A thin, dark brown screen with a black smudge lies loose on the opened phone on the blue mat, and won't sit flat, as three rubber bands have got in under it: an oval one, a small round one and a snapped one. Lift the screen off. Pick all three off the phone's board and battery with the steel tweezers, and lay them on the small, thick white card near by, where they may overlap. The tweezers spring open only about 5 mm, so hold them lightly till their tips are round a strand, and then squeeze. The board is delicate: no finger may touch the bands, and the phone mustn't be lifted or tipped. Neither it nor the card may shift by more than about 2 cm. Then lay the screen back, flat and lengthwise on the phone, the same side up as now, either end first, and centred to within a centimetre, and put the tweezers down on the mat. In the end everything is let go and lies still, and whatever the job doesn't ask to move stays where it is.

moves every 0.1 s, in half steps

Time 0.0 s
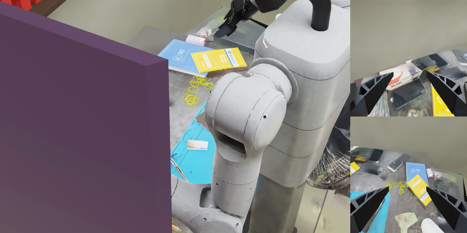C546 R536761593444580522538500593089e646685568 L425763481449558564578499563090e529757423

R494504497e497502504
R476514487499502504500e484508514
R456528469497502508500e467518528
R441544451495504509500e450526538
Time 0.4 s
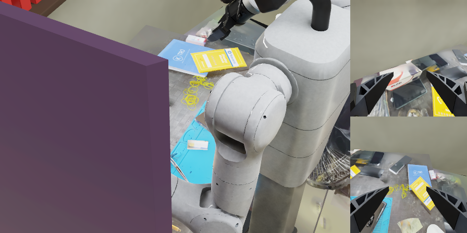C546 R530764590441577524540502592089e641687571 L425763481449558564578499563090e529757423

R435558431493506509500e433536547
R437568411491510507500e419542548
R449578396488514503500e407546546
R465582383488514499500e398550539
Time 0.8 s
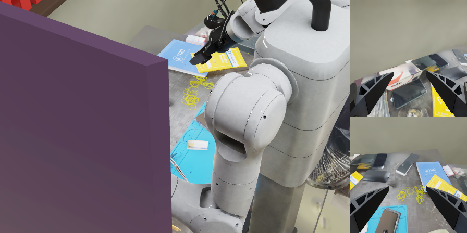C546 R519777575440575527550509586089e626695580 L425763481449558564578499563090e529757423

R491586378487516492500e393550529
R517588375488518485500e392550520
R539582378490518481500e393548511
R556574386491516477500e402544502
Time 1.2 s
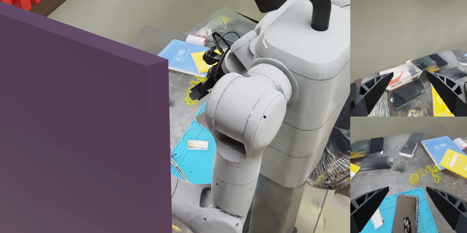C546 R524794553453583531564508576089e605705584 L425763481449558564578499563090e529757423

R567560405495512476500e413538495
R565546421497510478500e428530491
R555532443498506482500e446522491
R534518462497502490500e469512494
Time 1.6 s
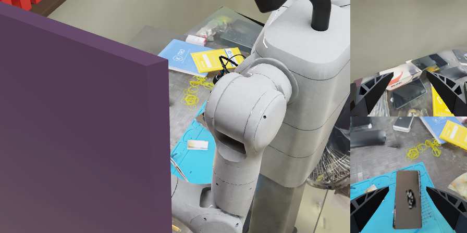C546 R535802541467589532571501571089e592710582 L425763481449558564578499563090e529757423

R516506482e488504498
R503500494
hold
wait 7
L502506502e504500498
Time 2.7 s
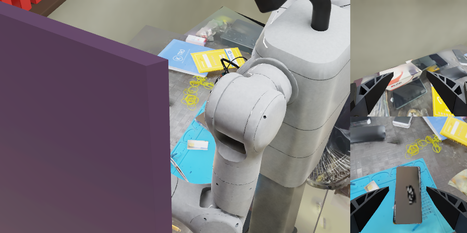C546 R537803539468589532570500571089e591710582 L425763481449558564578499563090e529757423

L511520507494504503500e513500490
L526544515489508505500e526500479
L541564521485510508500e538498467
L560580529483512508500e551494457
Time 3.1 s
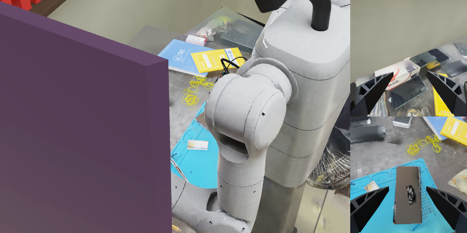C546 R537803539468589532570500571089e591710582 L430771485449560562581509558090e535756418

L579590537483514508500e559490452
L598596542487516508500e564484448
L619596546493516505500e570476443
L636592544496514502500e571470441
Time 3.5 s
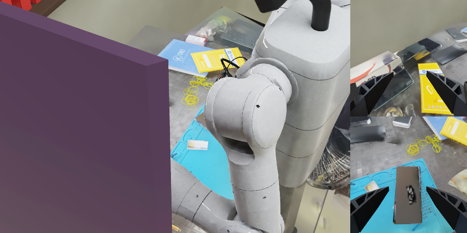C546 R537803539468589532570500571089e591710582 L449788494450560563585519550090e547753408

L652582540502512498500e571462441
L661572534505508493500e569456441
L664558524509502491500e566450445
L661544514511498489500e562448450
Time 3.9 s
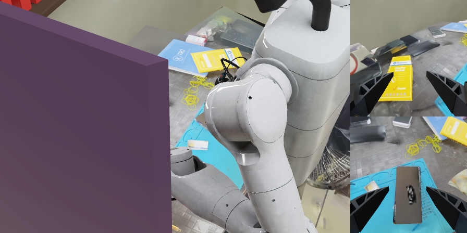C546 R537803539468589532570500571089e591710582 L478799501453557567586514549090e560745398

L652534503510494485500e555448455
L632524496510492483500e544450462
L610516490508492485500e535458470
L581512490504494487500e525466477
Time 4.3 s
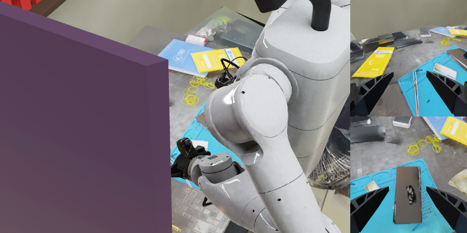C546 R537803539468589532570500571089e591710582 L501803500454557569584502554090e568736391

L551506492501496492500e514480486
L520502496e505490493
L506500499
hold
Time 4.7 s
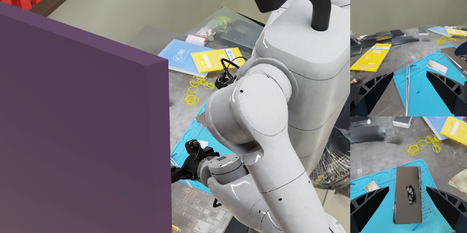C546 R537803539468589532570500571089e591710582 L506804500455557568583500555090e570734390

hold
hold
R500504500500500500491 L500506500500502500478
R500510502500498500491 L498510500500502500478
R502512504502498500494 L494512501500502500488
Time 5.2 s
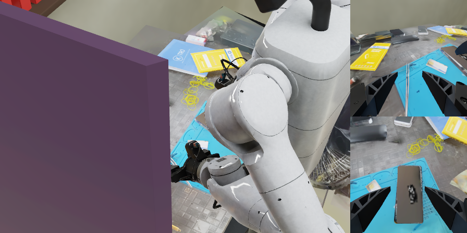C546 R536803538467589531570501572081e591711582 L506805500455558568584500555069e569734390

R503514508 L492510501
R503512508 L494508501500502500500
R501510508e490494501 L496506500500502500479
R501512508e488492501 L496508500500502500479
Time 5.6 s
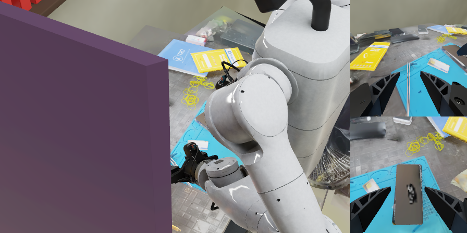C546 R537805538467589531570501572081e590711582 L505807500456558569584500554055e568735390

R499512508502498500500 L496508500500502500488
R501512508 L496508500
R499510510 L496508500
R499510508 L496510500
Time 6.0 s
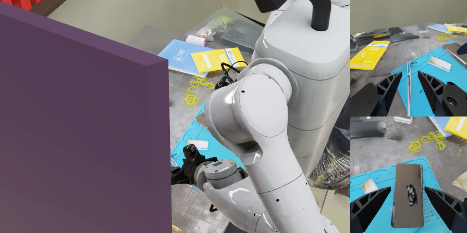C546 R537806539467589531569501573081e589711582 L505808500457558569585500553048e567736390

R501512506 L496508500502502500482
R501514506 L496508500502502500482
R501514508e488496499 L496510500500500502490
R501512508e488494499 L498508500
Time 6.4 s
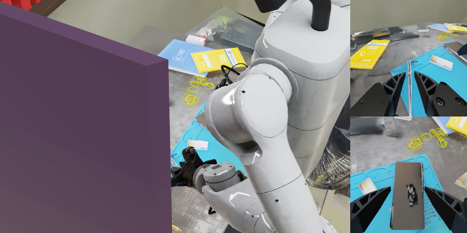C546 R537808539467589530569501573081e588711582 L504810499457557570585500553031e567736390

R499508508 L498506502500500500490
R499506508 L498504502500500500490
R499504508 L498502502500500500494
R501504506
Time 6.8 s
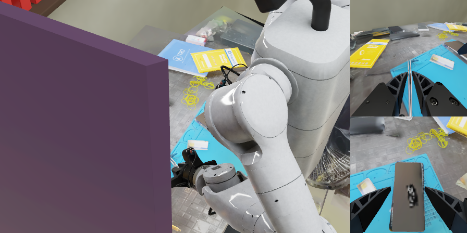C546 R537809539467589531569501573081e587711581 L504811500457557570585500553021e567737391

R501504506
R501504508
R501502506
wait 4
L500502500
L500504500
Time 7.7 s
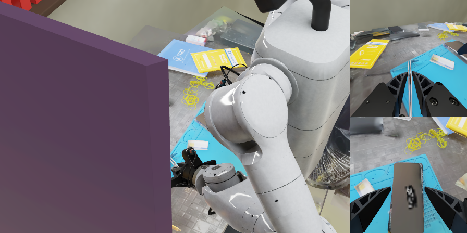C546 R537809540467589531569500572081e587711581 L504811500457557570585500553021e566737391

hold
L500502500
L500502500
L500504500
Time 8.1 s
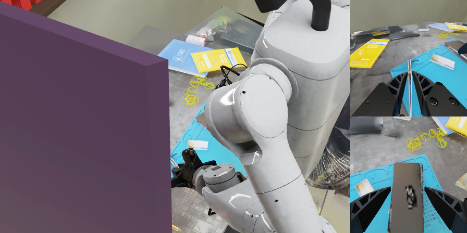C546 R537809540467589531569500572081e587711581 L504811500457557570585500553021e566737391

L500500500
hold
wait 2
R500500500500500500482 L500500500500500500485
R500500500500500500482 L500500500500500500485
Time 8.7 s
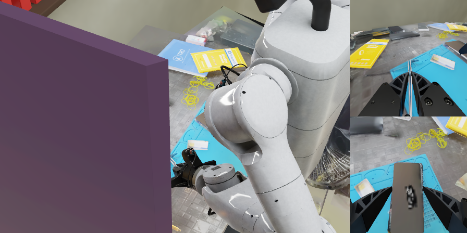C546 R537809540467589531569500572071e587711581 L504811500457557570585500553008e566737391

R500500500500500500488 L500500500500500500493
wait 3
R500500500500500500506
hold
L500500500500500500505
L500502500500500500505
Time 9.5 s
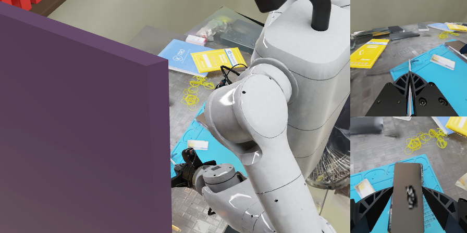C546 R537809540467589531569500572067e587711581 L504811500457557570585500553005e566737391

L500502500500500500505
hold
hold
hold
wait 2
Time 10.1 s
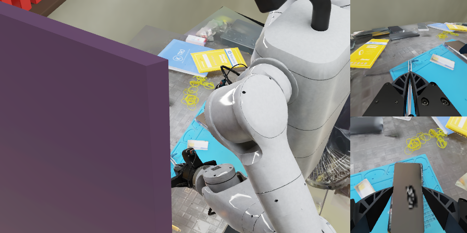C546 R537809540467589531569500572067e587711581 L504811500457557570585500552008e566737391

L500500500500500500493
L500500500500500500493
hold
hold
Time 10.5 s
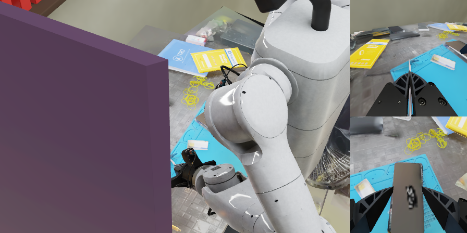C546 R537809540467589531569500572067e587711581 L504811500457557570585500553003e566737391

L502500500500500500506
L502500500500500500506
L502500500500500500505
hold
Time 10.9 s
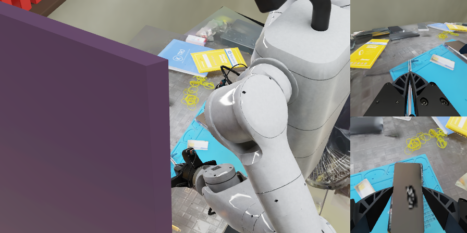C546 R537809540467589531569500572067e587710582 L504811500457557570585500553006e566737391

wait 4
R500490502 L498490500
R500478504 L498478500
R503466524498494500500 L488466503496506499500
R505460542498488500500 L481462506490512497500
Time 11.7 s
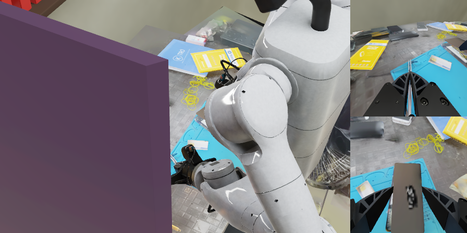C546 R537805544466589530567500575067e592706583 L504808500460561569587500550007e565737390

R511458555500490498500 L471454512490514499500
R511458553498490498500 L470450516492514499500
R509458553498490500500 L471452514492514499500
R509458555498490500500 L469452514492514499500
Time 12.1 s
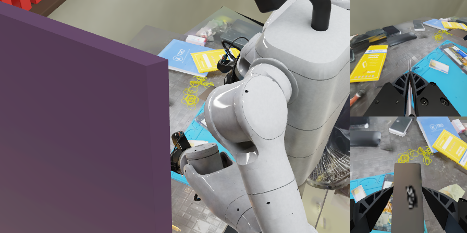C546 R539798555466590527560499580067e608696585 L500801501469568567591501541007e558739389

R509458553498490500500 L471452514492514499500
R507456556498490500500 L470450516492514501500
R507458556498490500500 L470452516492514499500
R507458556500490502500 L470452516492514499500
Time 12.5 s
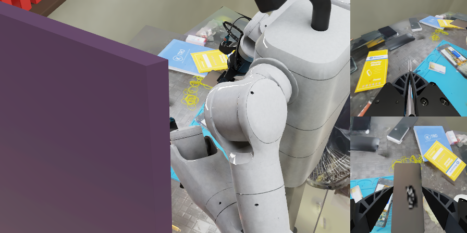C546 R541790566465591522552500585067e624691581 L496794502478574564595501532007e547743390

R505458558500490502500 L468450516492514501500
R504458562500492502500 L470450516492514501500
R504456566500492502500 L469452512494516501500
R501472542 L477466509494510501500
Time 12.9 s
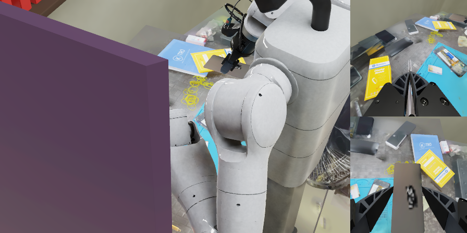C546 R543783576463591519546500589067e637690575 L492786505486576563597499523007e529743390

R501472544502496502500 L474470505486508502500e292416478
R504466548500490500500 L476466503482514500500e298404499
R504458566500492500500 L462456499480516502500e316394513
R504458566500492500500 L450450500483516506500e348394523
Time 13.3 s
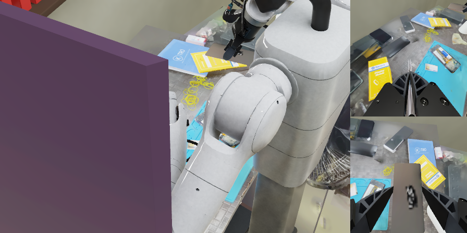C546 R544777586463592515539501592067e641691572 L491781506494583556599497515007e499729389

R504458566502490502500 L446446507487514508500
R503472542 L465464508495508505500
R500488516 L477480507501502506500
L494496503
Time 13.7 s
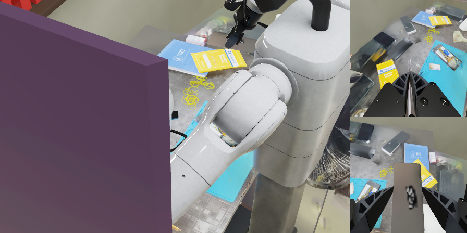C546 R545773592462591515536500593067e643692570 L486776507495585553599500510007e487719393

R496496500
R496496500
R496496500
R498498500
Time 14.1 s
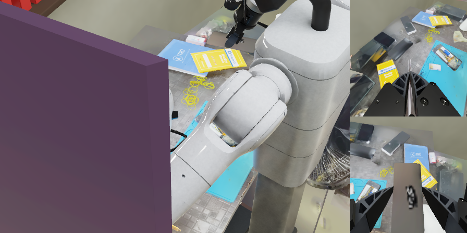C546 R545772592462591515537500593067e643692570 L486775507495585553599500510007e487719393

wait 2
L507500507500500498500e499504506
L523504525503500494500e495514521
L548508548506500487500e489526540
L573512568506502481500e484536563
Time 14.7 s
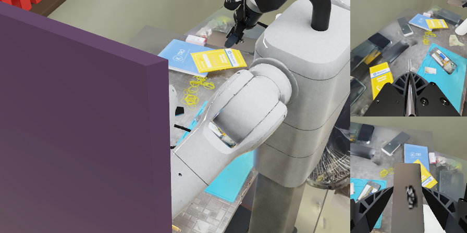C546 R545772592462591515536500593067e643692570 L492777513500584555599493511007e485722398

L597514581502504480500e479540587
L615514584498508480500e477538608
L633516578494514483500e477528622
L634524560487516492500e478514632
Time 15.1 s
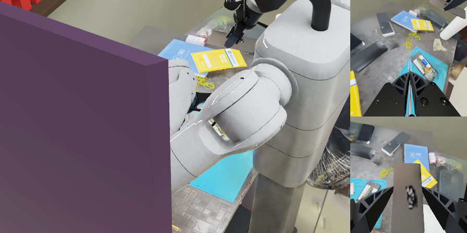C546 R545772592462591515536500593067e643692570 L516782527513585551598481507007e481728419

L627530537480520500500e481500637
L612534512475522509500e487488635
L586538493474522517500e493476626
L560538478475522523500e500470613
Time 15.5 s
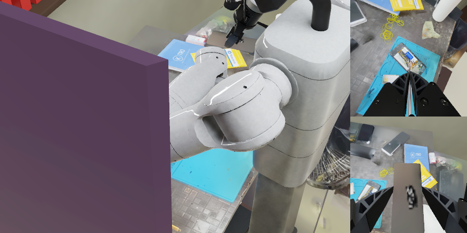C546 R545772592462591515536500593067e643692570 L536790527513594532599488496007e479727443

L531534474477518525500e504468594
L513524478483514522500e505472570
L502514488490508515500e503482544
L501504496497504506500e502492518
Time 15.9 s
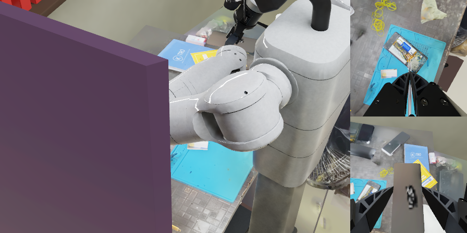C546 R545772592462591515536500593067e643692570 L539794523503598521599500489007e479722456

hold
hold
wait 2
L517506504494502499500e504484530
L543518505480504498500e515442591
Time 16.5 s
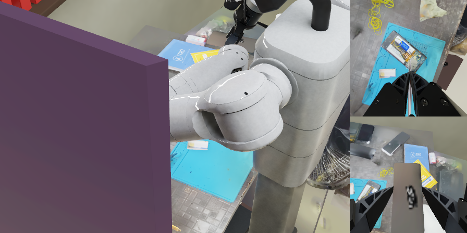C546 R545772592462591515536500593067e643692570 L542796522504599516599498489007e480719460

L544524511472502503500e530406631
L516516518481500510500e534410609
L494506517495500509500e519452552
L493500509
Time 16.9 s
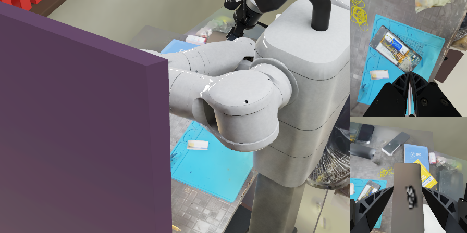C546 R545772592462591515536500593067e643692570 L546799524501600505599500489007e485707477

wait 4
L500502500
L500502498
hold
L500504498
hold
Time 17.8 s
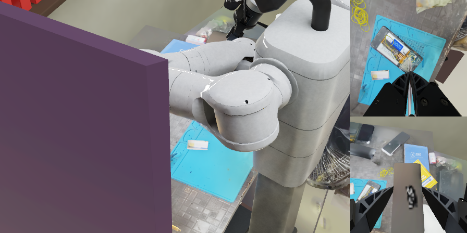C546 R545772592462591515536500593067e643692570 L545799524501600506599500489007e485706477

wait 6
L500502500
L500504500
hold
L500502500
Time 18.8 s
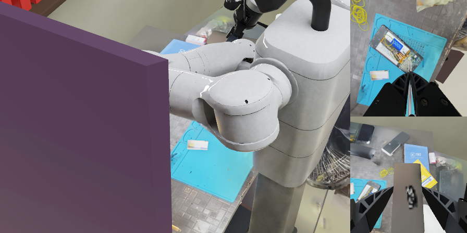C546 R545772592462591515536500593067e643692570 L545800524501600505599500489007e485707477

L500504500
hold
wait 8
L500502500
hold
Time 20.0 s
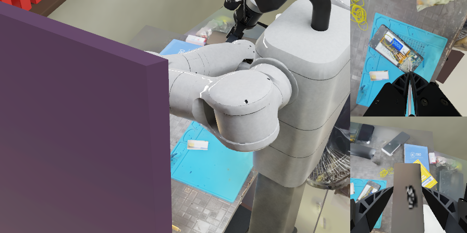C546 R545772592462591515536500593067e643692570 L545800524501600505599500489007e485707476

L502504500
L502502500500500500494
L500502500500500500494
L500500500500500500495
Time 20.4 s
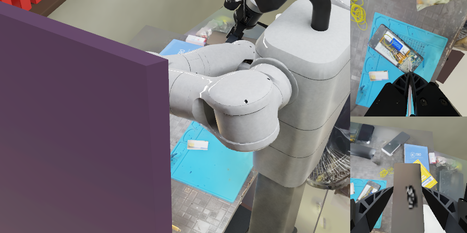C546 R545772592462591515536500593067e643692570 L545801524501600505599500489005e485707477

hold
L500494500
L500490500
L504482501500500500507
L510478501
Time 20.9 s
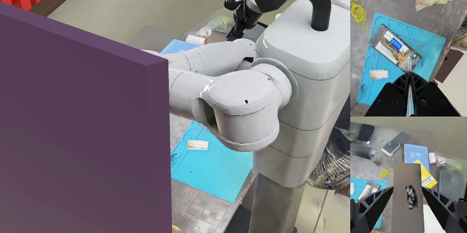C546 R545772592462591515536500593067e643692570 L546799523501600505599499489005e485707477

L508484503
L502492502
hold
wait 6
L483502494511512495500
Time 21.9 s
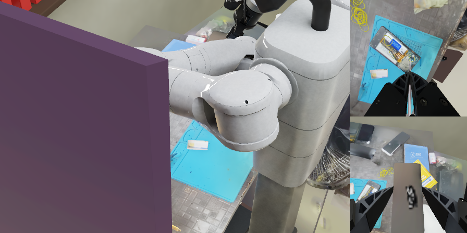C546 R545772592462591515536500593067e643692570 L547797524502600507599499487005e484706475

L466502486521524487500
L453506476522526483500
L451506476522524483500
L452510474522522483500
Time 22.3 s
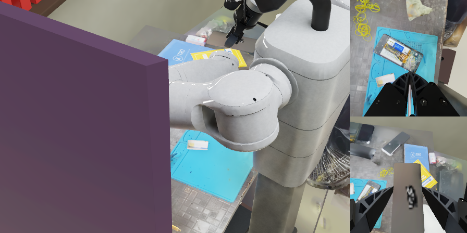C546 R545772592462591515536500593067e643692570 L539797522516596523594492467005e473705458

L453512476522524483500e461468414
L451514478522524485500e469458427
L443512481523526487500
L447514480521524487500
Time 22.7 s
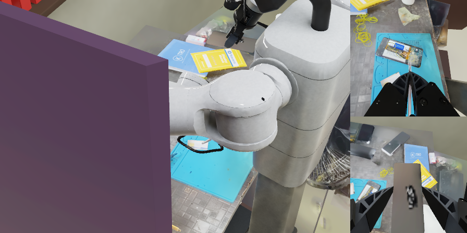C546 R545772592462591515536500593067e643692570 L532799518534587535584488448005e467699443

L444516485523524487500
L448518486522524485500
L446524487521524487500
L450524488521524487500
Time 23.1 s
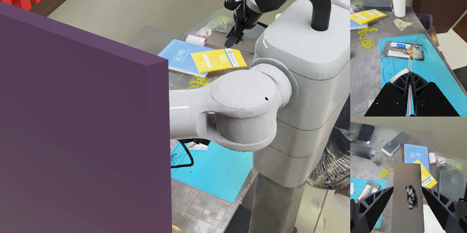C546 R545772592462591515536500593067e643692570 L523801517551576542571490431005e466697436

L454526488520526485500
L470520488511514491500
L475522491509512493500
L483516494515518490500
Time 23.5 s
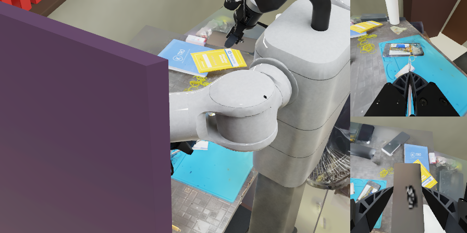C546 R545772592462591515536500593067e643692570 L517804516562566543561494421005e467700435

L473522493513514492500
L489514493505508495500
L491512495503508496500
L494508499507510495500
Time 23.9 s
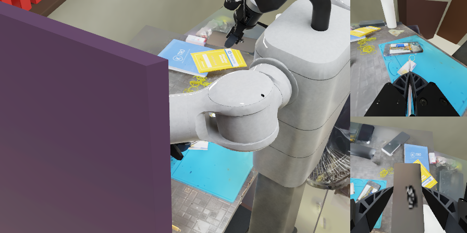C546 R545772592462591515536500593067e643692570 L513806515568560542555497416005e468704437

L488512498507508495500
L494512497505508495500
L492512497505508495500
L494510499505508495500
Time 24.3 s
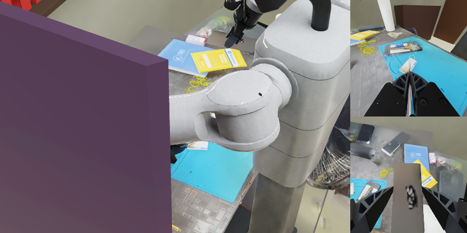C546 R545772592462591515536500593067e643692570 L511807515572556541550500413005e469707439

L494510497503506496500
L500506498
L502504498
L504502500
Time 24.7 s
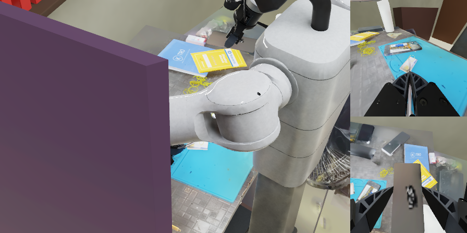C546 R545772592462591515536500593067e643692570 L510808515574554540548500412005e469709440

hold
hold
hold
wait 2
L502504502
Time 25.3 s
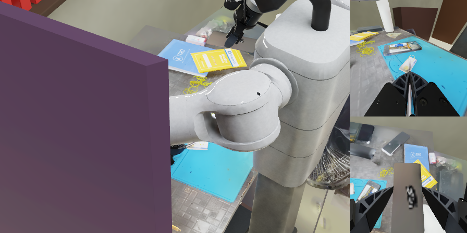C546 R545772592462591515536500593067e643692570 L511808515574554540548500412005e470709440

L505508505
L504506503
L502502504
L500502504
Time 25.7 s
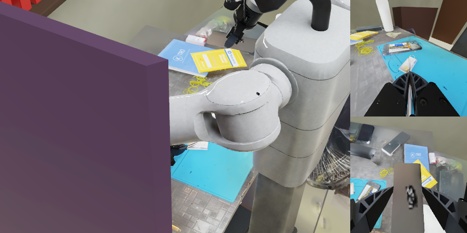C546 R545772592462591515536500593067e643692570 L512809515574554540548499412005e470710441

L500504504
hold
hold
L500502502
L500502502
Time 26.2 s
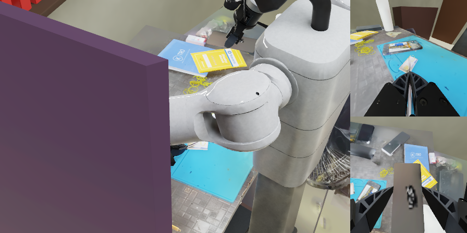C546 R545772592462591515536500593067e643692570 L512810516574554540548500412005e470711441

L500504500
hold
L500504500
L500500500
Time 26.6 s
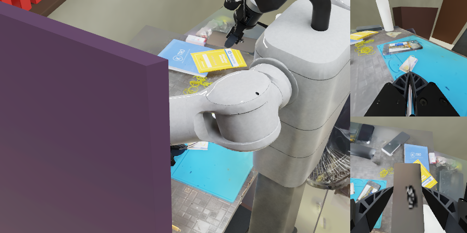C546 R545772592462591515536500593067e643692570 L512810516574554540548500412005e470711442

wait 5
L498502500499500504500
L498502500499500504514
hold
L500502498500500500496
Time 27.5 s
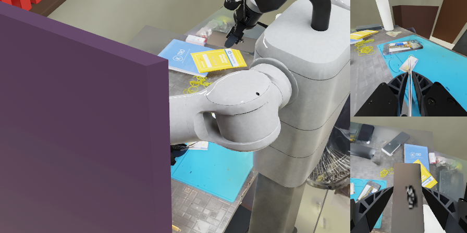C546 R545772592462591515536500593067e643692570 L512810516573555540548500412015e470710442

L500502498500500500490
hold
hold
hold
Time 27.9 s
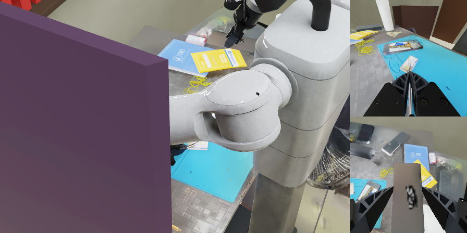C546 R545772592462591515536500593067e643692570 L511810516573555540548500412006e470710442

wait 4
L502500500
L502498500
L498498498
L496498497
L491498495
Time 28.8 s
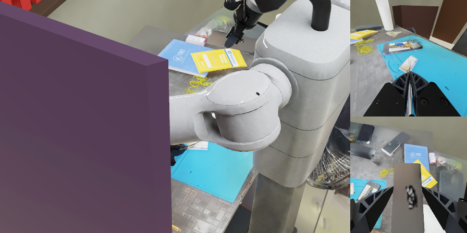C546 R545772592462591515536500593067e643692570 L512810516573555540548500412006e470710441

L487498496
L490498499
L492498501
L494498503
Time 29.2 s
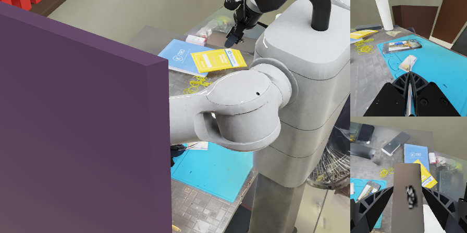C546 R545772592462591515536500593067e643692570 L511810515574555540548500412006e470710441

L494498503
L494498503
L496498502
L496498502
L498498502
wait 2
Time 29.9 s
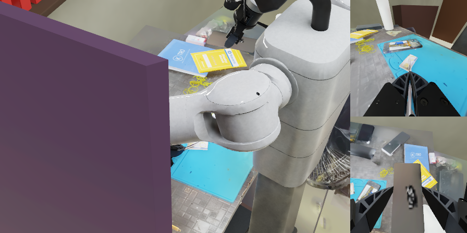C546 R545772592462591515536500593067e643692570 L510810515573555540548500412006e470710441

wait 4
L498498500
L494498499
L496500497500500500494
L496500499500500500494
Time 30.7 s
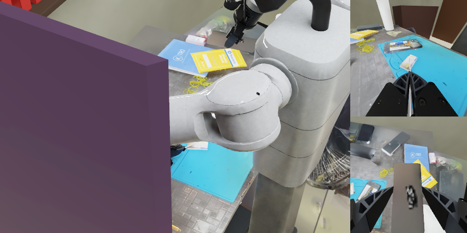C546 R545772592462591515536500593067e643692570 L510809515573555540548500412003e470710441

hold
L500502498
L500502500500500500506
L500502500500500500506
L500502498500500500505
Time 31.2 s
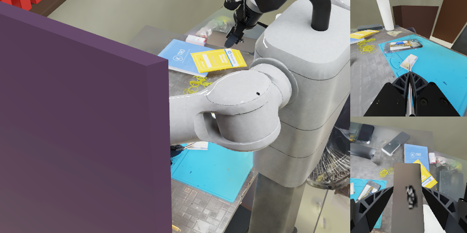C546 R545772592462591515536500593067e643692570 L509810515573555540548500412006e470710440

hold
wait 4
L506490499491488505500
L512480499479476511500
L516470500477474511500
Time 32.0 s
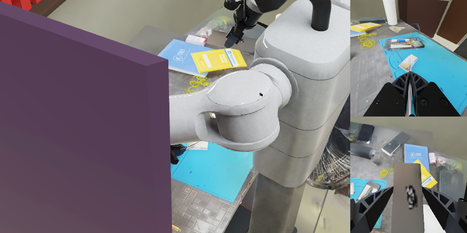C546 R545772592462591515536500593067e643692570 L511808514566563542558494419006e468705437

L515472504479474511500
L517476504479474511500
L519476504479474511500
L521476507479474513500
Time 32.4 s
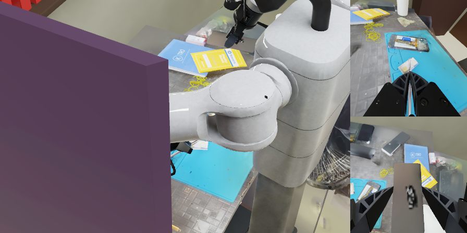C546 R545772592462591515536500593067e643692570 L514805515551575542574487434006e466698434

L521476509479474513500
L526476513481474510500
L526478513479474511500
L530482514479476511500
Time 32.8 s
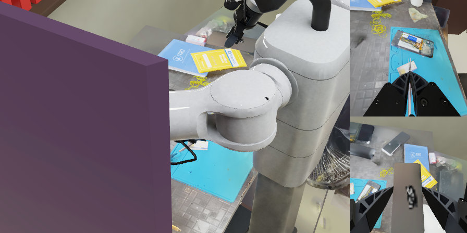C546 R545772592462591515536500593067e643692570 L518802517535585538587485453006e466697436

L530482518479476511500
L532486516479476509500
L536486518479476509500
L534490518479474509500
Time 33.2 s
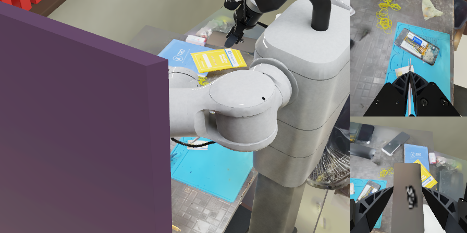C546 R545772592462591515536500593067e643692570 L522799520521593529596487474006e468700444

L539490519479476509500
L537492520479476511500e524508580
L535492524479476511500e529502589
L527494525479478511500
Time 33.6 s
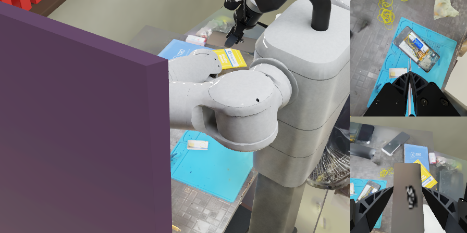C546 R545772592462591515536500593067e643692570 L528798523510598516599491495006e472702458

L523494525483482508500
L521496522487486508500
L512498513495492505500
L507498511494494503500
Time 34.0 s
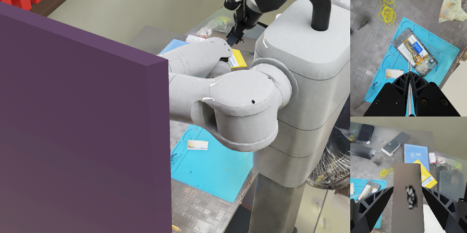C546 R545772592462591515536500593067e643692570 L531798526505599509600495505006e477702468

L505498507493492505500
L510498513493492505500
L511498511492492503500
L509498511495490505500
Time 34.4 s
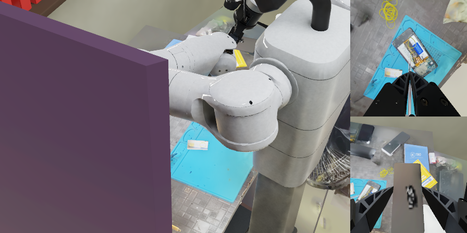C546 R545772592462591515536500593067e643692570 L533798528501600504599498512006e480703473

L509498511495492505500
L507500505
L502500504
hold
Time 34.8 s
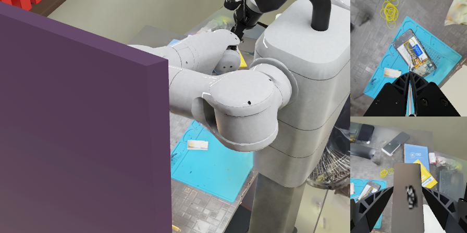C546 R545772592462591515536500593067e643692570 L534798529500600502599500514006e482703475

hold
L502504500
L502508500
L500508500
L500504500
hold
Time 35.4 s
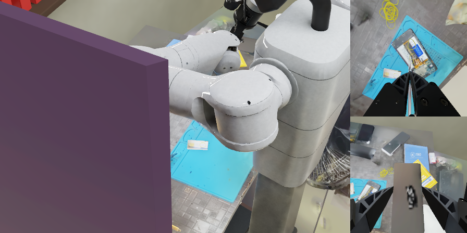C546 R545772592462591515536500593067e643692570 L534799529500600502599500514006e483703475

hold
hold
hold
hold
hold
L500502498
L502502498
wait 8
L498502500
L498504500
L498504500
L500504500
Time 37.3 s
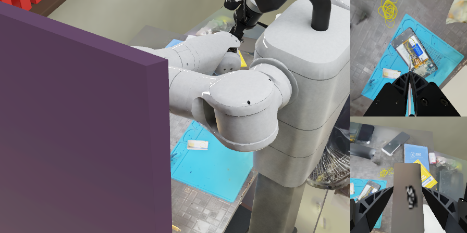C546 R545772592462591515536500593067e643692570 L534799529500600502599500514006e483704475

hold
hold
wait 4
L498496500
L498494502
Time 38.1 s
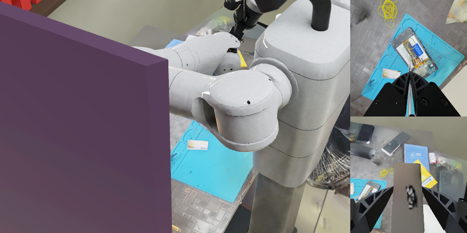C546 R545772592462591515536500593067e643692570 L534800529500600502599500514006e483704475

L498496502
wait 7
L500498498
hold
L502500498
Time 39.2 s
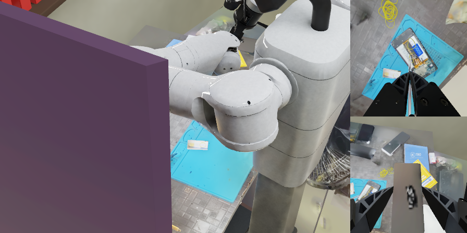C546 R545772592462591515536500593067e643692570 L534799529500600502599500514006e483703475

L502504498
L502502498
L502502498
hold
hold
hold
hold
hold
hold
hold
hold
L500498502
L500500502
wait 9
L500502500
hold
L500504500
hold
hold
hold
hold
hold
hold
hold
L500502500
hold
hold
hold
hold
hold
L500498500
L500494500
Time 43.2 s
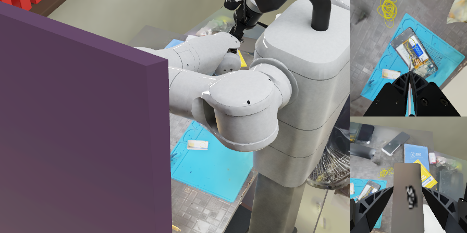C546 R545772592462591515536500593067e643692570 L534800529500600502599500514006e483704476

L500496500
hold
L498500500
L498502500
L500500500
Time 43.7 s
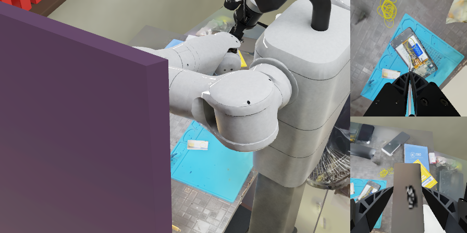C546 R545772592462591515536500593067e643692570 L534800529500600502599500514006e483704476

L500500500
hold
hold
hold
L500502500
hold
L500504500
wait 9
L500502500
hold
L500504500
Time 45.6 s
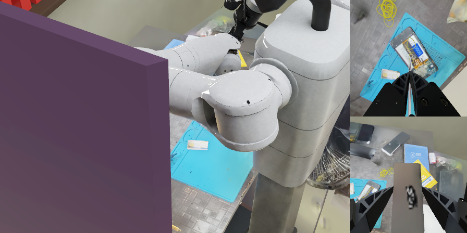C546 R545772592462591515536500593067e643692570 L534801529500600502599500514006e483704476

L500502500500500500494
L500502500500500500494
L500500500
L500498500
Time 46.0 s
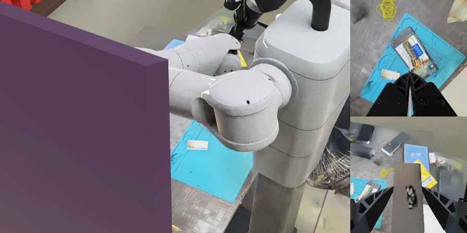C546 R545772592462591515536500593067e643692570 L534801529500600502599500514003e483704476

L500494500
L500490500
L504482501500500500509
L508478503
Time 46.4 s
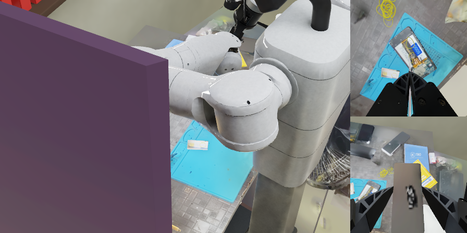C546 R545772592462591515536500593067e643692570 L535799529500600501599500514003e483704476

L507484505
L502492504
hold
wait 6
L485500490512512497500
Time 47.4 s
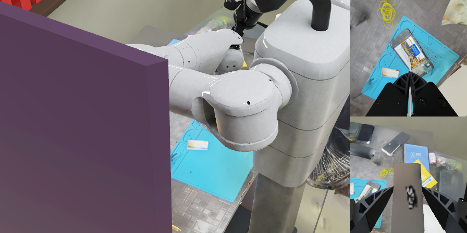C546 R545772592462591515536500593067e643692570 L536797529500600504599499512003e482703474

L471500479521524491500
L460504467523528489500
L458504467523526491500
L460506467523526491500
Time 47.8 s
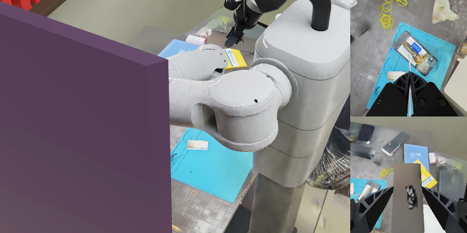C546 R545772592462591515536500593067e643692570 L529797525510597521599492491003e473702459

L460508469523528491500
L458510469523526491500
L458510471523526491500
L458512473523526491500
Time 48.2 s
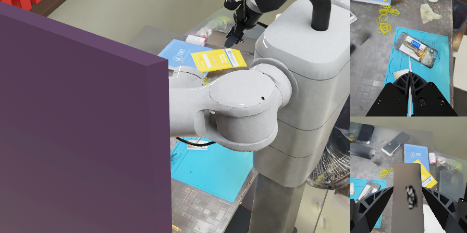C546 R545772592462591515536500593067e643692570 L523799521523591535594489468003e467700442

L456512473521526491500
L455516475521526491500
L453516478523526491500
L455520477523528493500
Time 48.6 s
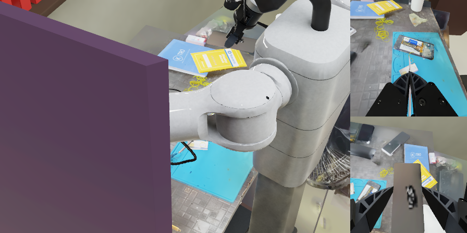C546 R545772592462591515536500593067e643692570 L516800517538581545584490447003e466696432

L455520479521526493500
L470516486512514497500
L474516487510512497500
L484514488513518492500
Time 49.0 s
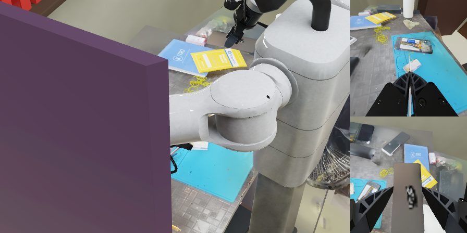C546 R545772592462591515536500593067e643692570 L511802516548573548576494435004e466697429

L474520485512516497500
L485514490506510497500
L491512491506508497500
L491510493508510497500
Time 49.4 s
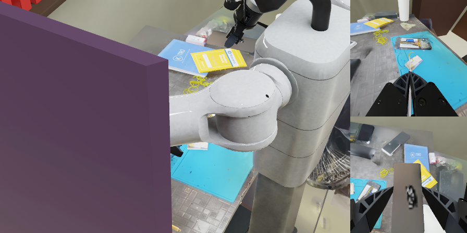C546 R545772592462591515536500593067e643692570 L507804514553569549570497429004e466699429

L489512491506510497500
L491512493506508497500
L491512493506510497500
L491512493506510497500
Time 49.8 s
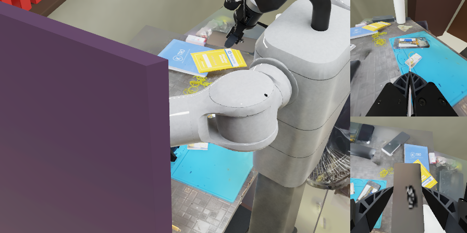C546 R545772592462591515536500593067e643692570 L505805514558565549565500424004e467701430

L494508497504504498500
L500506496
L503504496
L501502496
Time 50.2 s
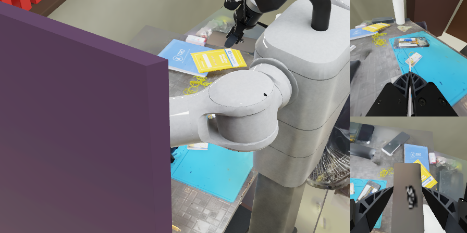C546 R545772592462591515536500593067e643692570 L505806513559564549564500423004e467702430

L502502498
hold
L502508498
L502514500
L502516502
L502514502
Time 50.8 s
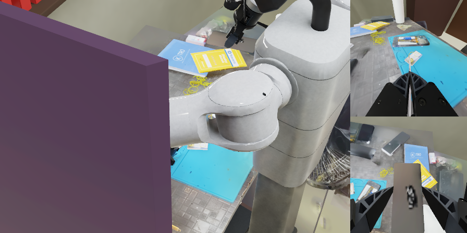C546 R545772592462591515536500593067e643692570 L505808513559564549564500423004e467703431

L502510502
L504508503
L504508503
L506510503
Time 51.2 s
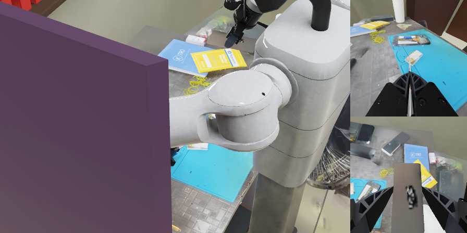C546 R545772592462591515536500593067e643692570 L505809514559564549564500423004e467704432

L504510501
L504508501
L504506500
L502504500
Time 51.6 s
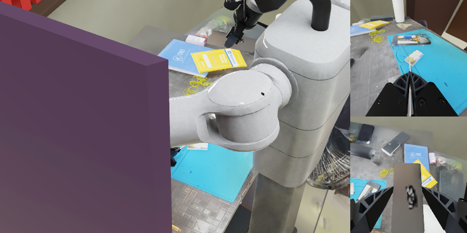C546 R545772592462591515536500593067e643692570 L506810514559564549564500423004e468705433

L502504498
hold
hold
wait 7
L500502498498502500514
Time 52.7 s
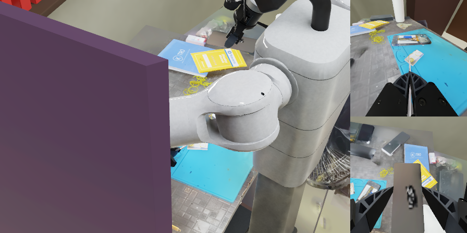C546 R545772592462591515536500593067e643692570 L506811514559564549564500423006e468705433

L500502498498502500505
hold
L498500502
hold
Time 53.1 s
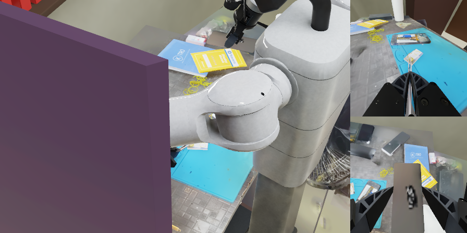C546 R545772592462591515536500593067e643692570 L506811514559564548564500423007e468705433

hold
hold
hold
hold
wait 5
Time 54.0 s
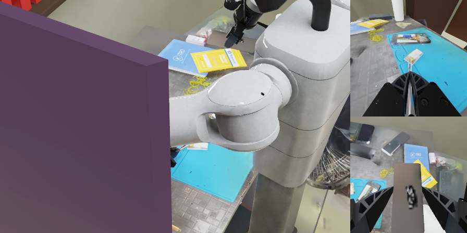C546 R545772592462591515536500593067e643692570 L506811514559564548563499423007e468705434

L502498500500500500493
L502498500500500500493
L500498498
L496498497
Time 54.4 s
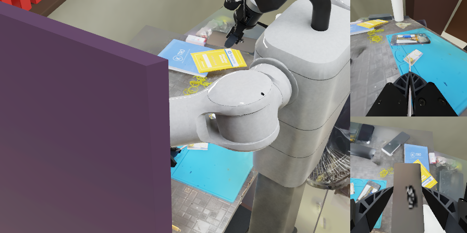C546 R545772592462591515536500593067e643692570 L506811514560564548563499423003e468705433

L495496495500498502506
L497494494500500502506
L495494493500500500505
L493494495
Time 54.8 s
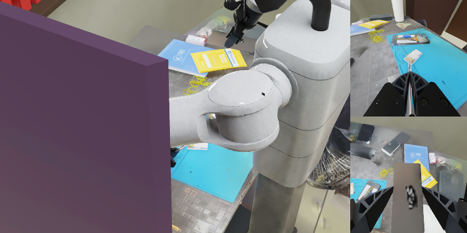C546 R545772592462591515536500593067e643692570 L505810513559564549564500423006e467704432

L496498497
hold
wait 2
L506488501489492505500
L515476506479482513500
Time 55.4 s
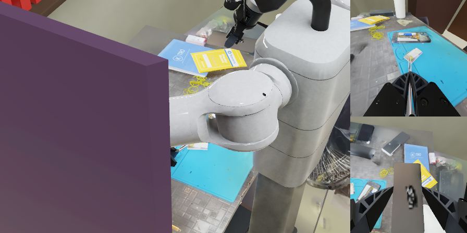C546 R545772592462591515536500593067e643692570 L506809513555569547568497426006e467702432

L522464517478480515500
L525466519475482513500
L525470525477482513500
L528470531478482515500
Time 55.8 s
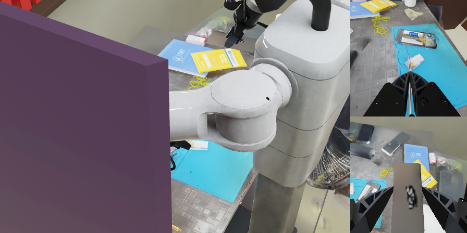C546 R545772592462591515536500593067e643692570 L509804516540583540579492439006e466696434

L532474530476482515500
L534474534477482513500
L536478534477482513500
L537480536476482515500
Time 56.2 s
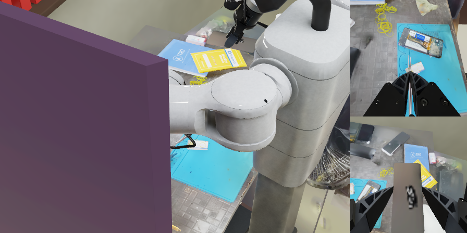C546 R545772592462591515536500593067e643692570 L514800522524593528588491454006e467695445

L541484537475484513500
L541486539477484513500
L539490539475482513500e537490602
L541490541475482513500e549474615
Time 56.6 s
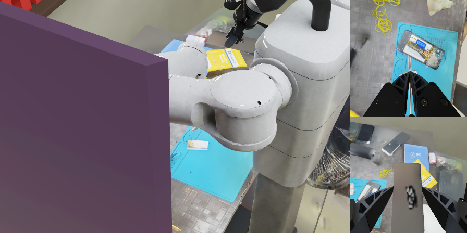C546 R545772592462591515536500593067e643692570 L522798528513598513595491470006e473696462

L528490543478484517500
L525494537481488512500
L522496532485490510500e554466578
L513496521493496507500e539458552
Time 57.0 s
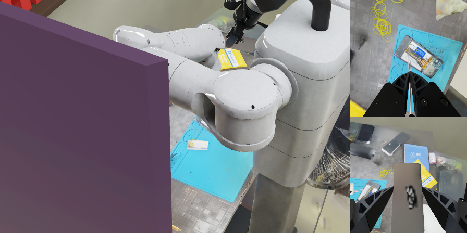C546 R545772592462591515536500593067e643692570 L527797534506600501598495480006e483692478

L502496518495498509500
L504498514493494507500
L508498515493494505500e537478536
L508498513495496505500e534474534
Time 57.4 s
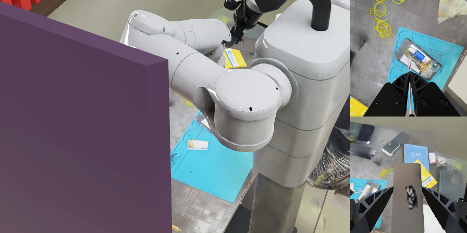C546 R545772592462591515536500593067e643692570 L528797537503600496599497484006e489688485

L502498514495498507500
L503498512495496505500
L503500512495496505500
L503500508495498505500
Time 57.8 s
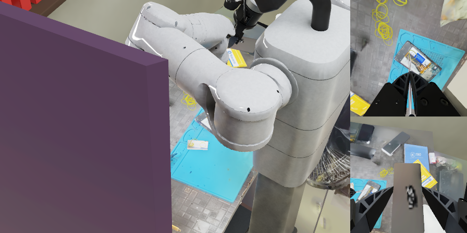C546 R545772592462591515536500593067e643692570 L529797539500600492599499487006e494686489

L502500504
hold
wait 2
L498502498
L500504498
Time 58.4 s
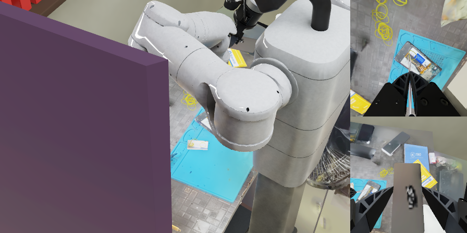C546 R545772592462591515536500593067e643692570 L529797539499600491599500487006e495686490

L500504500
L500504500
L500504500
L502504500
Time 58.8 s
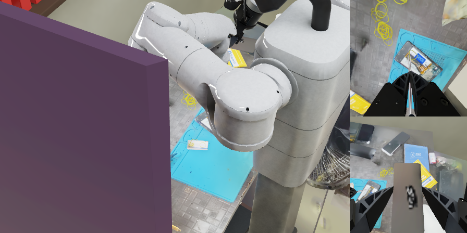C546 R545772592462591515536500593067e643692570 L529798539498600491599500487006e495687490

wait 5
L502500502
hold
L500502502
hold
hold
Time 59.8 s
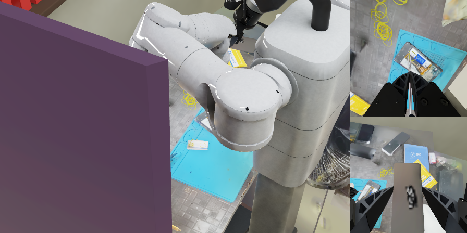C546 R545772592462591515536500593067e643692570 L529798539499600491599500487006e495687490

hold
hold
L500500498
L502502498
hold
L500504500
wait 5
L500502500
hold
L500502500
hold
hold
hold
hold
L500502500
L500504500
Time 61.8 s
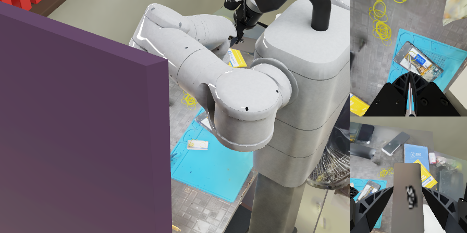C546 R545772592462591515536500593067e643692570 L529799539499600491599500487006e495688490

hold
L500502500
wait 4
L500498498
L500496498
L500498498
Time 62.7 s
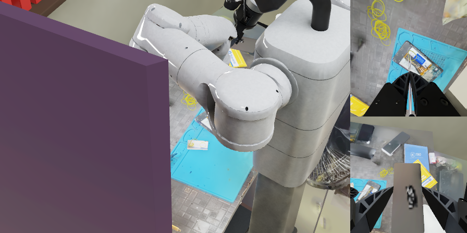C546 R545772592462591515536500593067e643692570 L530799539499600491599500487006e495688490

hold
L498500500
L498502500
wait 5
L500502500
L500504500
hold
hold
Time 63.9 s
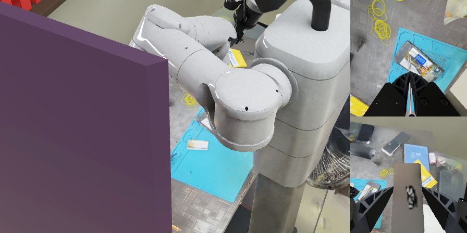C546 R545772592462591515536500593067e643692570 L529800539499600491599500487006e495689490

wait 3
L502502500
hold
L502502500500500500494
L500502500500500500494
L500500498
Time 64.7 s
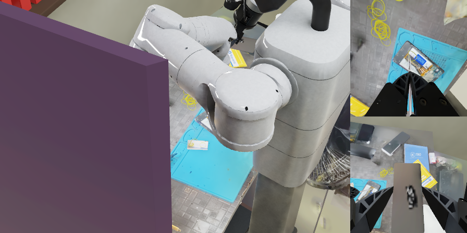C546 R545772592462591515536500593067e643692570 L529800539499600491599500487005e495689490

hold
L500494498
L500490500
L504482501500500500508
L508478501
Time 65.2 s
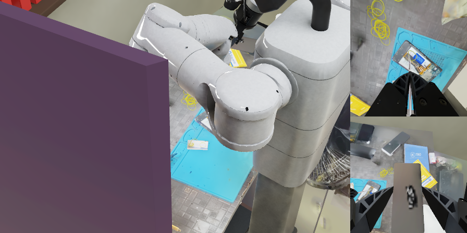C546 R545772592462591515536500593067e643692570 L530798538499600490599500487005e495688490

L506484501
L502492502
hold
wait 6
L488500481513508494500
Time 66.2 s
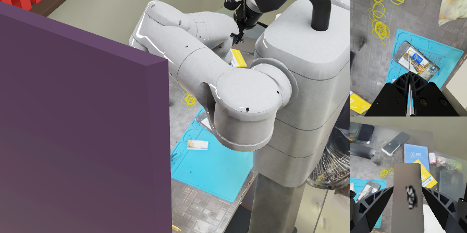C546 R545772592462591515536500593067e643692570 L531797538499600493599500486005e493686489

L475502463527516491500
L465502446529516486500
L467504446527516487500
L465508448527516487500e435488411
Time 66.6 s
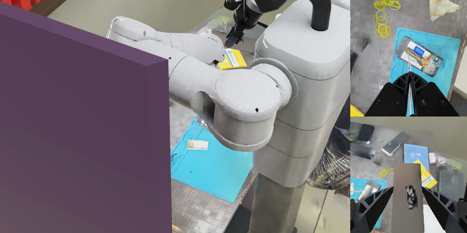C546 R545772592462591515536500593067e643692570 L526798531508599514596496472005e478685473

L467510448529516486500e444488410
L463510448529518488500
L463514448527518489500
L464518452527516489500
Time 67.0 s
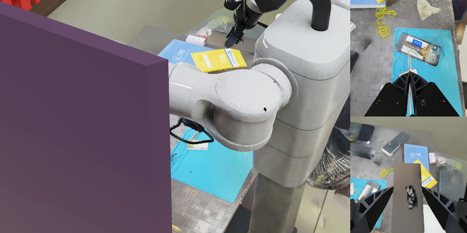C546 R545772592462591515536500593067e643692570 L520799522520592534590496458005e470684456

L466520452527514489500
L478516466513508492500
L480518468509508493500
L483514478517512492500
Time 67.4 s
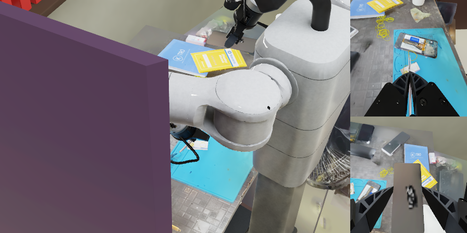C546 R545772592462591515536500593067e643692570 L516802517530585544586497449005e467685446

L476520467515508494500
L485514478508504497500
L490514481506504497500
L492510487509506495500
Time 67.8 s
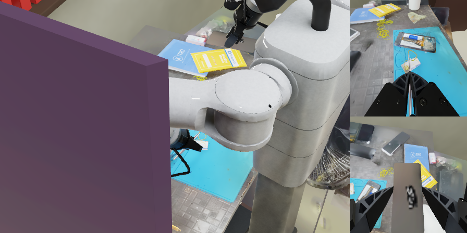C546 R545772592462591515536500593067e643692570 L513803514534580550583499445005e466686441

L490514483507504495500
L490512485506504497500
L492512485506504497500
L490510485506504497500
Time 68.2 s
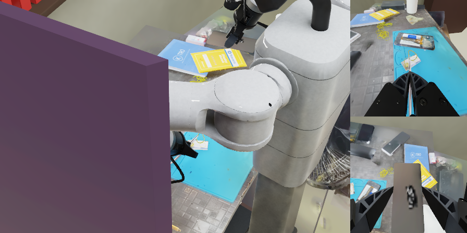C546 R545772592462591515536500593067e643692570 L512805512538576553581500442005e465688438

L492512485506504497500
L495510489
L497508490
L500504496
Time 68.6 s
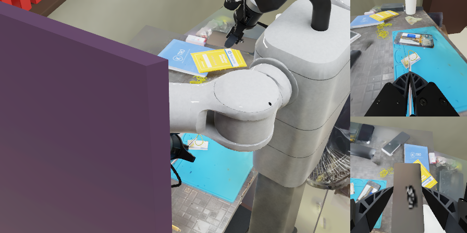C546 R545772592462591515536500593067e643692570 L511806511539574554581501441005e465689437

L500502496
L500502496
L501502496
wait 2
L502508498502500498500
L502514498505500495500
L502516498505500495500
L502516498503500496500
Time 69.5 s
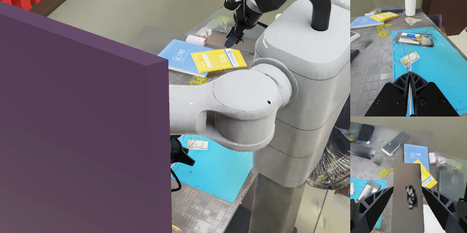C546 R545772592462591515536500593067e643692570 L511808510542571556580500441005e465692436

L502510500
L502510502
L502508504
L502510504
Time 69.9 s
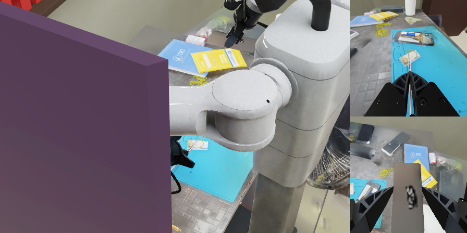C546 R545772592462591515536500593067e643692570 L511810510542571557580500441005e466694437

L502508504
L502506502
L502504502
hold
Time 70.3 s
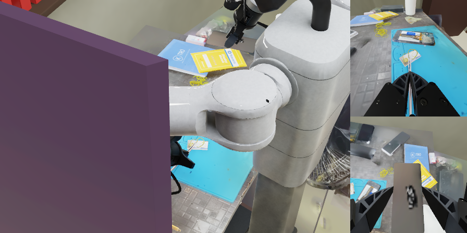C546 R545772592462591515536500593067e643692570 L511811511542571557580500441006e466694437

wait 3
L502500502
L504498503
L507498505
L507498507
L505498505
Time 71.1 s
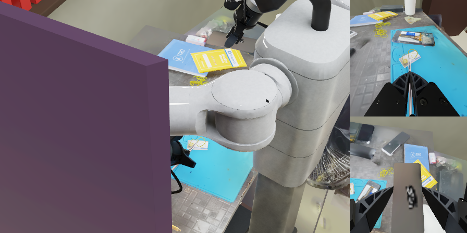C546 R545772592462591515536500593067e643692570 L512811511542571557580500440005e466695438

L502498504
hold
hold
hold
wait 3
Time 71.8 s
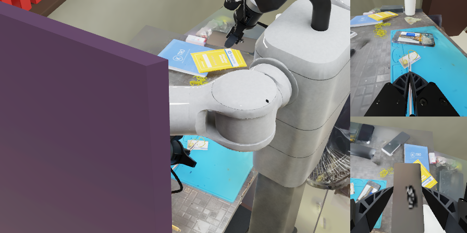C546 R545772592462591515536500593067e643692570 L512810512542571557580500440005e466695438

hold
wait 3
L498500500500500500514
hold
L500500500500500500496
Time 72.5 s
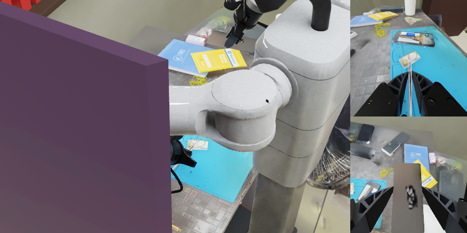C546 R545772592462591515536500593067e643692570 L512810512542571557580500441015e466695438

L500502500500500500491
hold
L498502500
hold
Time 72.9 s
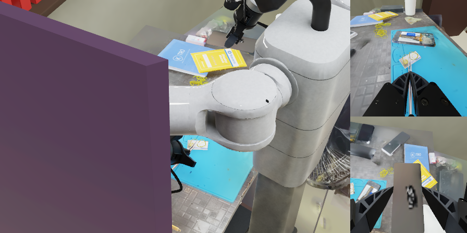C546 R545772592462591515536500593067e643692570 L512810512542571557580500441007e466695438

hold
hold
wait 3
L502502500
hold
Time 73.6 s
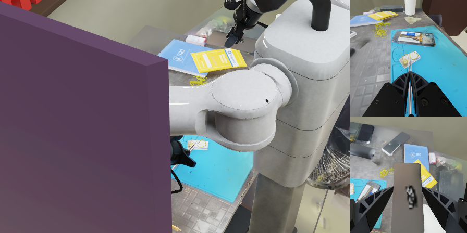C546 R545772592462591515536500593067e643692570 L512811512542571557580500440007e466695438

L500502500500500500493
L498500500500500500493
hold
L500498500
L498490498500500500504
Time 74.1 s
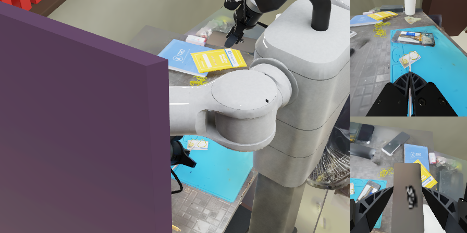C546 R545772592462591515536500593067e643692570 L512811512542571557580500440003e466695438

L496480497
L496486497
L496494497
hold
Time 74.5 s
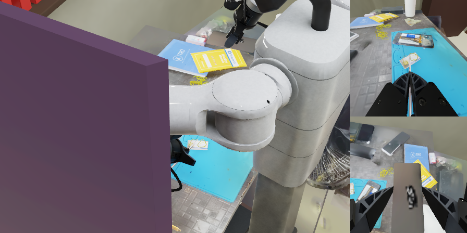C546 R545772592462591515536500593067e643692570 L512808511542571557580500440004e466693437

hold
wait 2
R499506488500504500500 L504500498
R497512478 L507500495
R496516466498504500500 L507500495
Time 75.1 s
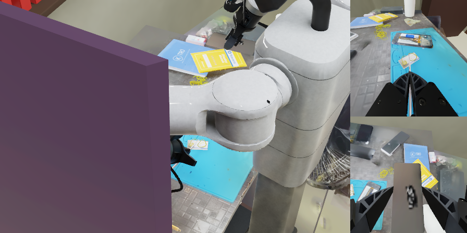C546 R544774591462591517539500592067e643691570 L513808511543571557580499440004e466693437

R496516468498506500500 L505502495
R496516466500504500500 L505502495
R496516466500504500500 L507500493498498502500
R496516466500504500500 L509500493
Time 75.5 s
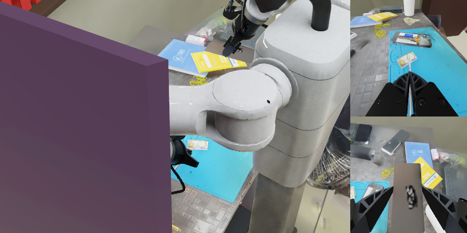C546 R544776586462591519544500590067e641691572 L514808510542571556581500441004e466693436

R496516468500504500500 L509498495
R496516466498504500500 L505500495
R496516466498504500500 L505500495
R496516466500504500500 L505502495
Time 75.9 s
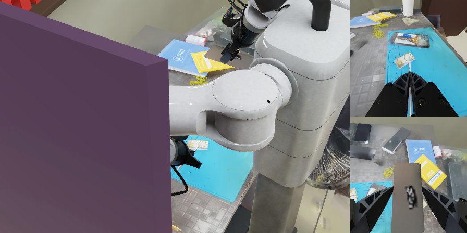C546 R543779581463590521548500588067e639691573 L515808509541571556581500441004e465693436

R496516466500504498500 L507502493
R498516466498504498500 L509502493
R496516466498504500500 L509500493
R498516466500504500500 L509500493498500500500
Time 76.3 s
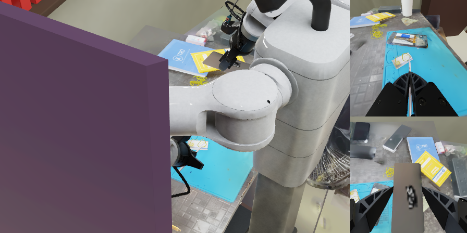C546 R542782576464590523552500585067e635690576 L517808507541572556581500441004e465693436

R498514468500504500500 L507502493
R498514466498504500500 L505500495
R496516466498504500500 L505500495
R496516466500504500500 L507500495
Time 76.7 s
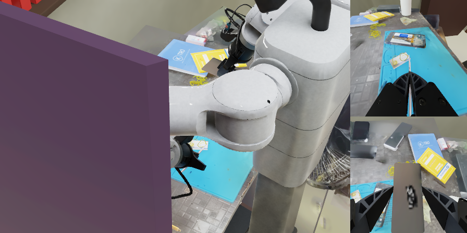C546 R541785571464590524556500583067e630690579 L518808506541572556581500441004e465693436

R498516466500504500500 L507500495
R498516466498504500500 L507500495498500502500
R498516466498504498500 L507502493
R498516466500504498500 L507500495
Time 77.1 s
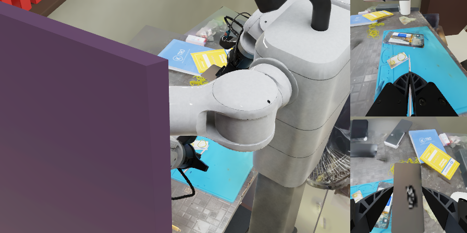C546 R540788566465590526560500580067e623690582 L520808505541573555581500441004e465693436

R498516466500504500500 L507500495
R498516466500504500500 L508500497
R498516468500504500500 L506502497
R498514466498504500500 L504502498
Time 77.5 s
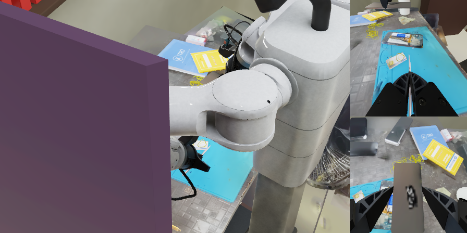C546 R540791561466590529563499577067e615692584 L521808505541573555581500441004e465693436

R498514466498504500500 L505502495
R496514466500504500500 L505502495
R496514466500504500500 L505502495
R496514468498504500500 L504504498
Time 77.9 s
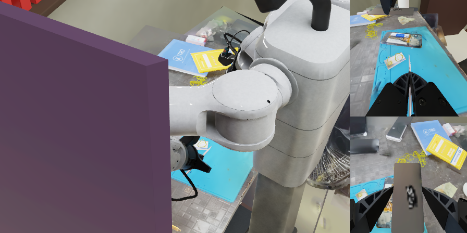C546 R539794555467590530566500575067e607695585 L521808504541573555581500441004e465693435

R495514472498504500500 L504504498
R495516476500504500500 L504504498
R495518478502506500500 L504504498
R495518476 L506504497
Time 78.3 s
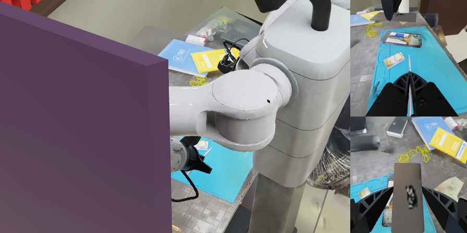C546 R539797549468590531569500572067e600698585 L522809504540573556581500441004e466693435

R493518477500504500500 L506504497
R496516480 L506504497
R496514484500504502500 L506504497
R496512486 L506504497
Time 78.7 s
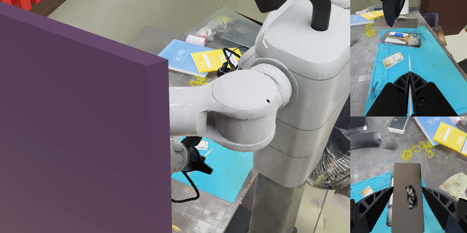C546 R538799545468589531571501570067e594702585 L523809504540573556581500441004e466694436

R497512488502504500500 L504504498
R497512490 L504502498
R495512491 L504502498
R497512494 L504504498
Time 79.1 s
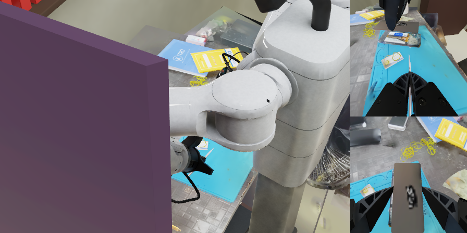C546 R538802543469589532572500569067e590705584 L523809504541573555581500441004e466694436

R497510494 L504504498
R498510496
R498510496e480496498
R498508496e478494499
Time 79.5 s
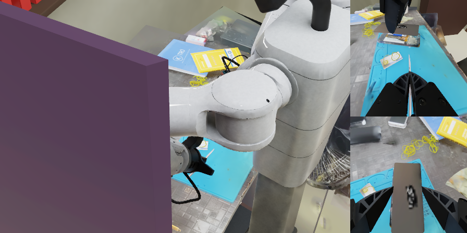C546 R537803542469589532572500569067e587706583 L523810503541573555581500441004e466695436

R498508498 L500502500
R498508498 L502502500
R500510498
R500510496 L502502498
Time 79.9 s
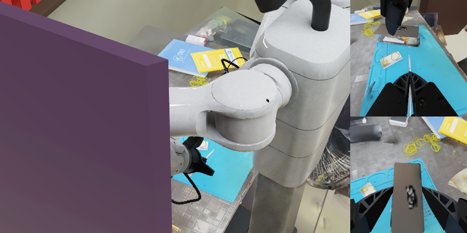C546 R537805541468589532572500569067e585706583 L524810503541573555581500441004e466695436

R500510496
R500508496
R500508496e481496496
R498508498e479494497 L500502500
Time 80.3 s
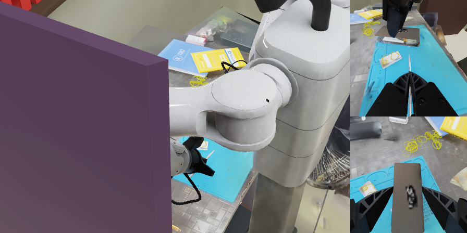C546 R537806539469589532572500569067e583707582 L524810503541573555581500441004e466695436

R498506500
R498504502
hold
hold
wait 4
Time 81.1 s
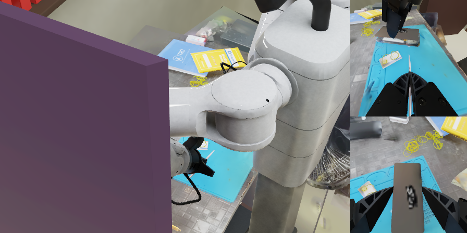C546 R537807540469589533572500569067e581707582 L524810503541573555581500441004e466695436

hold
R502504500 L502500502
R502508500 L502502504
R502508502 L505502505
R500508502 L503502506
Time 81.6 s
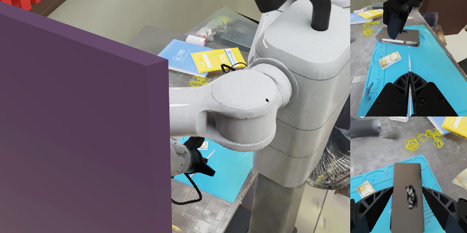C546 R537808540469589533572500569067e581707581 L524811504541573555581500441004e466696437

R500508502 L502502502
R500508500 L500504500
R500508500e488496498 L500504500
R500504500e490494499
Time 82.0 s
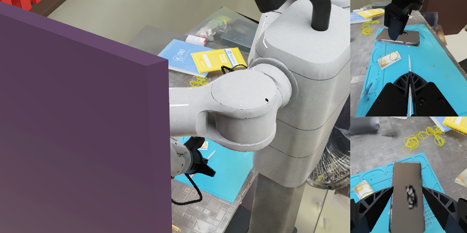C546 R537809539469589533572500569067e580708581 L524811504541573555581500441004e466696437

hold
hold
hold
R498500502500500500514 L500500502500500500510
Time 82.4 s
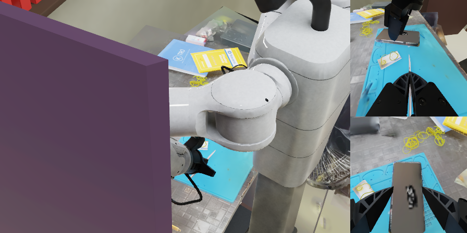C546 R537809539469589533572500569069e580707581 L524811504541573555581500441005e466696437

R498500502500500500510 L500500502500500500510
R500498502500500500515 L500500500498500500515
R500496500500500500508 L500498498498500500510
R500480500500500500509 L500482500500500500523
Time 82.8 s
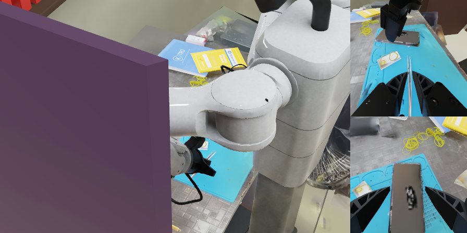C546 R537809540469589533572500569085e580706581 L525811504541573555581500441025e466695437

R502466498500498500505 L498466500500500500519
R505442489 L491444493500500500529
R508428485e499452510 L486430488500500502519
R512420480e495446509 L480422482500500502528
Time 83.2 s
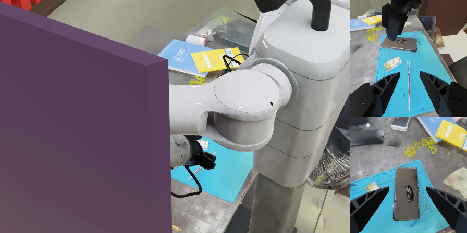C546 R538798540469589534572499569089e581700583 L524800502541573555580500440061e465687432

R515418478 L479418480500500500519
R510450483 L483450490500498502511
R503482490 L490480499
R501496494
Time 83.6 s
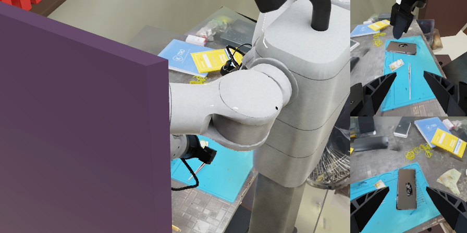C546 R539790538469589533572499570089e581695584 L522792500540573555581500441076e466679426

R501498494
R501498494
R501498494
R501498496
hold
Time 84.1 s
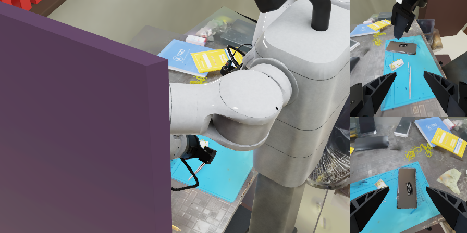C546 R540790537468589533572500570089e581695584 L521792500540573555581500441076e466679425

hold
hold
hold
hold
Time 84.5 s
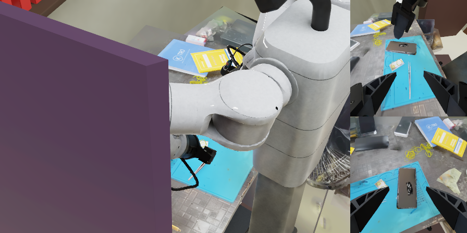C546 R540790537468589533572500570089e581695584 L521792500540573555581500441076e466679425

hold
hold
hold
hold
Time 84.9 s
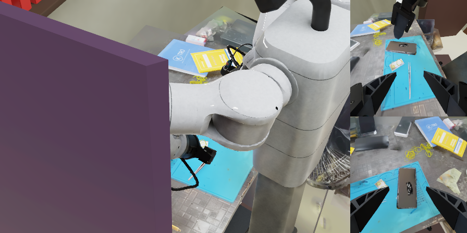C546 R540790537468589533572500570089e581695584 L521792500540573555581500441076e466679425

hold
hold
hold
hold
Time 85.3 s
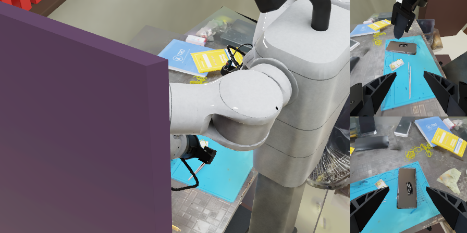C546 R540790537468589533572500570089e581695584 L521792500540573555581500441076e466679425

done
